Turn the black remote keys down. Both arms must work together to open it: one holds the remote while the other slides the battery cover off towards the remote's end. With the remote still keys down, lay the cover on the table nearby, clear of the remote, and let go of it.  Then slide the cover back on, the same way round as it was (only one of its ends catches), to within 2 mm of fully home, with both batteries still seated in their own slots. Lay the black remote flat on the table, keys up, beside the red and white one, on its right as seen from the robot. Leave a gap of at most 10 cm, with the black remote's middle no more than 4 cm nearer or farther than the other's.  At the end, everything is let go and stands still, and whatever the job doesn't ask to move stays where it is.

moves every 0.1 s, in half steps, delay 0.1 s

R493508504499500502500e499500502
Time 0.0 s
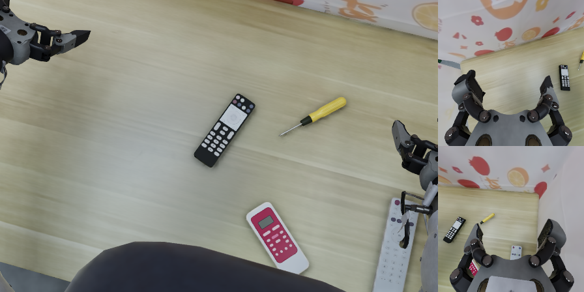C580 R584704299509558581599503487121e562701177 L442701338542559569586498449121e425697223

R470526514496502507500e492502508
R438552526493504514500e484504517
R404574535488504519500e475506525
R373590536485504520500e469506531
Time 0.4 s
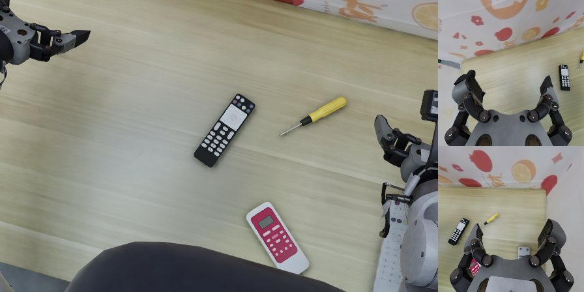C580 R576712302507561579598509484121e560701179 L442701338542559569586498449121e425697223

R345594533484504517500e464504536
R326592523482502511500e460502539
R317584511485500506500e459500541
R319570501487500499500e459498541
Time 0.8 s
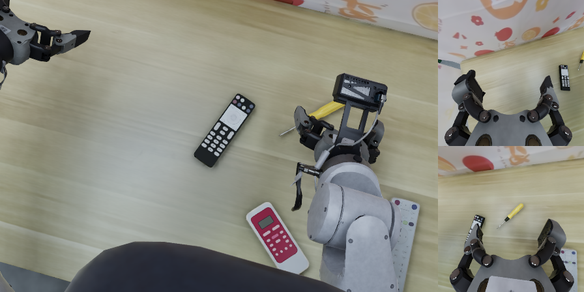C580 R547731307505571571596516477121e553702185 L442701338542559569586498449121e425697223

R330558487490498492500e460496539
R347540483497496486500e462494536
R373526479500496485500e467494531
R398514478502496485500e474494527
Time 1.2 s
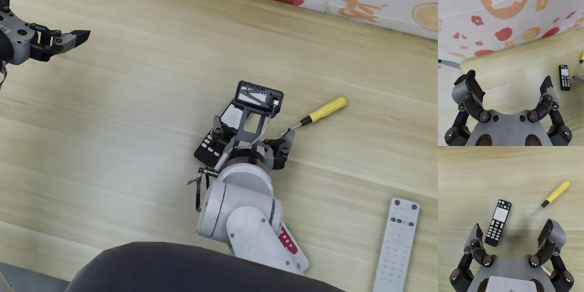C580 R513742304511574567597508475121e545701193 L442701338542559569586498449121e425697223

R428506485505496486500e480494519
R457502492504496493500e488496511
R483500496e495498505
hold
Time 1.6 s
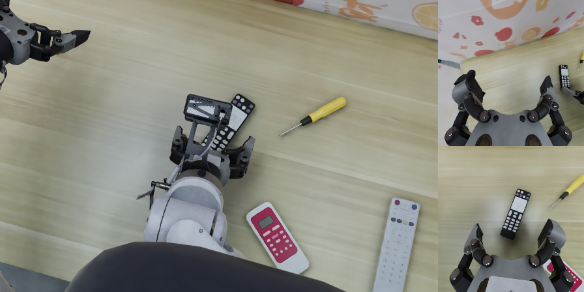C580 R503743301514571569597502477121e542700196 L442701338542559569586498449121e425697223

hold
hold
hold
R505516503500500500460
R508528506500498500460
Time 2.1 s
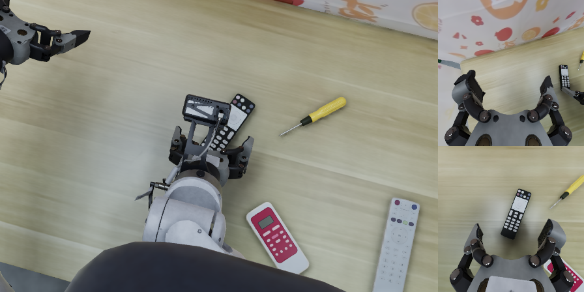C580 R503743302514571569597503478109e541700195 L442701338542559569586498449121e425697223

R509526504500498498463e474498480
R506524500500500498483e464498472
R498528492497502503493
R499526494
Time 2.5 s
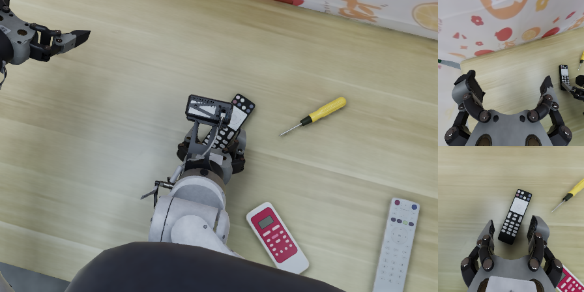C580 R504747303514570570598502479073e539700193 L442701338542559569586498449121e425697223

R500520498
R500518498
R500514498
R500514498
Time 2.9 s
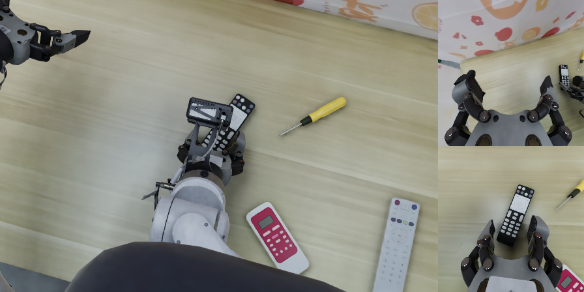C580 R504751303514571569598502478073e538700193 L442701338542559569586498449121e425697223

R500514498
R501514496
R499510496
R500506498
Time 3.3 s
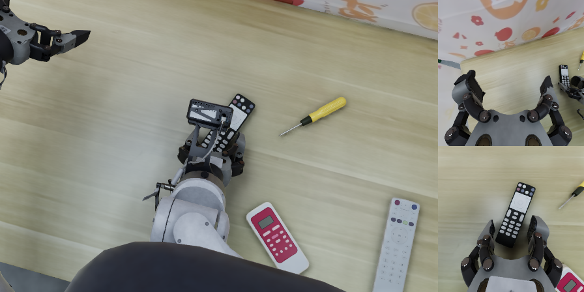C580 R504753303514571569598502478073e537700192 L442701338542559569586498449121e425697223

hold
hold
hold
R500502498500500500460
R500500498500500500460
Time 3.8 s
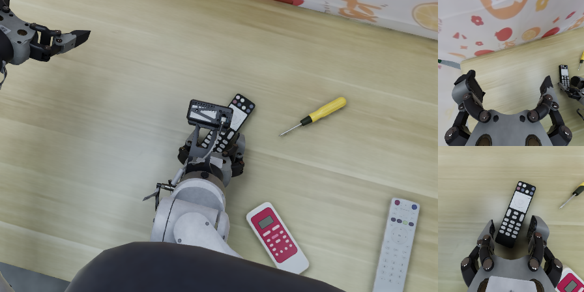C580 R504753303514571569598502478066e537700192 L442701338542559569586498449121e425697223

R500500500500500500460
R500500500500500500460
R500500500500500500460
R500500500500500500460
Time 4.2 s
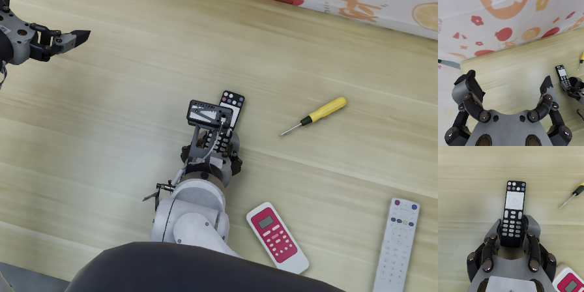C580 R504753303514571569598502478042e537700192 L442701338542559569586498449121e425697223

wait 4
R500498500
hold
hold
R500496500
hold
hold
hold
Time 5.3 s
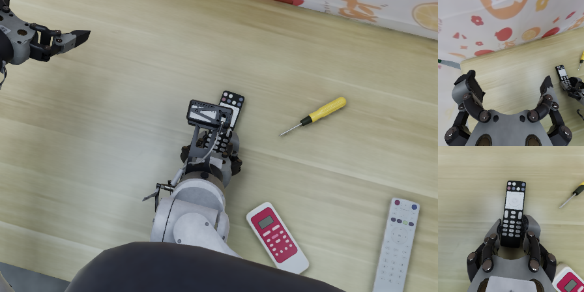C580 R504753302514571569598502478042e537700192 L442701338542559569586498449121e425697223

hold
R502486500 L500500500500500500460
R500476500 L500500500500500500460
R505470495498498509490 L500500500500500500460
R512468491498494515490 L500500500500500500470
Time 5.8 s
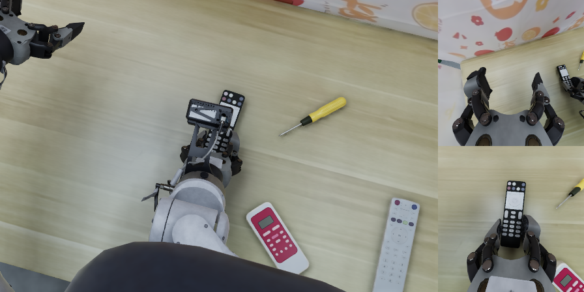C580 R504749302511572568598504479042e539700190 L442701338542559569586498449077e424697223

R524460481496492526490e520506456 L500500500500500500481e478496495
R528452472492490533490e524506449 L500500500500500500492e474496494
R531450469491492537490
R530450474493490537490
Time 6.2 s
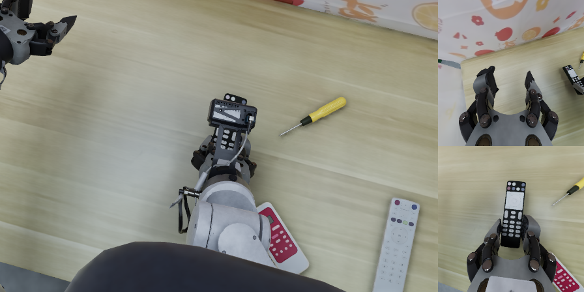C580 R506741298493575565596522485042e543701185 L442701338541559569586498450058e422696223

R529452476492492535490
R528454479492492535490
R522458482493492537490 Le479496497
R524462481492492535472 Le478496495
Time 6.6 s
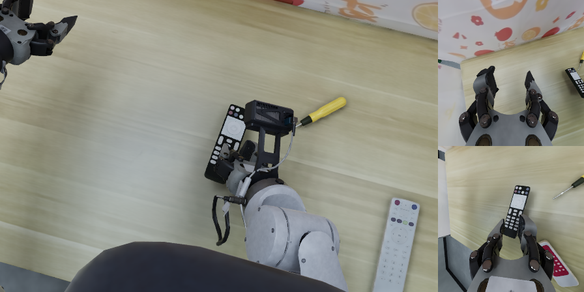C580 R510732293467574559588547491018e548702180 L442701338542559569586498450058e422696223

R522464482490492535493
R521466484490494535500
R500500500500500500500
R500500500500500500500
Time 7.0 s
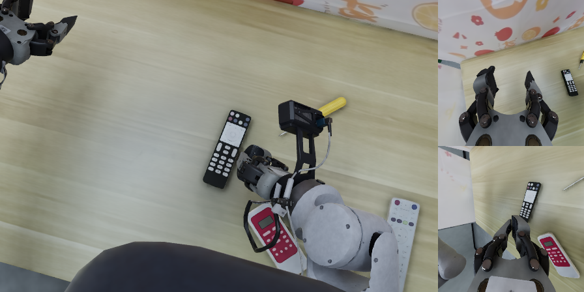C580 R514726290451568554578562491000e550702179 L442701337542559569586498449058e420696222

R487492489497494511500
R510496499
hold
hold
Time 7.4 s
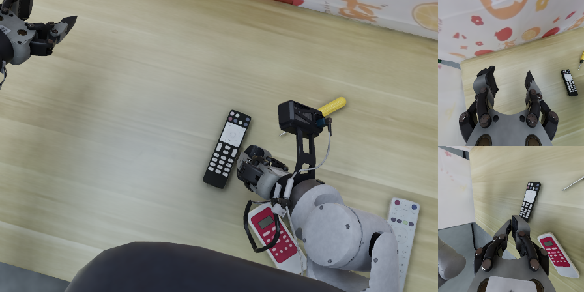C580 R512725289447567552575566492000e550702179 L442701338542559569586498449058e420696222

hold
R499506502502500493540
R495514503505502486540
R488524503508502475540
R486530501509500469540
R482532501511500468527
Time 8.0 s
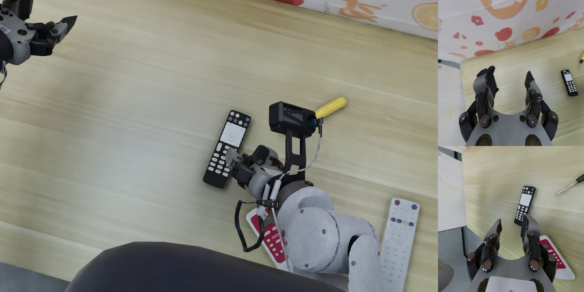C580 R511729290459571557585553494056e550702178 L442701338542559569586498449058e420696222

R482534502510500466513
R481536499508500467500
R482534501510500466500
R482530502511500468500
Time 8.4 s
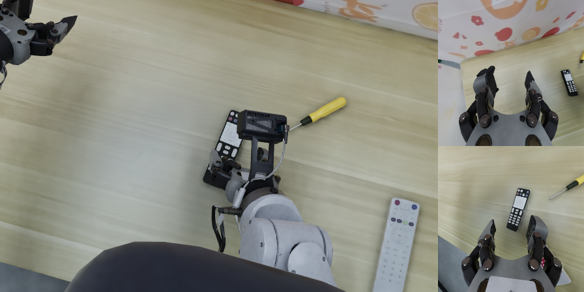C580 R510735291476574563594534496069e550702178 L442701338542559569586498449058e420696222

R482526502508500473500
R486520503505500480500
R488516503504500484500
R490514502505500486500
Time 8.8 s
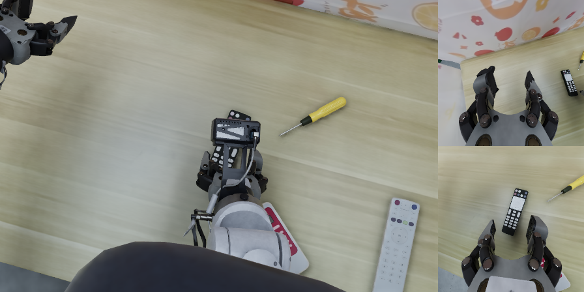C580 R508740292492574567599515496069e548702179 L442701338542559569586498449058e420696222

R490512502505500486500
R493510504505500486500
R491510504505500488500
R493512504505500488500
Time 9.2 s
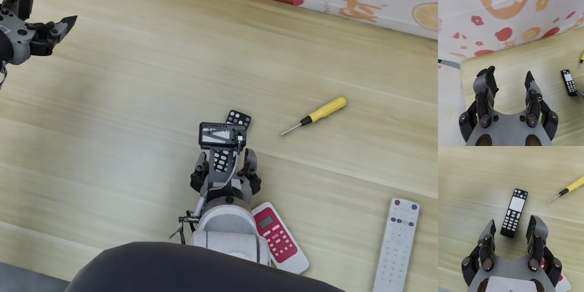C580 R507742292499572570600506496069e547702180 L442701338542559569586498449058e420696222

R494508501502500491500
R496502501
hold
hold
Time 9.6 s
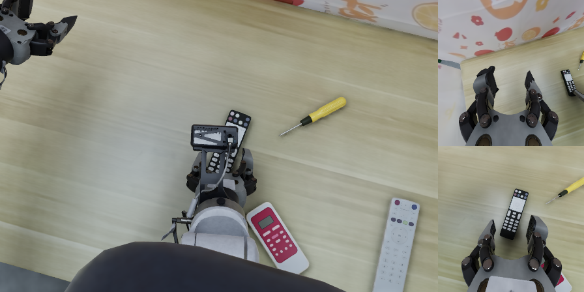C580 R506743292501571570600502496069e546702180 L442701338542559569586498449058e420696222

hold
R499514504
R498528507
R499524504
R500520502
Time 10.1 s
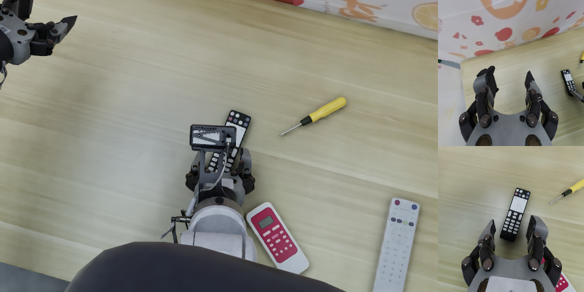C580 R506746293501571571600502496069e546702181 L442701338542559569586498449058e420696222

R500520502
R502522500
R502518500
R502516500
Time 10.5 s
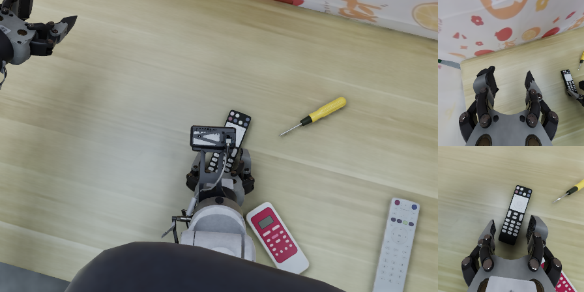C580 R506750294502571571600502496069e545702181 L442701338542559569586498449058e420696222

R500512498
R500512498
R500514498
R501514498
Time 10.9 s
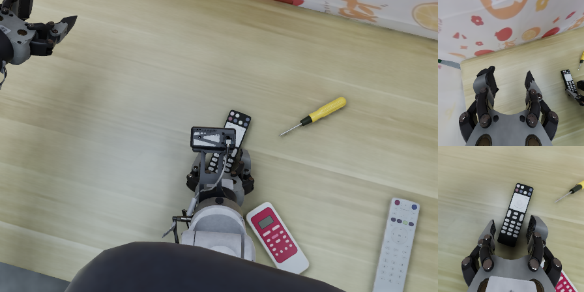C580 R506752294502571571600502496069e545702181 L442701338542559569586498449058e420696222

R500508498
R500504498
hold
hold
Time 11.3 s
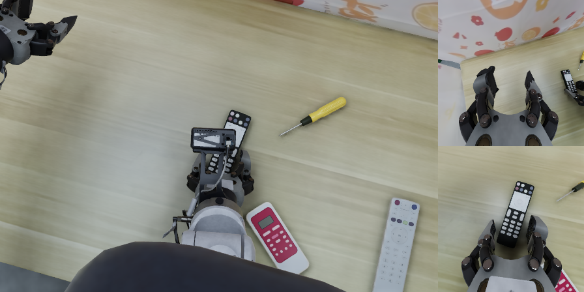C580 R506753294502571571600502496069e545702181 L442701338542559569586498449058e420696222

R500502498499500502460
R500502500500500502460
R502500500500500500460
R501500498500500500460
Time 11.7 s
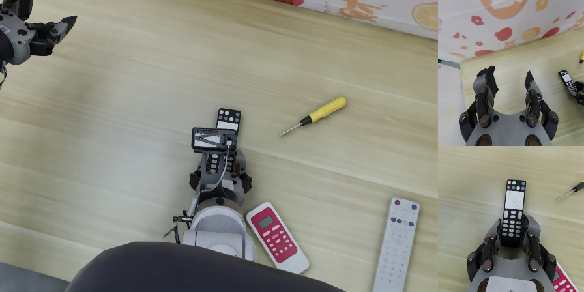C580 R506753294501571571600502496042e545702181 L442701338542559569586498449058e420696222

R500500500500500500460
R500500500500500500460
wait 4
R500488500
R500476500
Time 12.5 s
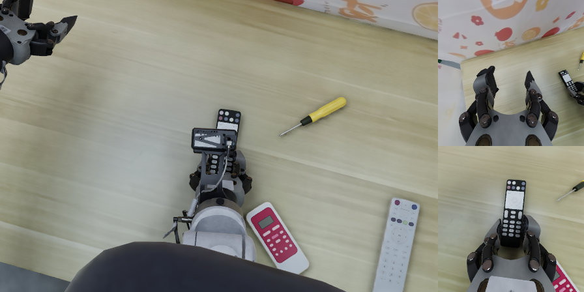C580 R506753293501572570600502496042e545702181 L442701338542559569586498449058e420696222

R502468501498498507490
R504468499496496516490
R512456497494496524490
R514448490489496532490 Le485496498
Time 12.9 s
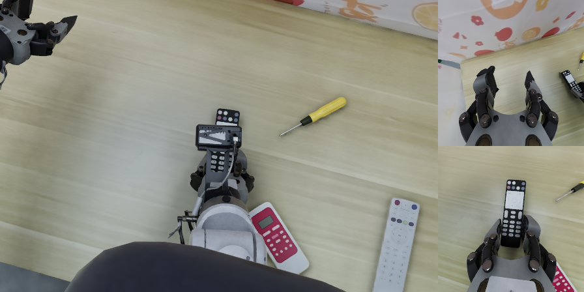C580 R505747292491574566599513499042e548702180 L442701338542559569586498449058e419696222

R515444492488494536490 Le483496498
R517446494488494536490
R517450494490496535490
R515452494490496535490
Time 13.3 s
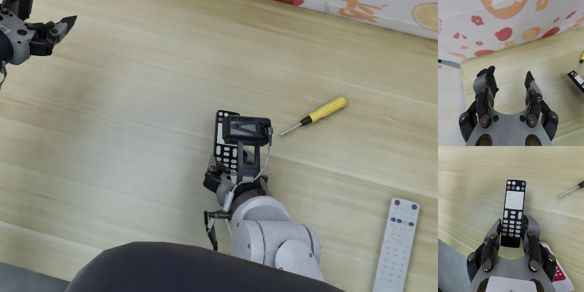C580 R506738290470575559593536501035e551702179 L442701338541559569586498449058e418695222

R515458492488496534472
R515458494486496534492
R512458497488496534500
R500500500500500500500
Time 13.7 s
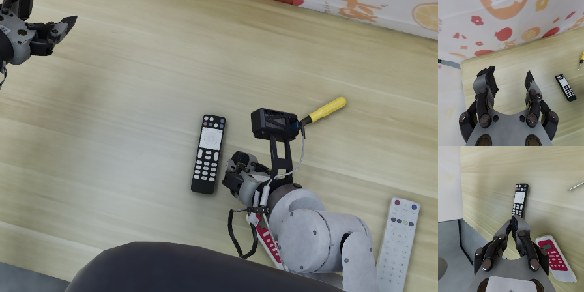C580 R508729287446569548579562500000e553702179 L442701338542559569586498449058e418695222

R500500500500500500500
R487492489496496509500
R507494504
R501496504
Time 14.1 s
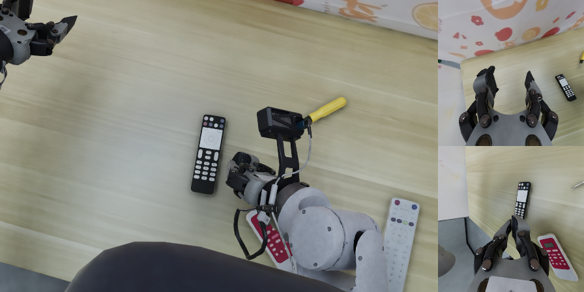C580 R507729286446569548579562500000e552702179 L442701338542559569586498449058e417695222

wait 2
R497504503503500495540
R495508503505500488540
R486516503509498479540
R482524502514498474538
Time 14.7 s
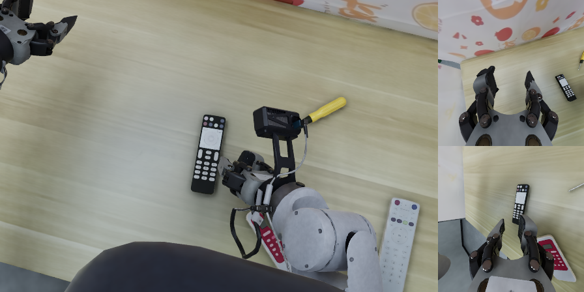C580 R507730288453571552584554502042e552702179 L442701338542559569586498449058e417695222

R478526502513496472525
R477530498511496470512
R478528502513498470500
R478528502515498471500
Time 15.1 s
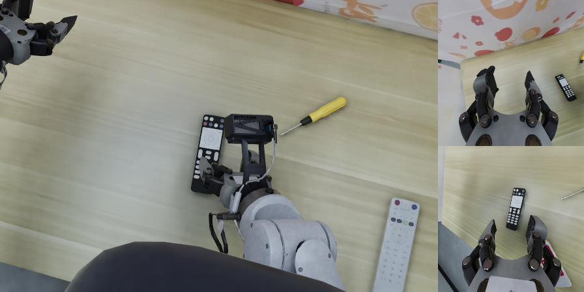C580 R504734289466574558593537507067e552702179 L442701338542559569586498449058e417695222

R477526500514496474500
R479524497509496477500
R484518500506498482500
R486512503507500486500
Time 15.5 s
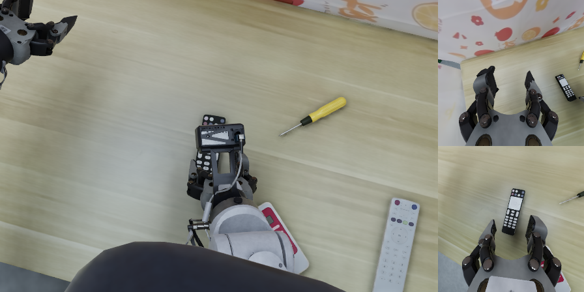C580 R501739289480574565598517511067e551702179 L442701338542559569586498449058e417695222

R488512503507500486500
R487512499507498486500
R490510501506498490500
R492510500504498491500
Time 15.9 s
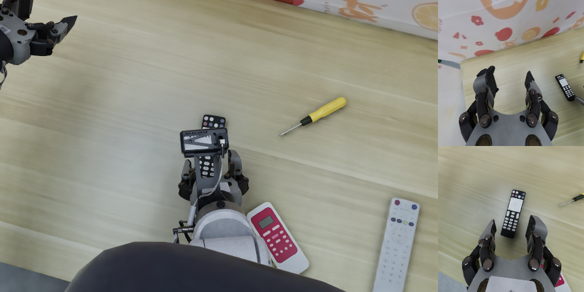C580 R500741290486572568599508511067e550702180 L442701338542559569586498449058e417695222

R492510502505500488500
R492506500502500493500
R494504500
hold
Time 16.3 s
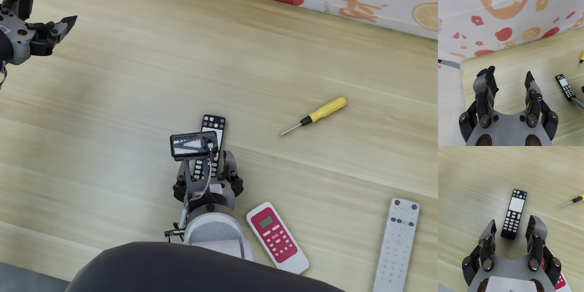C580 R499743290490571570599502512067e549702180 L442701338542559569586498449058e417695222

hold
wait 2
R499516502
R499530504
R501528504
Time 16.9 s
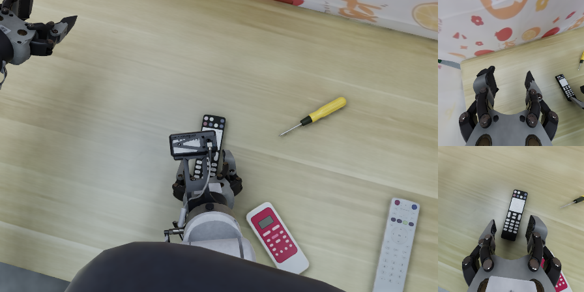C580 R498744291490571570599502512067e549702181 L442701338542559569586498449058e417695222

R502522501
R500520502
R502520500
R500518498
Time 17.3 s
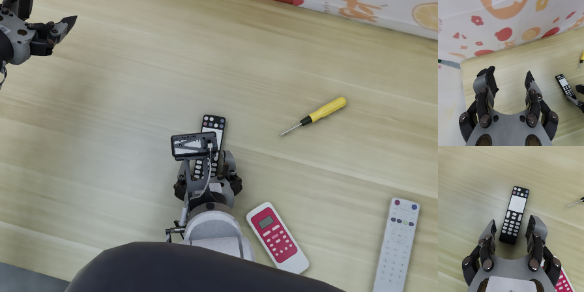C580 R498749291490571570599502512067e548702181 L442701338542559569586498449058e417695222

R500516498
R500512498
R500512498
R500514498
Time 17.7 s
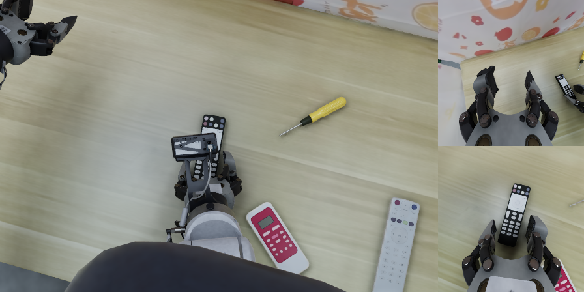C580 R498752291490571570599502512067e548702181 L442701338542559569586498449058e417695222

R500514498
R501508498
R500504498
hold
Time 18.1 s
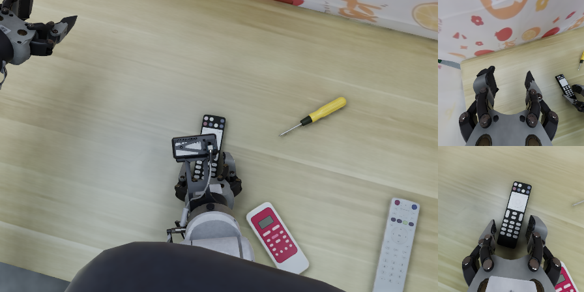C580 R499753291490571570599502512067e548702181 L442701338542559569586498449058e417695222

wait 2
R500502498500498500460
R500502498500498500460
R501502498500500500460
R501502498500500500460
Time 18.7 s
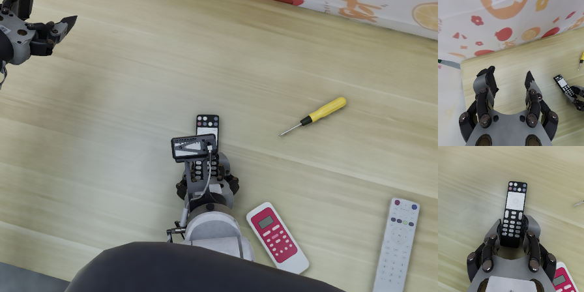C580 R498753291490571570599502512041e548702181 L442701338542559569586498449058e417695222

R501502498500500500460
R501502498500500500460
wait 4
R500500500
R500498500
R500496500
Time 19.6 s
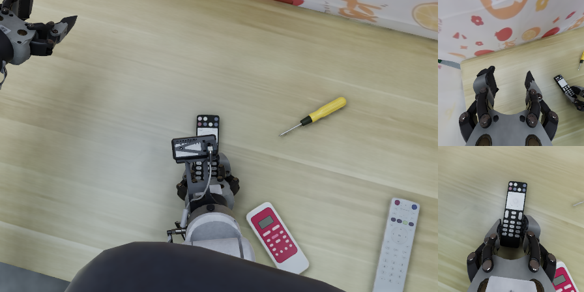C580 R498753291490571570599502512041e548702181 L442701338542559569586498449058e417695222

R500494500
R500492502
R499490502
R499490504
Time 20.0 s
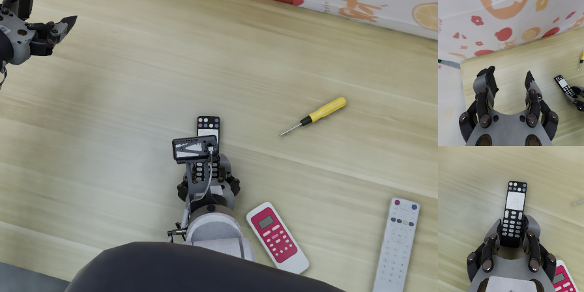C580 R499753291490571569599502512041e548702180 L442701338542559569586498449058e417695222

R499492504
R497492505
R497492505
R497492505
R497492505
R497494503
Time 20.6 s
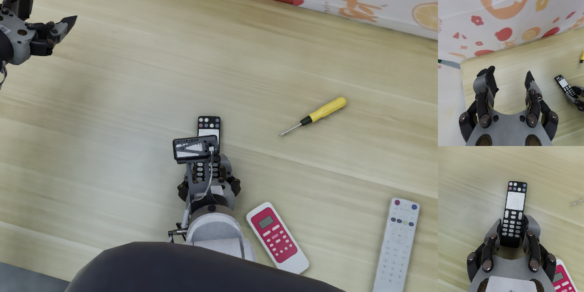C580 R499753291490571570599502512041e549702180 L442701338542559569586498449058e417695222

R499496502
hold
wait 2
R500492502
R500486502
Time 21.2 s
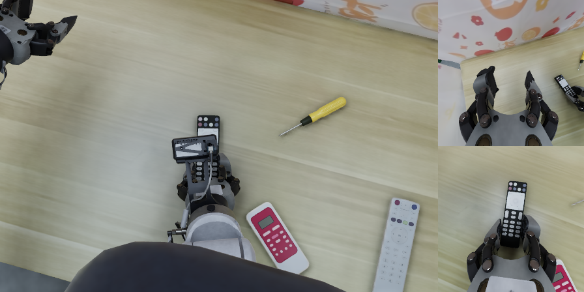C580 R499752291490571570599502512041e549702180 L442701338542559569586498449058e417695222

R500484500499500504490
R501486498496498507490
R508488498494498508490
R510488499496498507490
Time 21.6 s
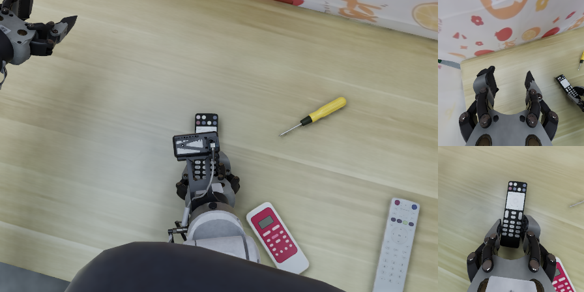C580 R498749291486572568599506513041e549702180 L442701338542559569586498449058e417695222

R508484500496498509490
R510484498494498510490
R510484498492498510490
R510484499495498512490
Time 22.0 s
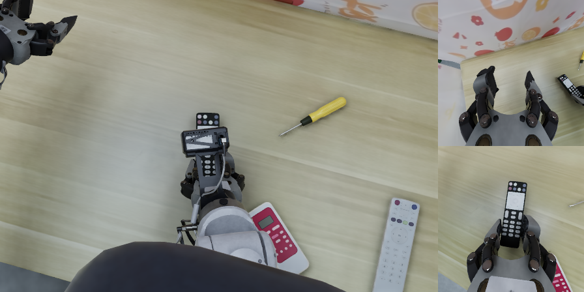C580 R499745290480573565598514515041e551702180 L442701338542559569586498449058e417695222

R511482501495498512490
R512484499494500510490
R508482500494500510490
R506484499495498512490
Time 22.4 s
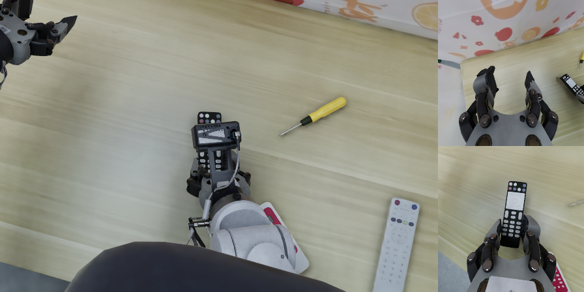C580 R500742290473574562596523515041e552702180 L442701338542559569586498449058e417695222

R508484500495498512490
R510486499494498510490
R510484499494498510490
R510484499494498510490
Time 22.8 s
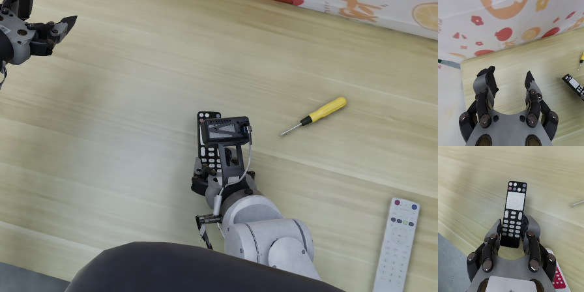C580 R500738290466574558594531515041e553702181 L442701338542559569586498449058e417695222

R508490500498500507490
R504498501
R501504498
R501504498
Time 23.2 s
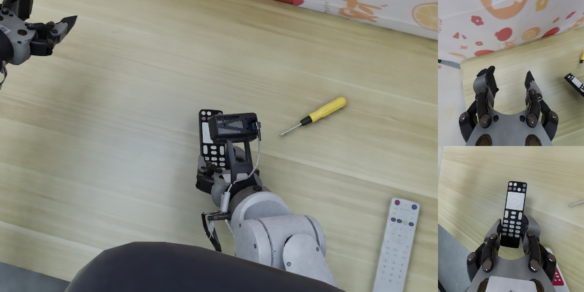C580 R501736290463573557592535515041e554702181 L442701338542559569586498449058e417695222

R501504498
R501504498
R501504498
R501504498
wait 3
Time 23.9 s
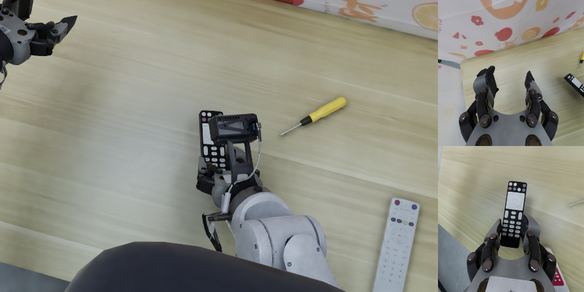C580 R501737290463573557592535515041e554702181 L442701338542559569586498449058e417695222

hold
R502492500495498505490
R503482497493498512490
R507472504494498516490
R507472504494498516490
R508474506494500516490
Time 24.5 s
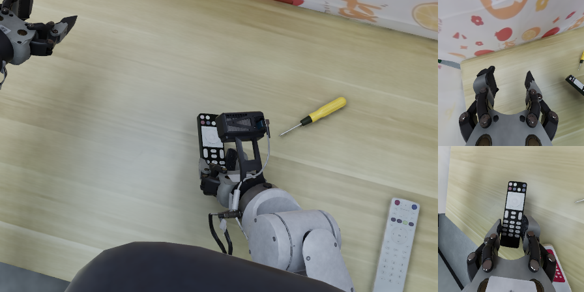C580 R502734288454573551588546514041e554702182 L442701338542559569586498449058e417695222

R505474505494500516490
R505474503494498516490
R505474503494498516490
R505476505494500516490
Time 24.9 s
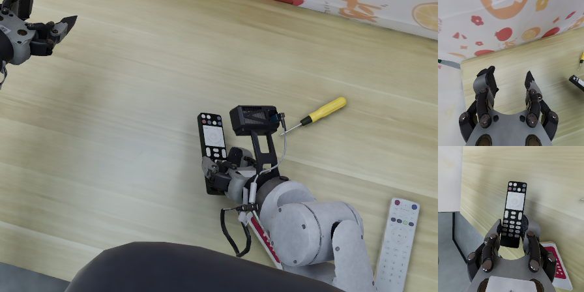C580 R502730288446570546582555513041e554702183 L442701338542559569586498449058e417695222

R505476505494500516490
R505478503493498514490e518500514
R505480503493498514490e525498516
R509484502493498514490
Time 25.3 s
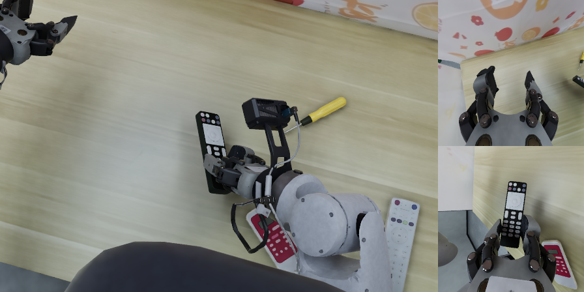C580 R502725288436565541574566510041e556702185 L442701338542559569586498449058e417695222

R509484502491500515490
R507484502491500515490
R503482503494500516490e526496514
R503482503494500516490e534496514
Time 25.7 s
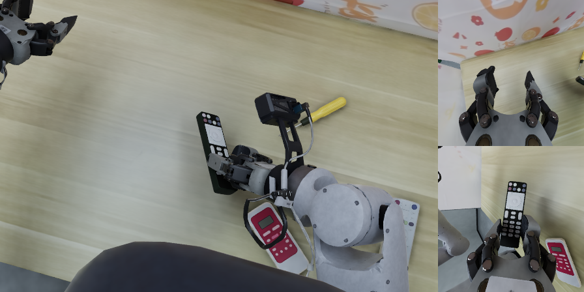C580 R503723287429560537567574507041e558702187 L442701338542559569586498449058e417695222

R508488500491498513490
R506486500491498513490
R505484503491500515490
R503484503492500517490e530494511
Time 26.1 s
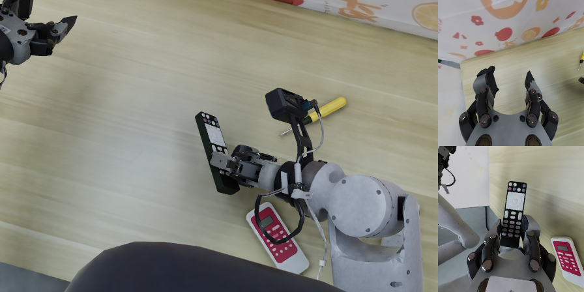C580 R504720287423554533558581503041e562701189 L442701338542559569586498449058e417695222

R503484503492500517490e538492511
R508492500491498513490
R504490499491498513490
R505486503491500515490
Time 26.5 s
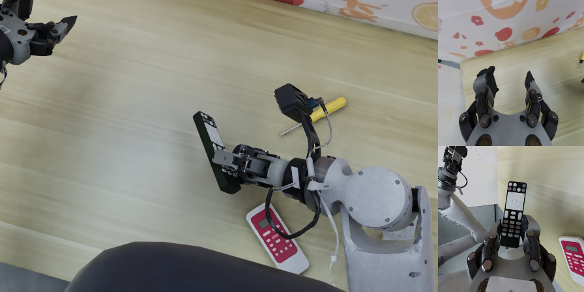C580 R504717286416547529548588498041e566700191 L442701338542559569586498449058e417695222

R503484503492500517490e527494510
R501490504496500509490e529494507
R504504501
hold
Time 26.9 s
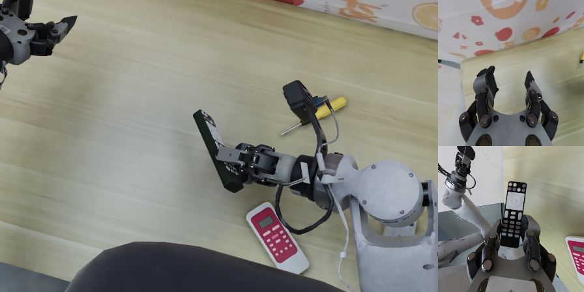C580 R504715287413540527540591494041e569700192 L442701338542559569586498449058e417695222

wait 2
R499498502497500503490
R499494502494500510490
R497490503489500515490
R497490505488502517490e515496509
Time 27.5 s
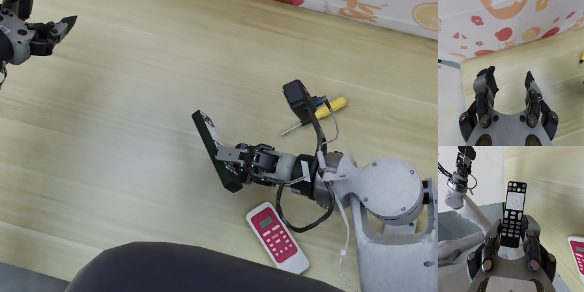C580 R504714287411538525537592491041e569699193 L442701338542559569586498449058e417695222

R498486507487502522490e519494510
R501492504486500520490
R501492506485500522490
R500486508486502524490 Le487496499
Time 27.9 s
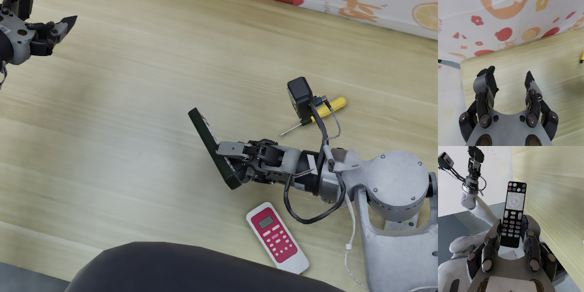C580 R503711287406525522521596481041e570699195 L442701338542559569586498449058e417695222

R500486508486502524490e509496510 L507494496499504502500e480494503
R501484506486500524490e515494511 L512490491499510504500
R505492503485498520490 L522478488500516508500
R503490503485500522490 L529470484499520511500
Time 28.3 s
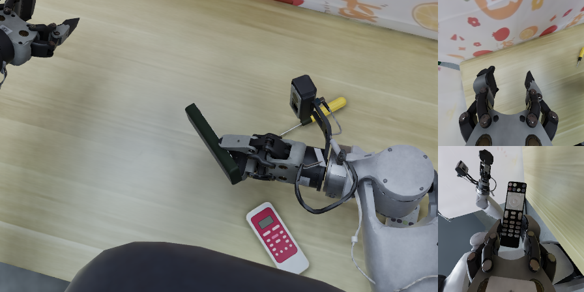C580 R503709288403511521505596471041e570699196 L444700336544562565583500444058e413694224

R503486505486500524490 L537460482499522513500
R503486505486500524490e506496509 L539458482498524515500e438470539
R504484507486500524490e513496509 L541458481498528515500e424460544
R505490503485500520490 L536462480498528517500
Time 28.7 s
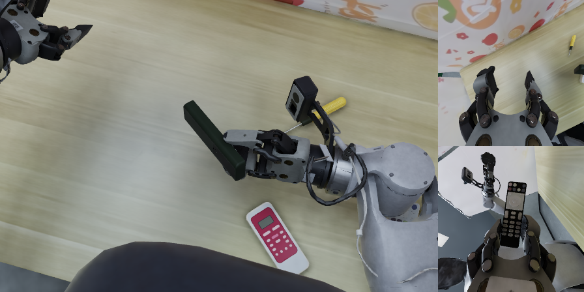C580 R504705289402497521489592462041e569699198 L451693332548566557574505432058e406690229

R507490502485500522490 L536462480500526515500
R505486503486500524490 L540458480499526513500e445448553
R505486505484500525490e504498507 L540458480498526515500e436436557
R505484505484498525490e508496506 L534462481498526517500
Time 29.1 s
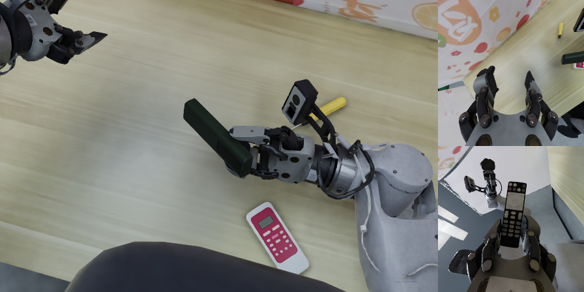C580 R505702290404483521475585453041e569698199 L459685327551573546559510420058e397682240

R507492502485498520490 L538462480498528515500
R507488502485498522490 L540464480498528515500e472438561
R507484502486500524490 L542464479500526515500e468426560
R507486504486500524490e500500502 L538470478498524517500
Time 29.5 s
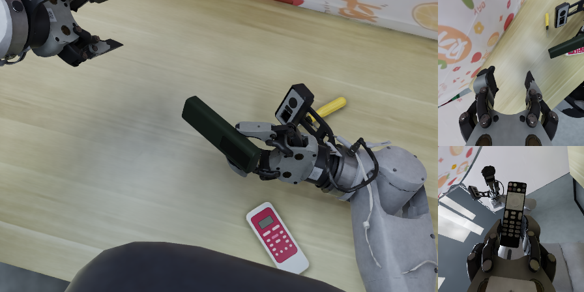C580 R506700291407471523463574444041e569698200 L467678323551579534540513409058e391671252

R507486502486498524490e504498501 L542474477498526515500
R506492500485498520490 L544474477498526515500e491424556
R509486502485498522490 L543478475498526515500e495420555
R507486502484498525490 L541478475498524515500
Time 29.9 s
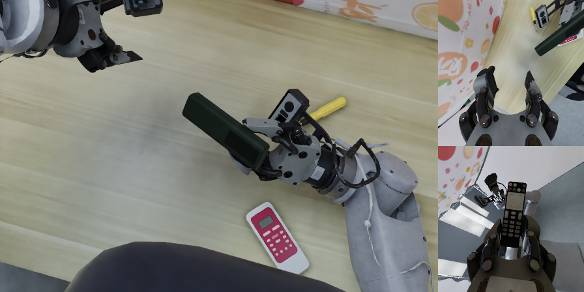C580 R508696291414457526451559436041e568699200 L477673316547585521518514403058e389656265

R507486504484500525490 L543484475498524515500
R507486502486500524490e496502493 L547486474500526515500
R507486502485500522490e500502492 L548490471498528515500
R506492500485498520490 L550494471498526515500e534436545
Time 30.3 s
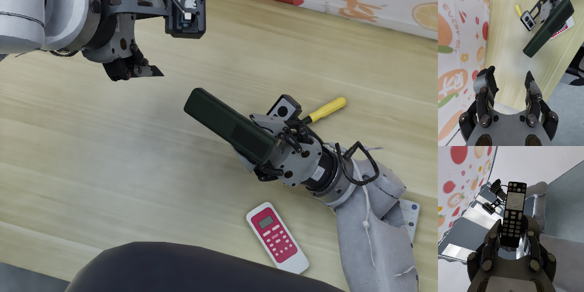C580 R510693292421447531443544430041e565699199 L485670311542590512501513401058e393645273

R508488500485498522490 L549498473498526515500
R507486502484500525490 L548500471498526515500
R507486504484500525490 L548504471498526515500
R507484502486500524490 L546508472498526515500
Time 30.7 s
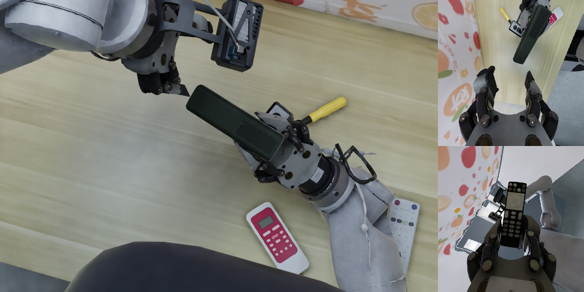C580 R511691293429440537439527426041e563700197 L495670305534594503481510402058e402635281

R507484502486500524490 L546510472498526515500
R505486503486500524490e490504486 L545512472497524513500
R502492501491500515490e502500493 L527508483498514509500
R500496498494498510490 L521508486498512509500e529464509
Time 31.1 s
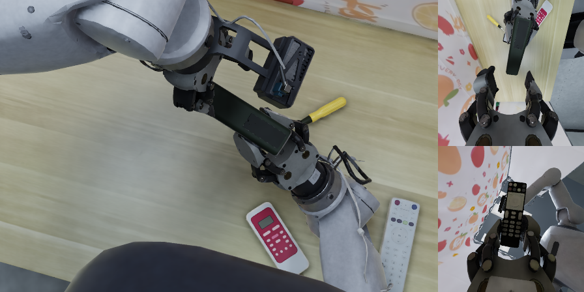C580 R513688294440433543436509424041e559701194 L504672299525597496463506407058e413627287

R504494499493500512490 L525508483498514509500e533460508
R502492500493500512490 L525508483500514508500
R502494500496500509490 L515506492499508504500
R502494501498500507490e508500500 L511506493499506502500
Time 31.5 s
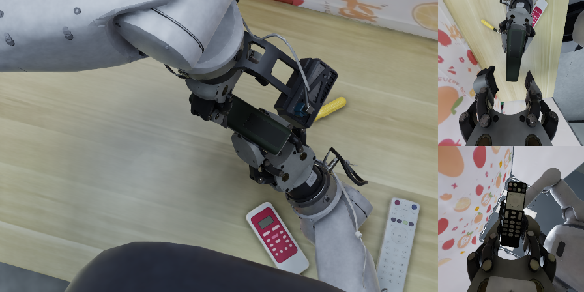C580 R513687294444431546436501423041e559701192 L509674296519598493454503411058e420621289

R502496501498500507490e510500499 L513504493499506504500e516460500
R500498500497500505490 L514504490497506505500e520450499
R502496501497500505490 L508502498501506506500
L506504499
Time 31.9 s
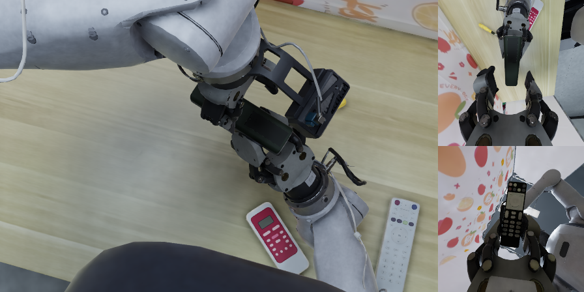C580 R513686294446430547436497423041e559701192 L511675295516598492450501414058e423616289

L509504494499504502500
L509504494499504502500e517460496
Re515498500 L509504494499504502500e517450494
Re515498500
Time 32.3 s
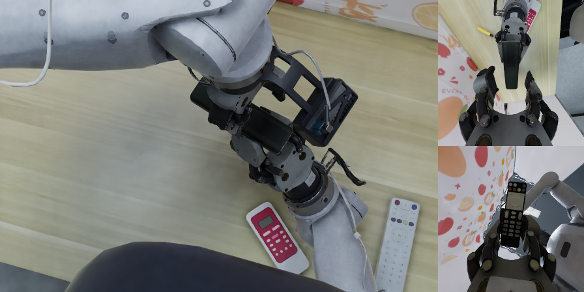C580 R514686294448429548436496424041e559701192 L513675293514598490447499415058e426612289

hold
hold
hold
hold
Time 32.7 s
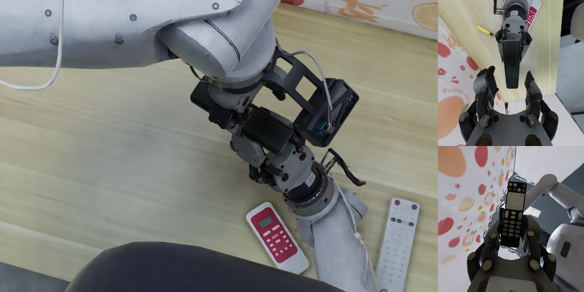C580 R513686294447430547436496423041e560701192 L513675294514599490447499415058e426610288

hold
hold
hold
hold
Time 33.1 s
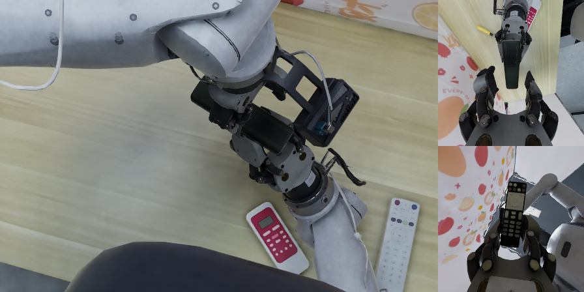C580 R513686294447430547436496423041e561701192 L513675294514599490447499415058e427610288

hold
L503510497500500500460
L507520494500500500460
L506528492500500500460
L506528492498500500474e508486498
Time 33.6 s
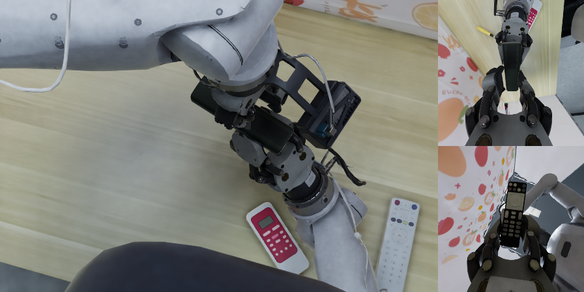C580 R513686294447430547436496423041e561701192 L514678293514599491447500415012e427610288

L503526495498500500488e507482496
L497520503
L496518499
L496518493
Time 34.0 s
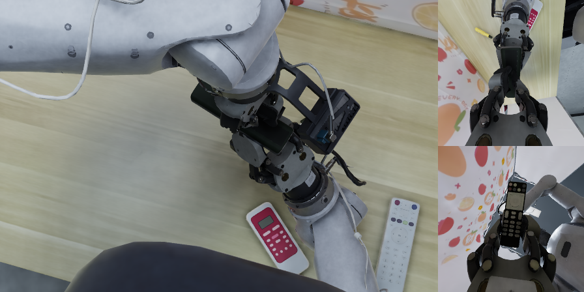C580 R513686294447430547436496423041e561701192 L515682292514598490447499415000e428609288

L496520491
L493522489
R500494498 L499518486e504496499
R500492500 L502514483e510492499
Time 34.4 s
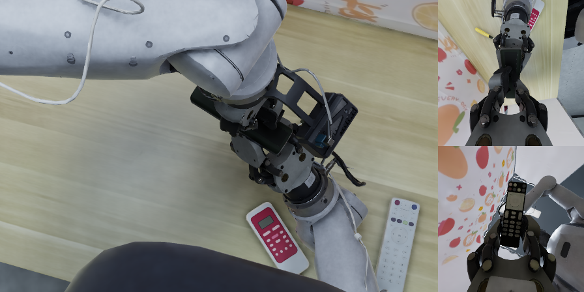C580 R513687294446431548436496423041e561701192 L515684292515598491447500415000e428610288

R502490500 L506512482
R500490500 L509512479
R500490500 L512510481
R500490500 L512506483
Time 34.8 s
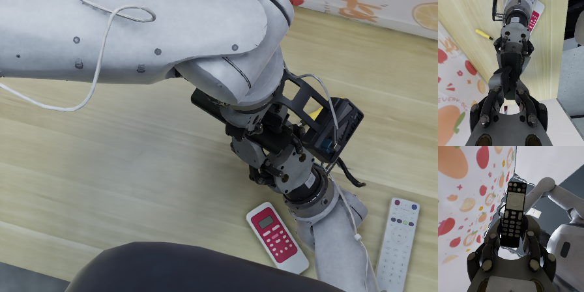C580 R513687294447431548436496423041e561701192 L517684290515598491447501415000e430608288

R500492500 L513502486
R500492500 L512498491
R498494500 L507500494
L505502495
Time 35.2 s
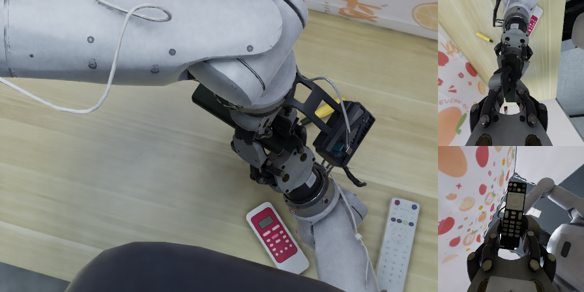C580 R514686294447430548436496423041e561701192 L519683289515598490447500415000e432608288

L501496496
L501490496
R498504500 L505486495e507480494
R500508500 L508486492e511478493
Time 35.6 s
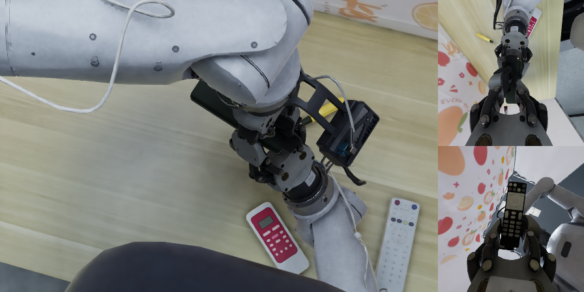C580 R513684294448429547436497423041e561701192 L520681288514598489447499415000e433606288

R502512500 L503490497
R502512500
R500510500
R500506500
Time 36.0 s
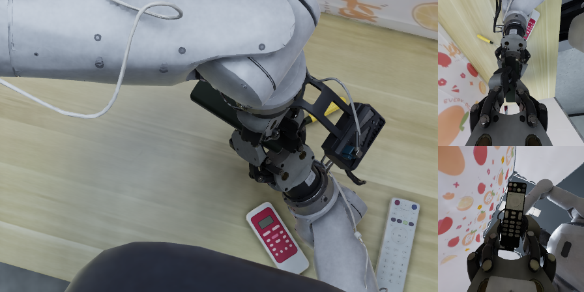C580 R513685294447429547436497423041e561701193 L521680288514598490447499415000e434604287

R502504500
hold
hold
hold
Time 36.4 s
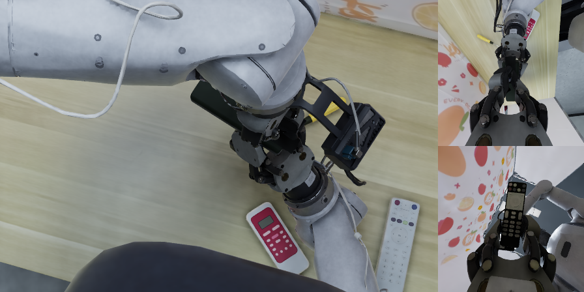C580 R513686294447430547436496423041e561701192 L521680288514598490447499415000e436604287

hold
L513500493506500507530
L524502488509500512530
L529500482507502513523
L520500489507500511505
L513500495505500505500e530474486
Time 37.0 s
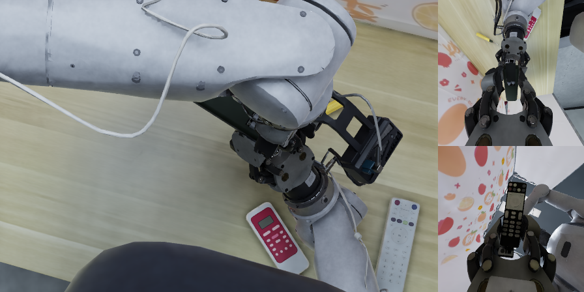C580 R513686294447430547436496423041e561701192 L525680286506600495447499415030e443601286

L509504496e518476489
L506508499
L509510494
L505512497
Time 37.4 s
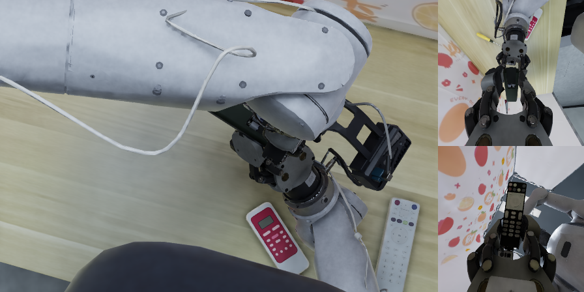C580 R513686294447430547436496423041e561701192 L526681285505600496447500415030e446599285

L502516500
L502514500e507496496
L501506498e507492496
hold
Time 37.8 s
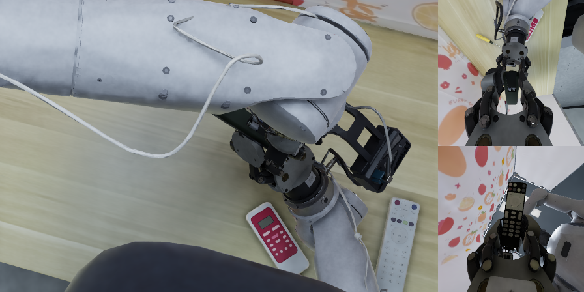C580 R513686294447430548436496423041e561701192 L527683285506600496447500415030e447599285

hold
hold
hold
L501502498500500500483
L501502498500500500483
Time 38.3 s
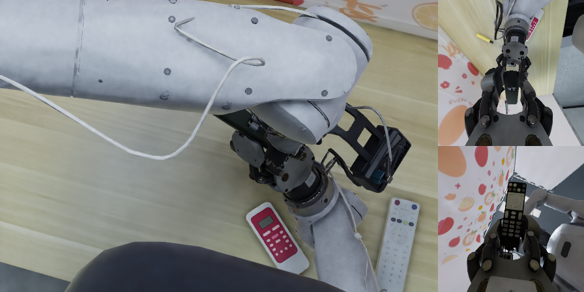C580 R513686294447430548436496423041e561701192 L527683285506600496447500415027e447599284

L500502500500500500489
L498502500500500500495
L498502500500500500495
L498502500500500500495
L498502500500500500505
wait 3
L507496496
L516492490
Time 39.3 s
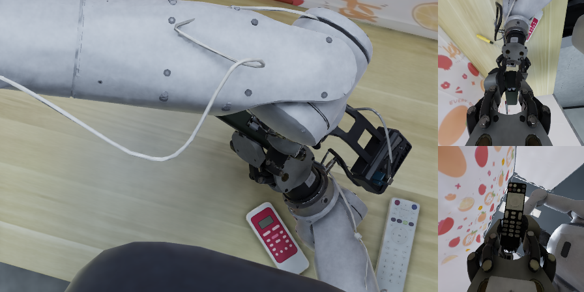C580 R513686294447430548436496423041e561701192 L527683284506600496447500415018e448599284

L538486478
L553484466
R498504500 L528474458
R498504500 L495466454
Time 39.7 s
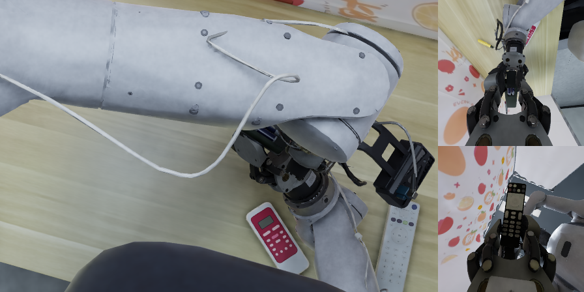C580 R514685294447429547436496423041e561701192 L533681279505600496447499415018e452598283

R498504500 L463472458
L447482462
L439486464
L463488476
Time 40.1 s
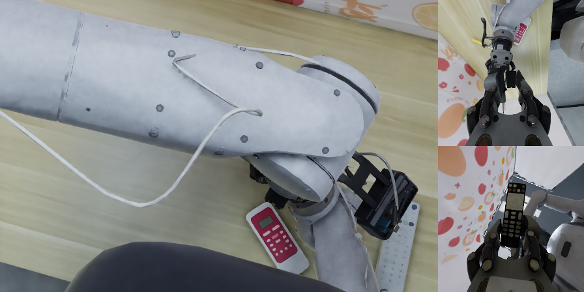C580 R514686294447429547436496423041e561701192 L523678270505600496447499415018e445593282

L462492481
L449496476500498500500e453482493
L435498473e442482492
L459498484
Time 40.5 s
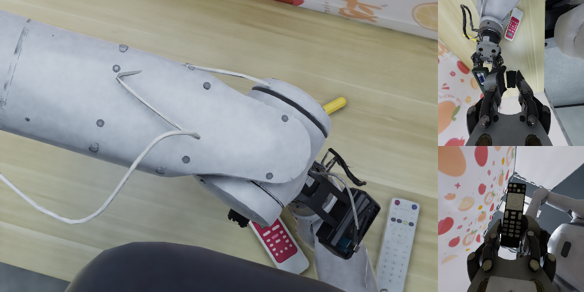C580 R513686294447430547436496423041e561701192 L514677266505600496448499415018e438591282

L461510491500496498500
L449524494500494498500
L436532493500494500500
L462518495
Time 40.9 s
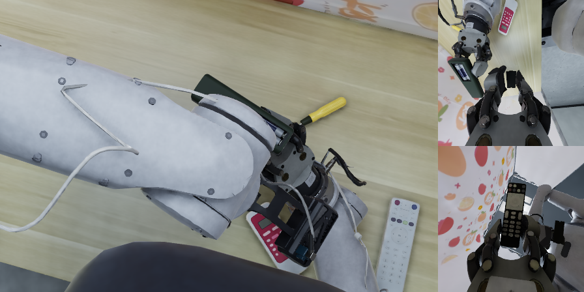C580 R513686294447430547436496423041e561701192 L504681264505600496450499413018e429591281

L472528503
L469544514500496498500
L458556515498494500500e462544512
L474534511e473532509
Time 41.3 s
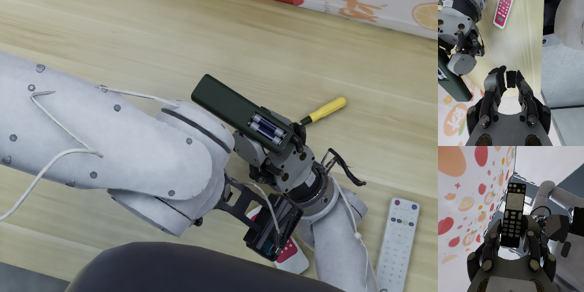C580 R513686294447430547436496423041e561701192 L496689265505600497452499412018e422595282

L480538509498496499500
L480552519501496498500
L470562520500494500500
L482538511
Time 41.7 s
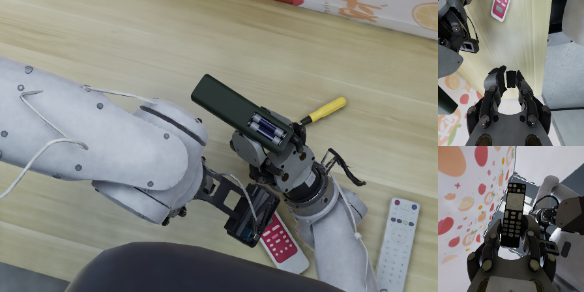C580 R513686294447430547436496423041e561701192 L491698269506600497454500411018e418602284

L486542510498496500500
L487556516500494500500e490544511
L481568515500492500500e488554511
L489544507
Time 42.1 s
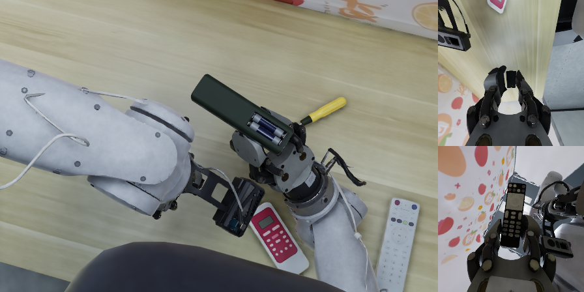C580 R513686294447430547436496423041e561701192 L488709271505600497457500410018e416608286

L493546506
L496558509500496500500
L491572506498494500500
L497546503
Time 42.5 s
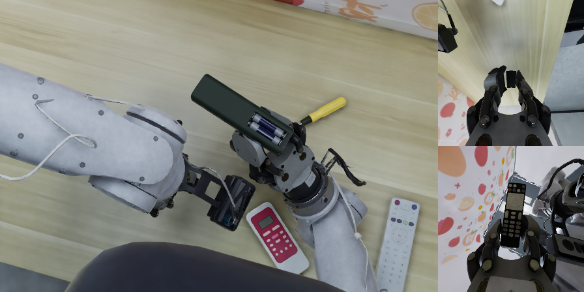C580 R513686294447430547436496423041e561701192 L486720272506600497459499409018e416616287

L499546502500496500500e505540505
L505560505502496500500e510550506
L502574500498494500500
L504546499
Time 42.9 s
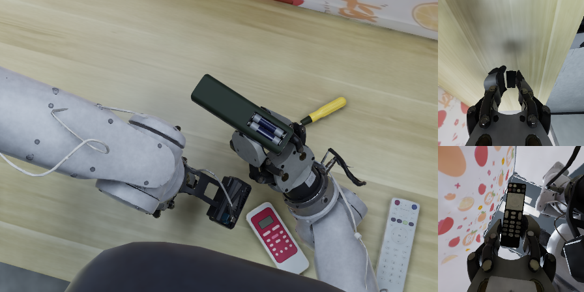C580 R513686294447430547436496423041e561701192 L485734273506600497462499407018e418625288

L500544502
L505552505
L500554500500498500500
L502542501
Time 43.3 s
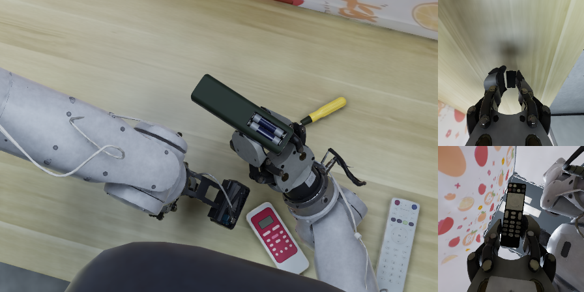C580 R513686294447430547436496423041e561701192 L485744273506600496463499407018e421631289

L503534503e503532497
L503528503e501528498
L504522501
L505516505
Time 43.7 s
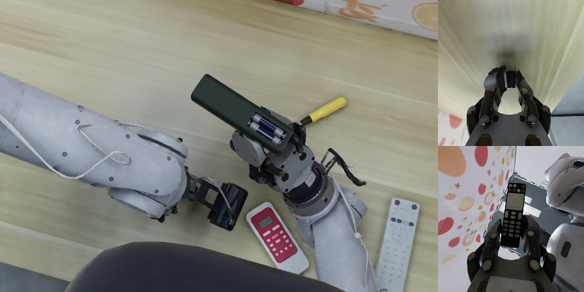C580 R513686294447430547436496423041e561701192 L485750272505600496464498407018e422636288

L505512505
L503508503
L505508503
L505510505
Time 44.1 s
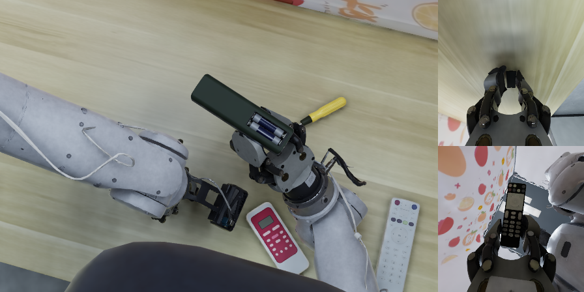C580 R513686294447430547436496423041e561701192 L485752272505600496463498407018e423638288

L505512505
L503508505
L503502503
L505498505
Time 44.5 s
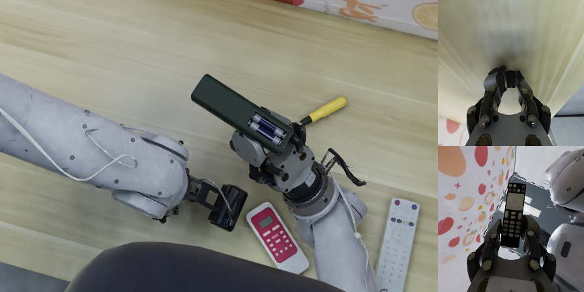C580 R513686294447430547436496423041e561701192 L485754272505600496463498407018e423639288

L505498505
L505498505
L505498505
L505498503
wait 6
L500500500500498500520
L500500500500498500520
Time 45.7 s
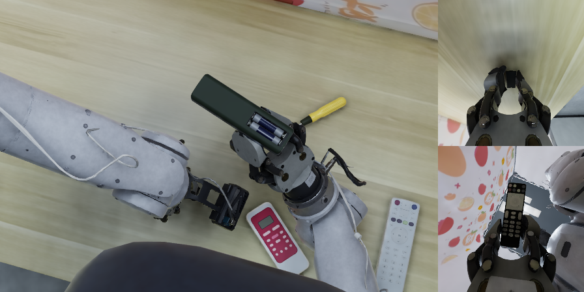C580 R513686294447430547436496423041e561701192 L485754273506600497464499407024e424639288

L498494499500500500514
L498488499
L498478500
L498472500
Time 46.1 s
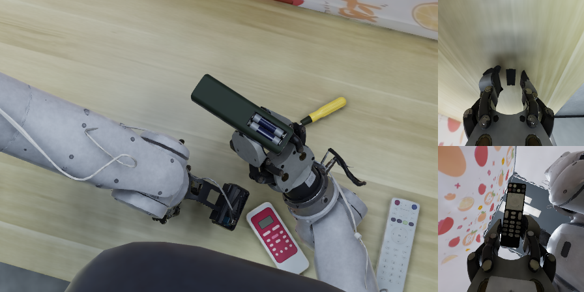C580 R513686294447430547436496423041e561701192 L485752273506600497464499407038e423638288

L500482500
L500494500
hold
hold
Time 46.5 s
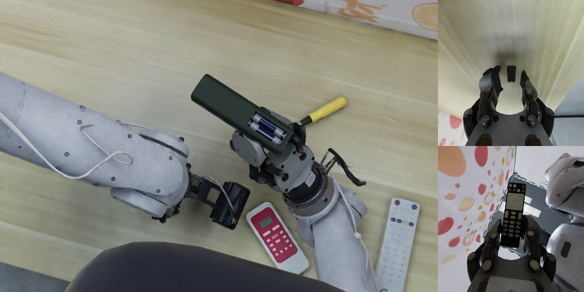C580 R513686294447430547436496423041e561701192 L486749273506600497464499407038e422636289

L496510501500502502491
L496518501500502502491
L498520500500502500494
L498516499
L498516499
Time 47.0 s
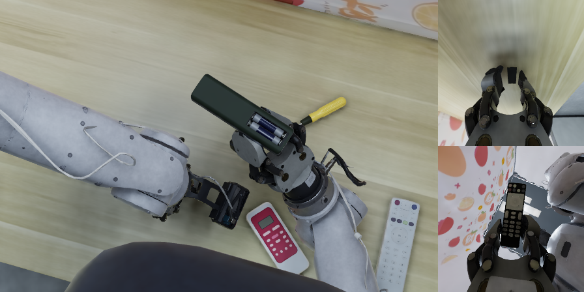C580 R513686294447430547436496423041e561701192 L485752274506600497463499407029e423638288

L500516498
L501516496
L500514494
L499510494
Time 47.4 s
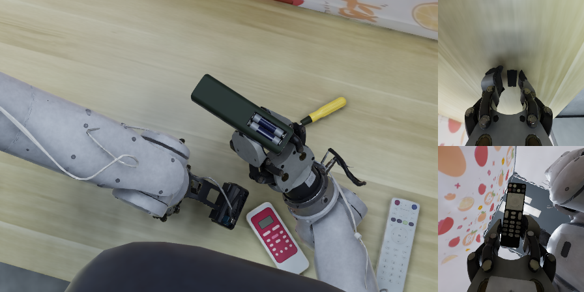C580 R513686294447430547436496423041e561701192 L485755273506600497463499407029e424639288

L499506496
L499506496
L497506497
L497506497
L497506497
L497506497
L497506497
L497506497
L497506497
L497506497
L497506497
L497506497
L497506497498500500485
L497506497498500500485
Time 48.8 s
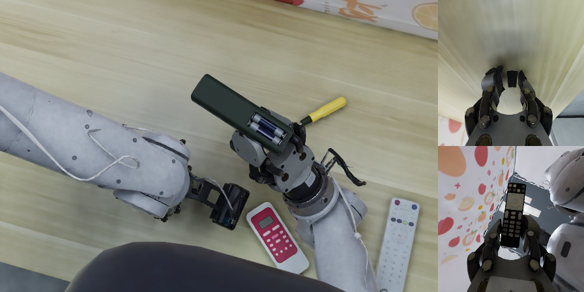C580 R513686294447430547436496423041e561701192 L486755273506600497463500407026e424639288

L497506495500500502490
L495506495500500502495
L497506495498500500495
L495506495498500500495
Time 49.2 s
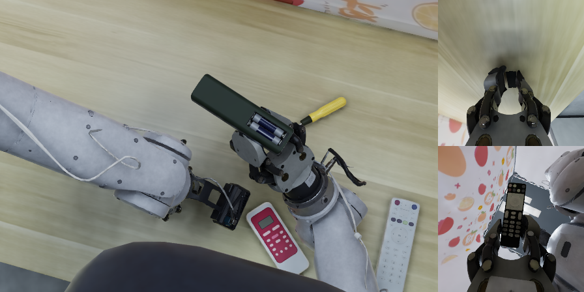C580 R513686294447430547436496423041e561701192 L486755273506600497463500407019e424639288

L495506495498500500505
L497506495
L497506495
L495506495
L495506495
L495506495
L497506495
L497506495
L495506495
L495506495
L495506495
L497506495
L497506495
L495486495
L495466495
L500430500
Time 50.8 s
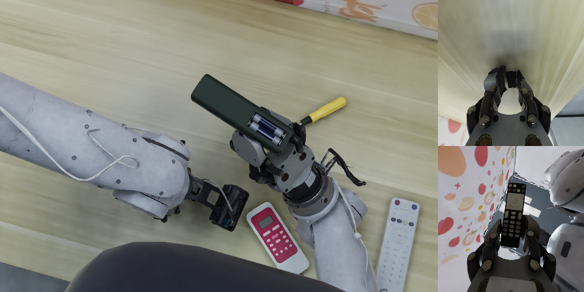C580 R513686294447430547436496423041e561701192 L485752272505600496463498407019e423637288

L505406505502502500500
L505392505503506497500
L505388505501510498500e454452491
L505386503502510500500e458458488
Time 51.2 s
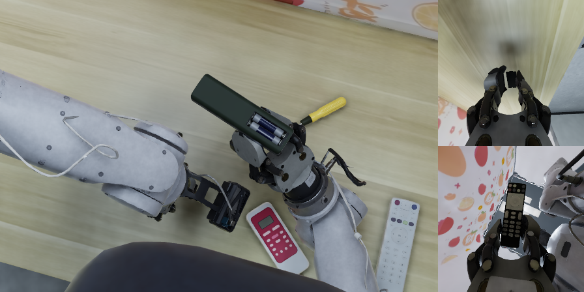C580 R513686294447430547436496423041e561701192 L484735272504600496460498408019e418628288

L511386501503508497500
L516386496503510497500
L519388495504508499500
L528390489504508499500
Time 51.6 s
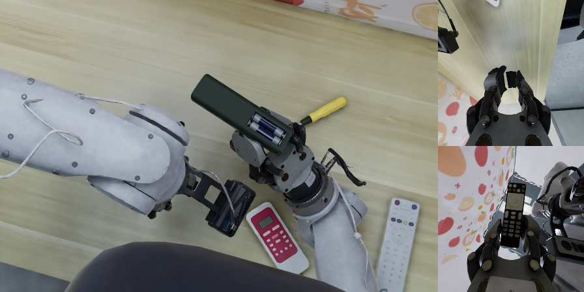C580 R513686294447430547436496423041e561701192 L486710271503600497454499411019e413617286

L533392483503510497500e509456496
L538394480503512497500e519454495
L542396477501512498500
L557404488504510499500
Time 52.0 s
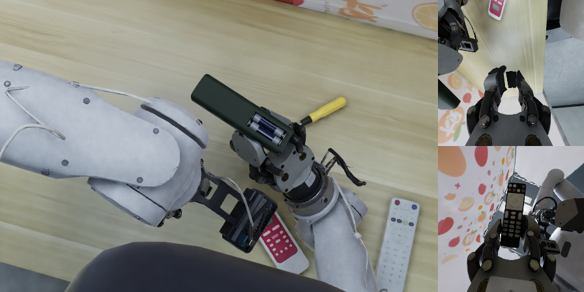C580 R513686294447430547436496423040e561701192 L493689266503600496448499415019e417608285

L570412501504510499500
L576440516504510499500
L573466527504506499500e566454492
L567480526502504500500e563456488
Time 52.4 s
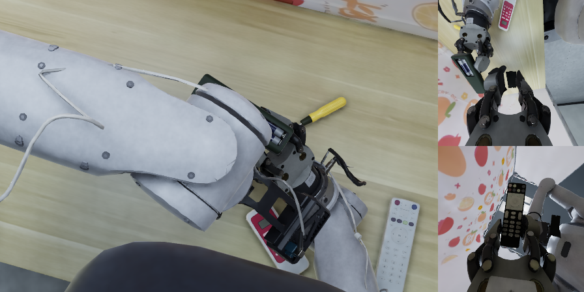C580 R513686294447430547436496423040e561701192 L505677267503600497443500418019e427600285

L563488536
L563500538
L558504535
L536504522e539484490
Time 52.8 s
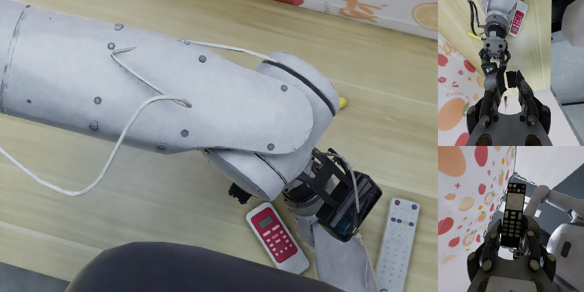C580 R513686294447430547436496423040e561701192 L518676274504600498442501418019e439596284

L528508520e532480488
L527508524
L526508522
L523508517
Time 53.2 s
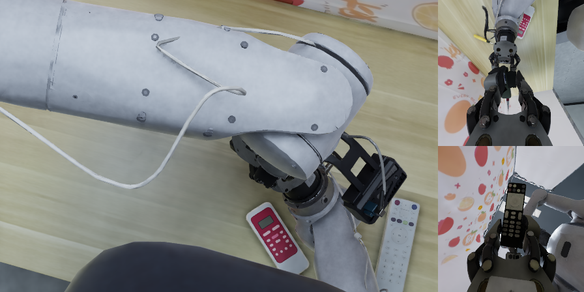C580 R513686294447430547436496423040e561701192 L524677279504600499443501418019e446595283

L517508512
L513508511e517492494
L509508510e515490492
L507506511
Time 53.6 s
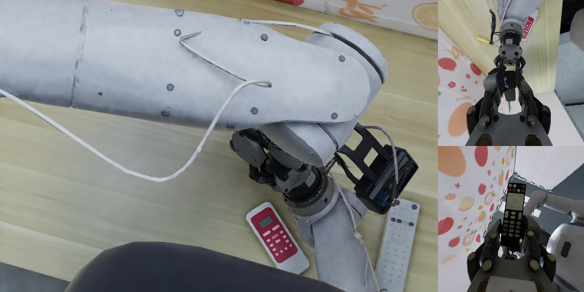C580 R513686294447430547436496423040e561701192 L527679281504600498442501418019e449596283

L506508509
L508508508
L506506507
L503504503
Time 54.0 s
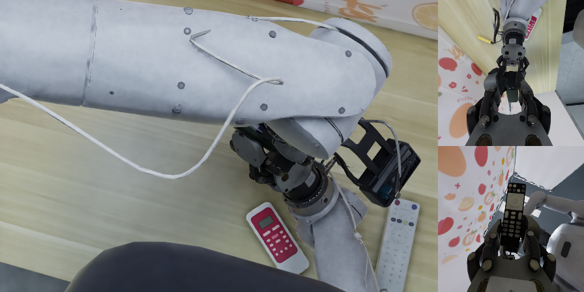C580 R513686294447430547436496423040e561701192 L528680283504600499443501418019e450596282

hold
hold
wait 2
L499504502
L495508503
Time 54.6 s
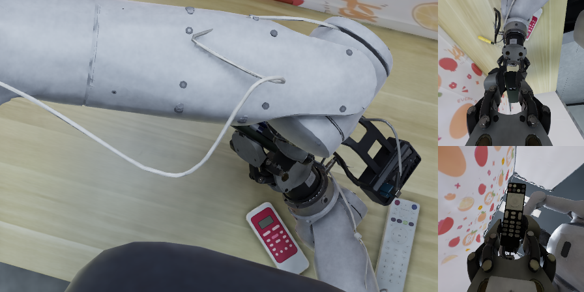C580 R513686294447430547436496423040e561701192 L528681283504600499442501418019e451596282

L495508503
L495506503
L495504503
L497504503
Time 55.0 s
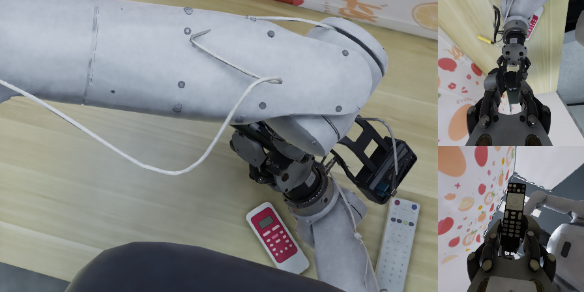C580 R513686294447430547436496423040e561701192 L528682284504600499442501418019e450597283

hold
hold
hold
hold
L498498500500500500514
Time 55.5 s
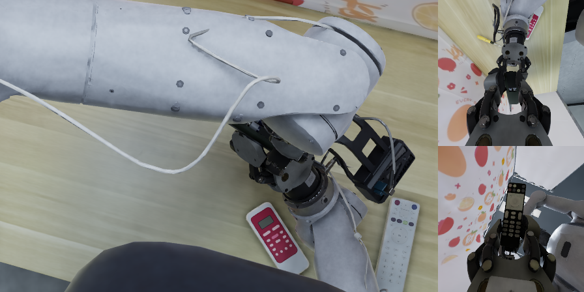C580 R513686294447430547436496423040e561701192 L527683284504600499442501418019e450597283

L498498500500500500512
L500500500500500500508
hold
hold
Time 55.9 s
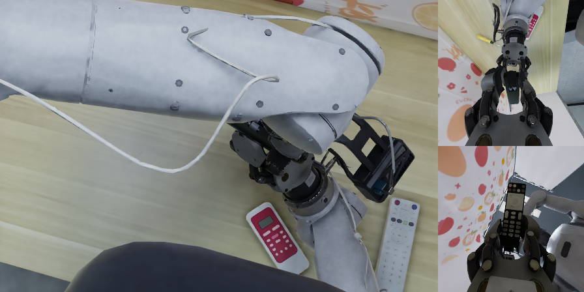C580 R513686294447430547436496423040e561701192 L527682284504600498442501418030e451597283

hold
L514498490
L525498483500496500500
L526498481
L516498490
L513498493502498500500
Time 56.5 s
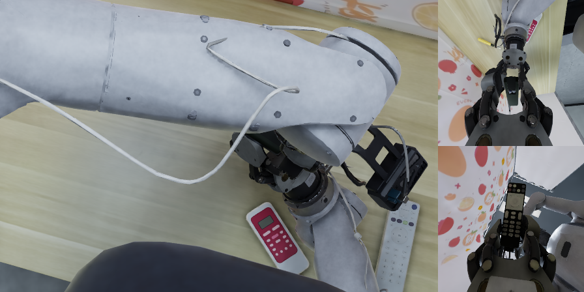C580 R513686294447430547436496423040e561701192 L531682281503600498443501418030e454597282

L515498492502496500500
L514496490
L515496492500498498500
L515498492
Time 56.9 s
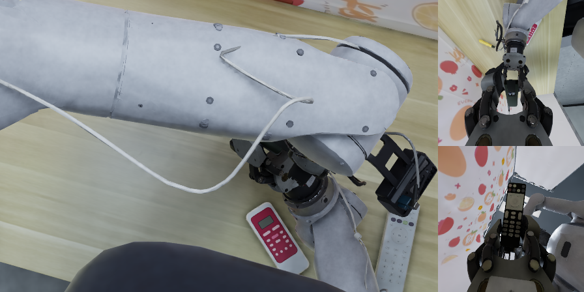C580 R513686294447430547436496423040e561701192 L533682280504600499445501417030e456597281

L514498490500496500500
L512498491
L507498496
hold
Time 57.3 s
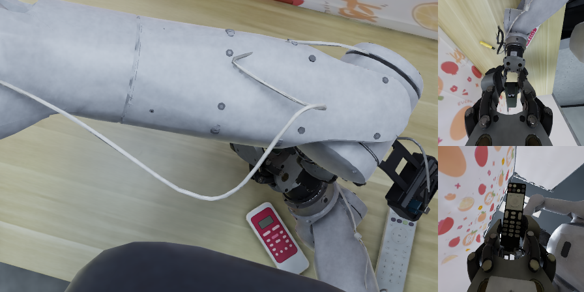C580 R513686294447430547436496423040e561701192 L536682278504600499446501416030e458597281

hold
hold
hold
L500516498500500498470
L498532499499500496470
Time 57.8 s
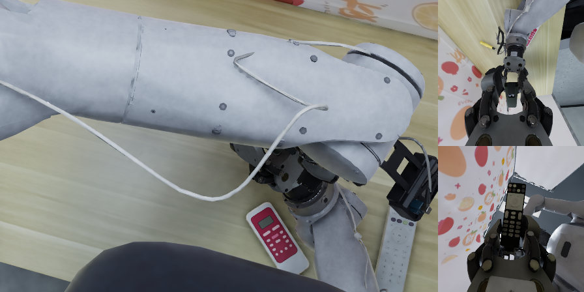C580 R513686294447430547436496423040e561701192 L536682278505600500446502416017e458597281

L493530498498500499483
L492520502
L495518505
L491514504
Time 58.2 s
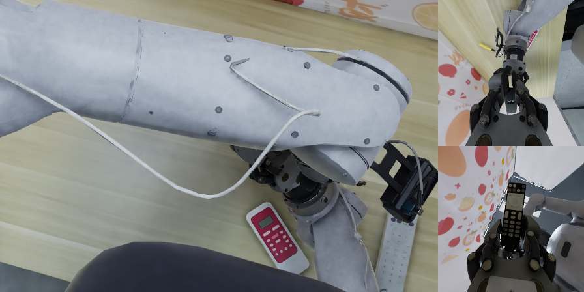C580 R513686294447430547436496423040e561701192 L535687278506600499446502416000e457599282

L489506505
L487502505
L487502505
L487502505
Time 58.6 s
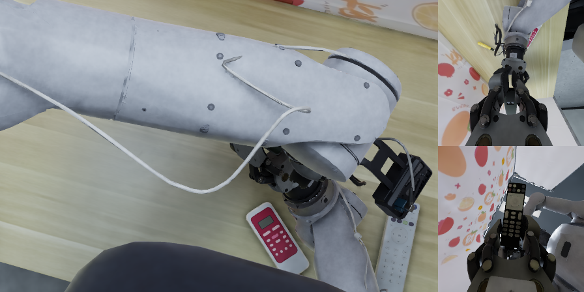C580 R513686294447430547436496423040e561701192 L534688279506600498447502415000e456599283

L489500507
L489500507
L489500507
L489500507
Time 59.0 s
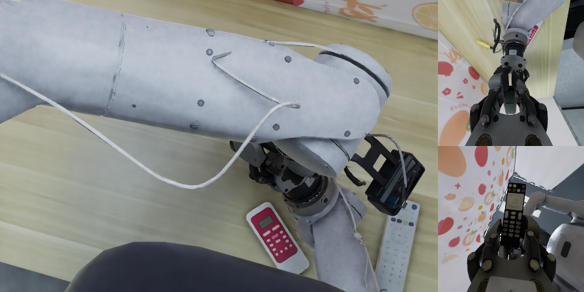C580 R513686294447430547436496423040e561701192 L532688280506600498447502415000e454599283

L488502509e485508508
L490502509e487508507
L493502504
L496502501
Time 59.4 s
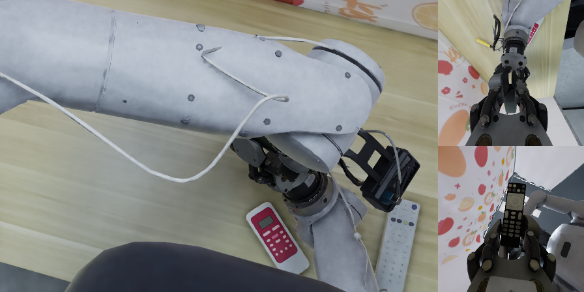C580 R513686294447430547436496423040e561701192 L530688281506600498447502415000e452600284

L496502501
L496502501
L497502503
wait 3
L505498497
L513494493
L514464490
L514436488
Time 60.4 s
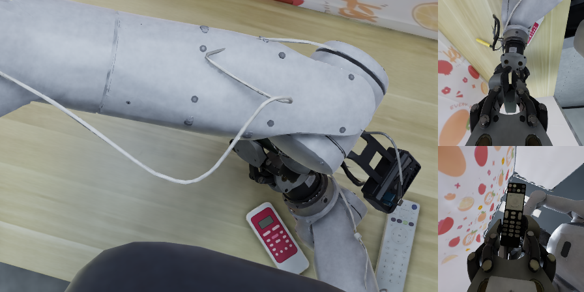C580 R513686294447429547436496423040e561701192 L531687280505600499447501415000e453600283

L515446492
L502448501
L491436504499498496500
L493426506499498494500
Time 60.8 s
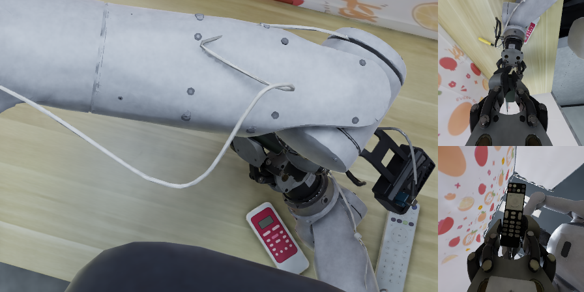C580 R513686294447429547436496423040e561701192 L531676280505600499447501415000e451595282

R497500497502504500490e512498499 L475448515498492490500
R497500495503508497490e511500495 L456468530496484484500
R492502492503506495490 L447476534494482485500
R494502491502508493490 L445484535494482485500e415494497
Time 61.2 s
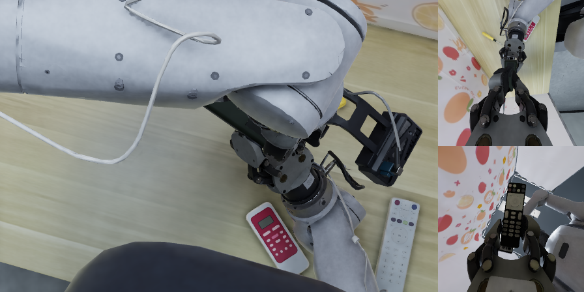C580 R513685294448429548433498426040e562701192 L523667285512599497453503412000e439592282

R491504490504510493490 L445490535496482484500e412502495
R495504489506512492490 L441494538496482484500
R493504487506514492490 L445494535496482484500
R493502487506514492490 L443496535494482485500
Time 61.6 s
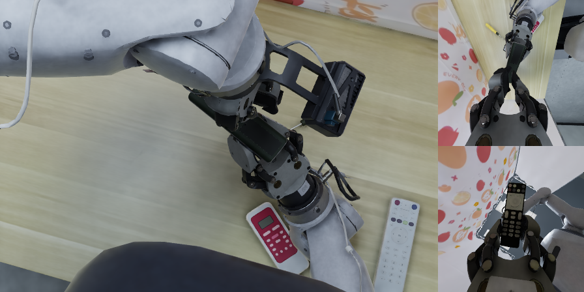C580 R512686292448430550427505431040e561701189 L511665292522597497466504406000e421593281

R493504487506514490490 L443494535494482485500
R493502487506516490490 L441500536496482484500
R492504485506514490490 L442506533496482484500e421546481
R492504485506514490490 L442510531494482483500e424550478
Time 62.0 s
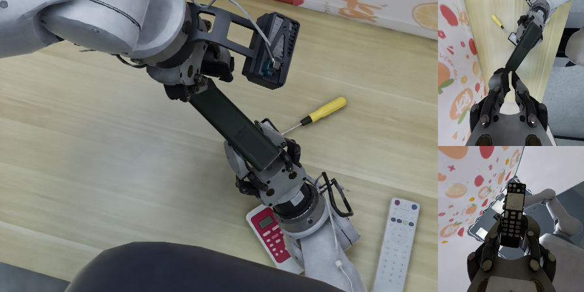C580 R510687289449432552420514441040e560701185 L497666301533594498480505402000e403600277

R493506487508514490490 L445514528494482483500
R495506487508514490490 L445520528494482485500
R495506487506514490490 L443524527494482485500
R492506485508514490490 L443526527496482484500
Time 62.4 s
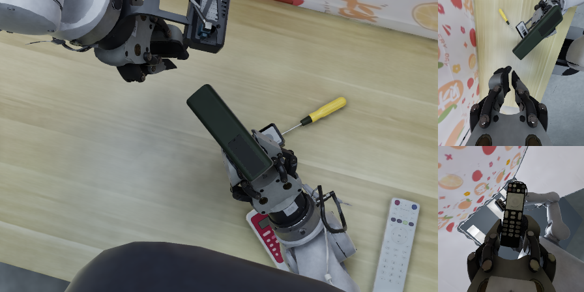C580 R509687287449433554416523450040e559702182 L487669307542591499492503400000e391607271

R492508485507516488490 L444528524496482484500
R495504489506512490490 L459522517495486487500
R495506487507514488490 L468516512496490491500
R494508485510518483490 L471512516498490490500
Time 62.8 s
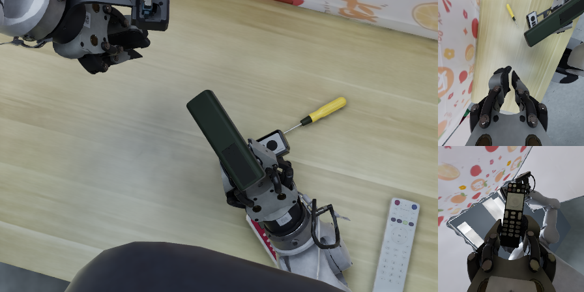C580 R508688285450434555414532460040e558701178 L476675311549587501503500400000e381614264

R493512481510518483490 L482508511498494492500e484520485
R494512483510518483490 L497500503e495514495
R496514483510518481490 L506494500
R498514482510518481490 L504496501
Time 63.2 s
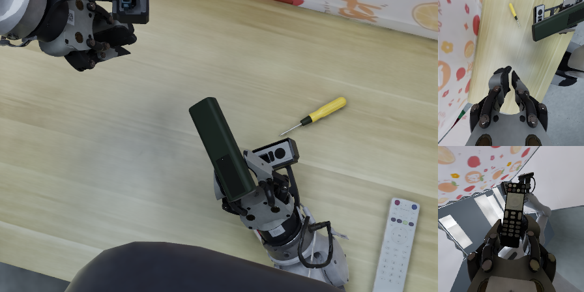C580 R506690282449436557415546475040e558701174 L472676313552585502506499400000e379616262

R498516482509516479490 L504496501
R498516484509516479490 L504494501
R500516485509516479490e492496477 L504496501
R498516484509516479490e492496477 L502498501
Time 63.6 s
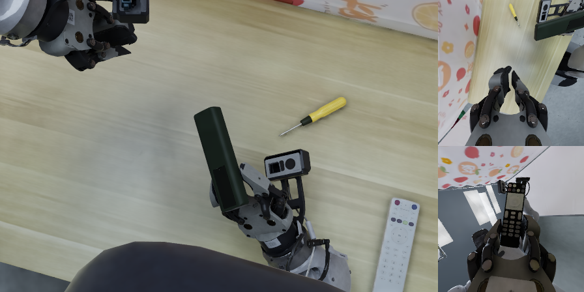C580 R506693279446440559421560489040e558700170 L473676313552585502506499400000e379617262

R500514485509516479490
R500516485509514479490
R505518486509514477490
R504520484509512477490
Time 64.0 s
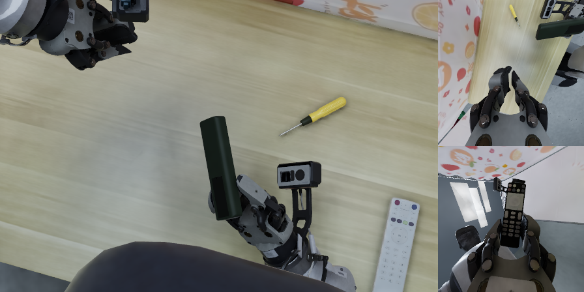C580 R506697276443445561433574504040e558699166 L473676313553585502506499400000e379617262

R506520484509512477490
R507520486508512475490
R507520486508512475490
R509520487509512477490
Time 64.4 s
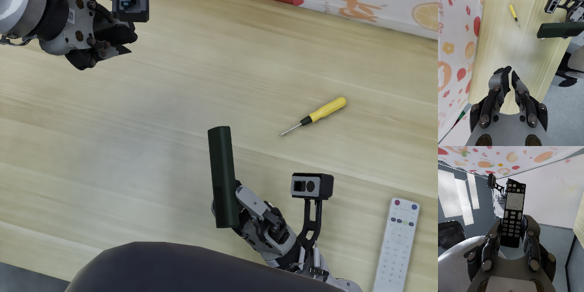C580 R507701273439451563448584515040e559698162 L473676313553585502506499400000e379617262

R509522487506512476490
R511522487506512476490
R513520484508512475490
R513522486506510474490
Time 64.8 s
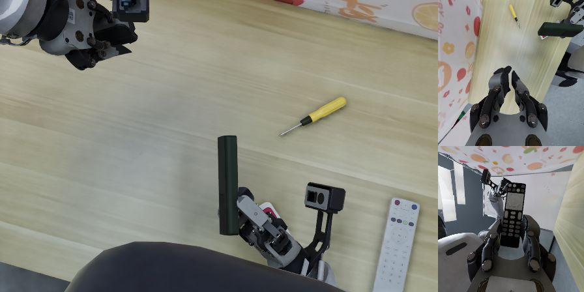C580 R509705271437458565463590523040e560697159 L473676313553585502506499400000e379617262

R514520488504510476490
R512518491505508480490e484492479
R510514491504506484490e482494484
R505506497502504493490
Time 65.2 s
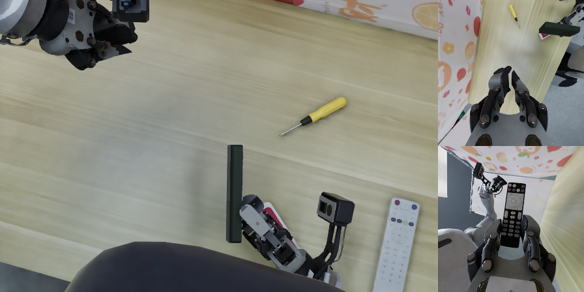C580 R511709269434466568481594529040e559695154 L473676313553585502506499400000e379617262

R505504497500504494490
R505508495501506489490
R509510494503506489490
R507510494503504489490
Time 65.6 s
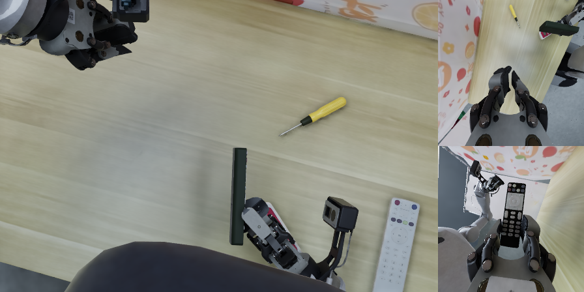C580 R512711268435470569489595530040e558694152 L473676313553585502506499400000e379617262

R505508497500504492490
R503502497
hold
hold
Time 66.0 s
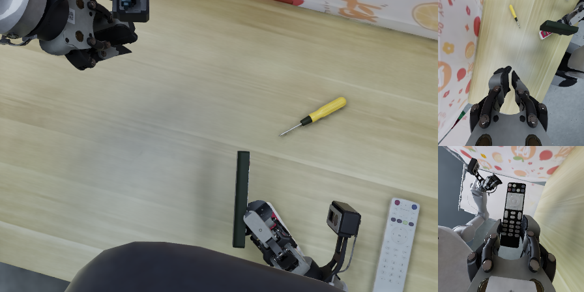C580 R513712267435472570493595531040e557693151 L473676313553585502506499400000e379617262

hold
R505508497502502493490
R511514493502506485490
R515516492503508481490
R514514490503506481490
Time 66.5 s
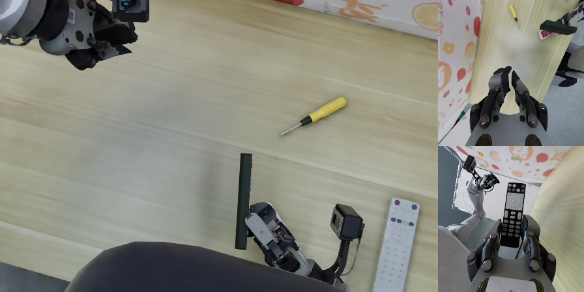C580 R515714266434477572503595532040e557693149 L473676313553585502506499400000e379617262

R516514490501506481490
R516516492501508481490
R516516492501508481490
R516514490501506481490
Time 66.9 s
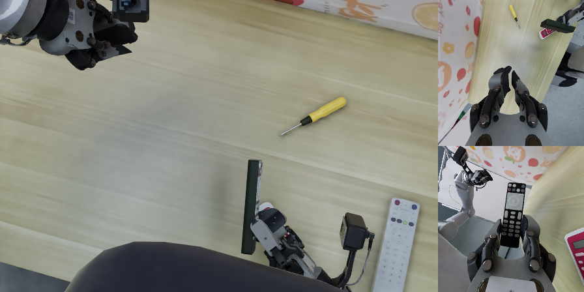C580 R518717265435485574516593533040e555691146 L473676313553585502506499400000e379617262

R518514489501506481490
R518516491501508479490
R518516491501508479490
R518514489499506482490e504486483
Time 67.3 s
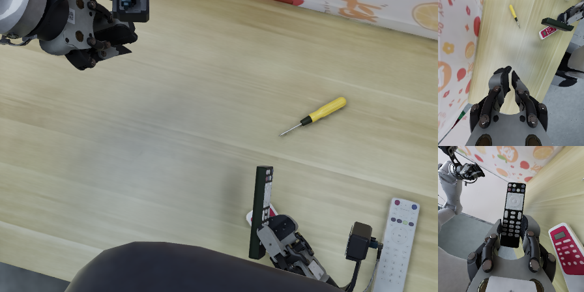C580 R521721263437494577532589532040e553689143 L473676313553585502506499400000e379617262

R518514489499506482490e510486481
R517516487499504480490
R518516489497504480490
R520516491497506480490
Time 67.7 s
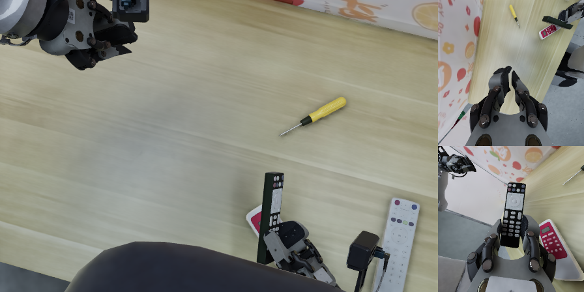C580 R526725261440505580547583530040e553686139 L473676313553585502506499400000e379617262

R520514489499506480490
R520514489497506480490e508484482
R522514490497506480490e512484483
R517514487497502480490
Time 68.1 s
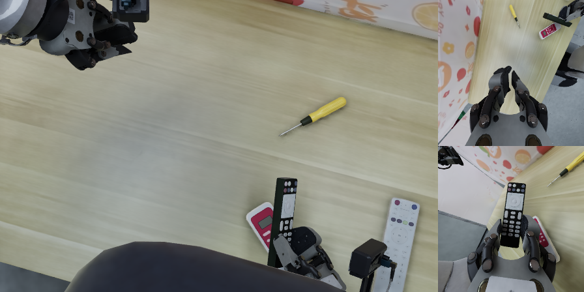C580 R530728259445515582560575526040e552683136 L473676313553585502506499400000e379617262

R519516487495504481490
R522514488495504481490
R520512489495504481490
R522512488497504480490
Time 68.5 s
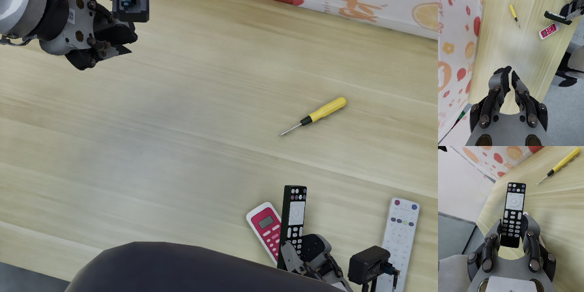C580 R534731257450526583572566522040e552680133 L473676313553585502506499400000e379617262

R520512489495504481490
R522512488495504481490
R520510489495504481490
R522512488493504481490
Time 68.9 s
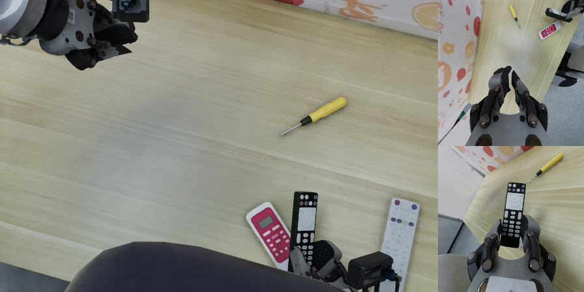C580 R539734255457535583581555518040e551678131 L473676313553585502506499400000e379617262

R520510489493502481490
R520510489493502481490
R520510489493502481490
R520510489493502481490
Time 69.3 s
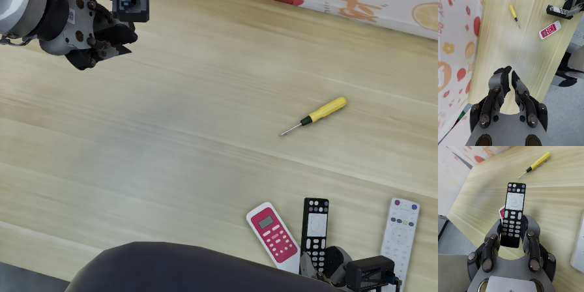C580 R543736253465545582589544514040e550676129 L473676313553585502506499400000e379617262

R520510489493500481490
R520510489493500481490e508490492
R522510488493500479490
R517510487493500479490
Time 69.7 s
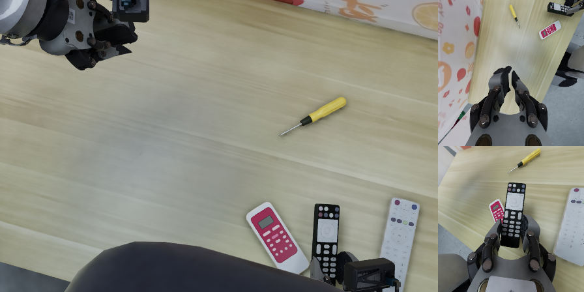C580 R549739250473554580594531511040e550674127 L473676313553585502506499400000e379617262

R515508488491500482490
R515508488491498482490
R516506490494498483490
R512506491494498485490
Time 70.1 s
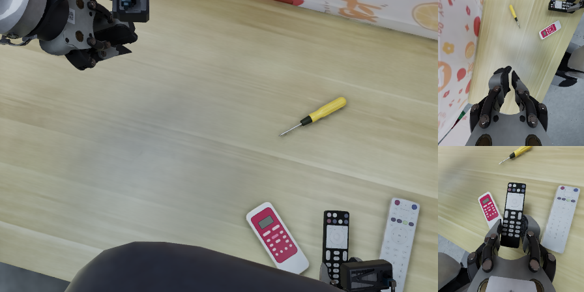C580 R552740248480561577598520510040e550672126 L473676313553585502506499400000e379617262

R508506492495500489490
R507504494496500491490
R509506494493498489490
R503502497497498495490
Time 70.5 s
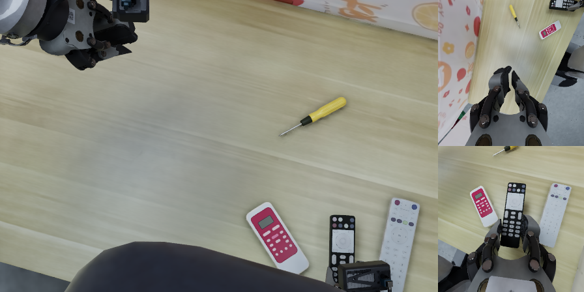C580 R555742247485566574599511510040e551672126 L473676313553585502506499400000e379617262

R503500497499498494490
R507502496496498493490
R503502497497500495490
hold
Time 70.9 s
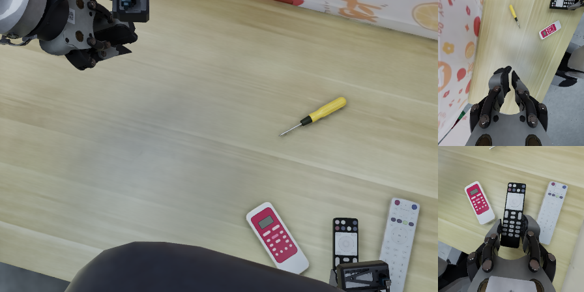C580 R557742246488568572599506510040e551671126 L473676313553585502506499400000e379617262

hold
hold
hold
R496518501
R496532501
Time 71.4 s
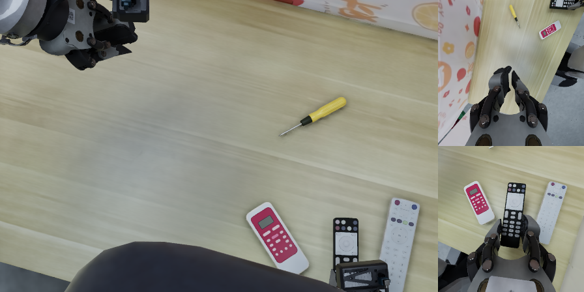C580 R556742246488568572599506510040e551672126 L473676313553585502506499400000e379617262

R498530499
R498522500
R499522502
R498522500
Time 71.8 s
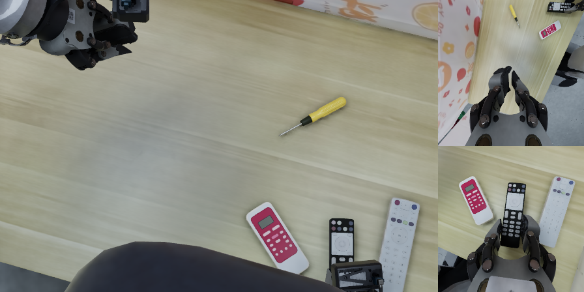C580 R556748246488568572599506510040e551673127 L473676313553585502506499400000e379617262

R498516500
R500514500
R500514502
R500514502
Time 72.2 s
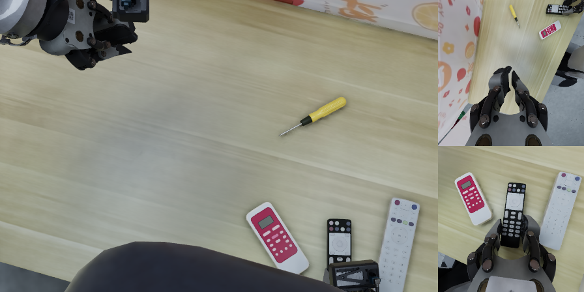C580 R555751246488568572599506510040e551674128 L473676313553585502506499400000e379617262

R500510500
R500510500
R500506500
hold
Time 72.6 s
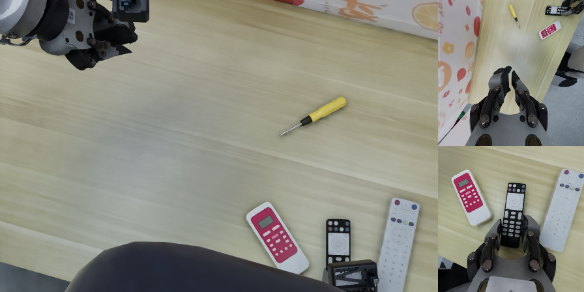C580 R555752246488568572599506510040e551675129 L473676313553585502506499400000e379617262

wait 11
R501502498500500500514
R501502498500500500514
R500502498500500500512
R500500500
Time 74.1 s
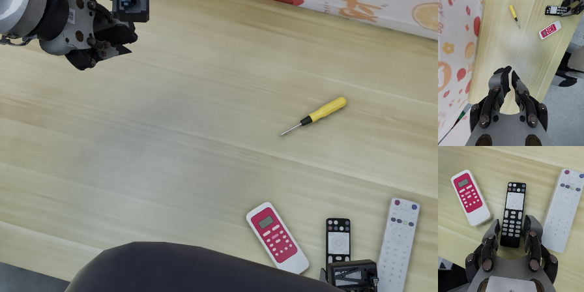C580 R555753246488568573599506510052e551675129 L473676313553585502506499400000e379617262

hold
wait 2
R500488500
R500476500
R499452502
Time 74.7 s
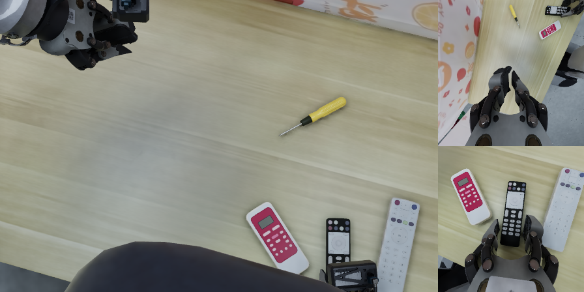C580 R555752246488569572599506510053e551675128 L473676313553585502506499400000e379617262

R497438505
R491428504
R486426501
R484440502
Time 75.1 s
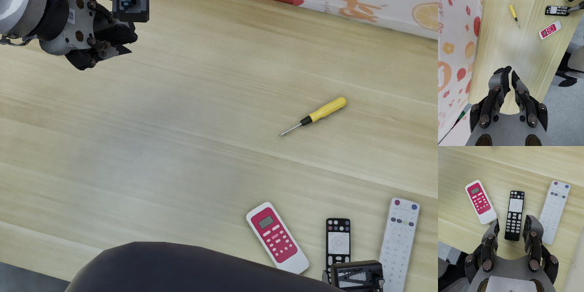C580 R554741246489569572599506510053e550671125 L473676313553585502506499400000e379617262

R486454501
R490474502
R495488503
R499494502
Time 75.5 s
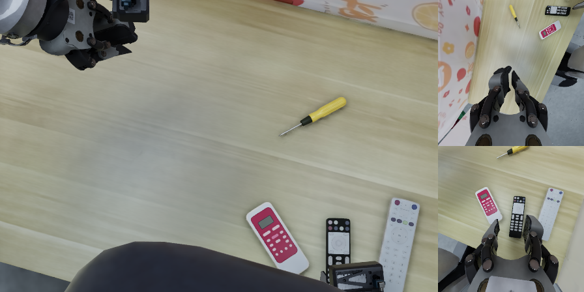C580 R552734245489568572599506510053e549668124 L473676313553585502506499400000e379617262

R499494502
R499494502
R499496502
hold
hold
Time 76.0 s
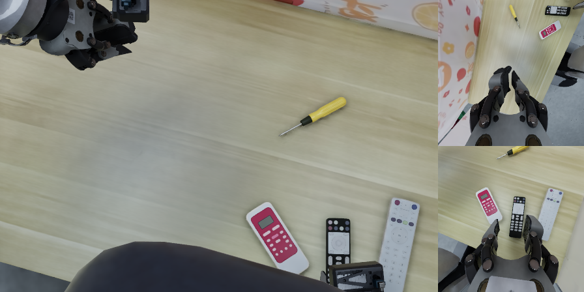C580 R552733246489568572599506510053e549668123 L473676313553585502506499400000e379617262

hold
hold
hold
hold
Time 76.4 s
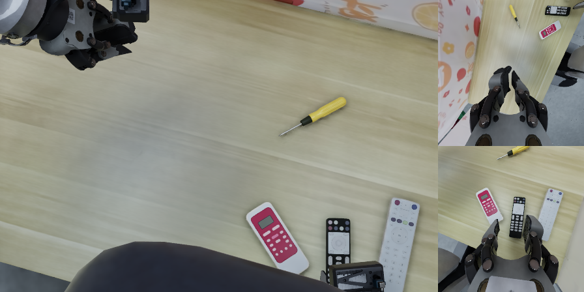C580 R552733246489568572599506510053e549668123 L473676313553585502506499400000e379617262

hold
hold
hold
hold
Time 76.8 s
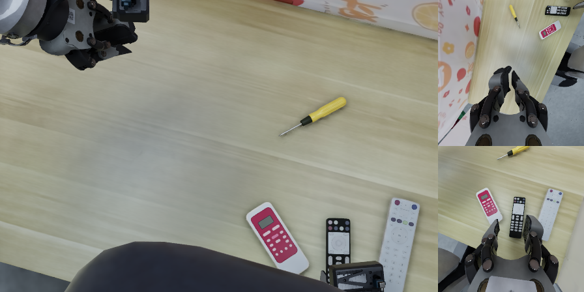C580 R552733246489568572599506510053e549668123 L473676313553585502506499400000e379617262

hold
hold
hold
hold
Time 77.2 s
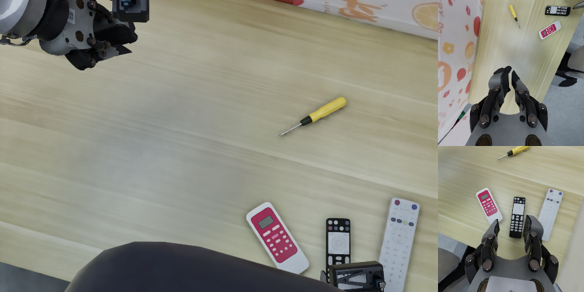C580 R552733246489568572599506510053e549668123 L473676313553585502506499400000e379617262

done
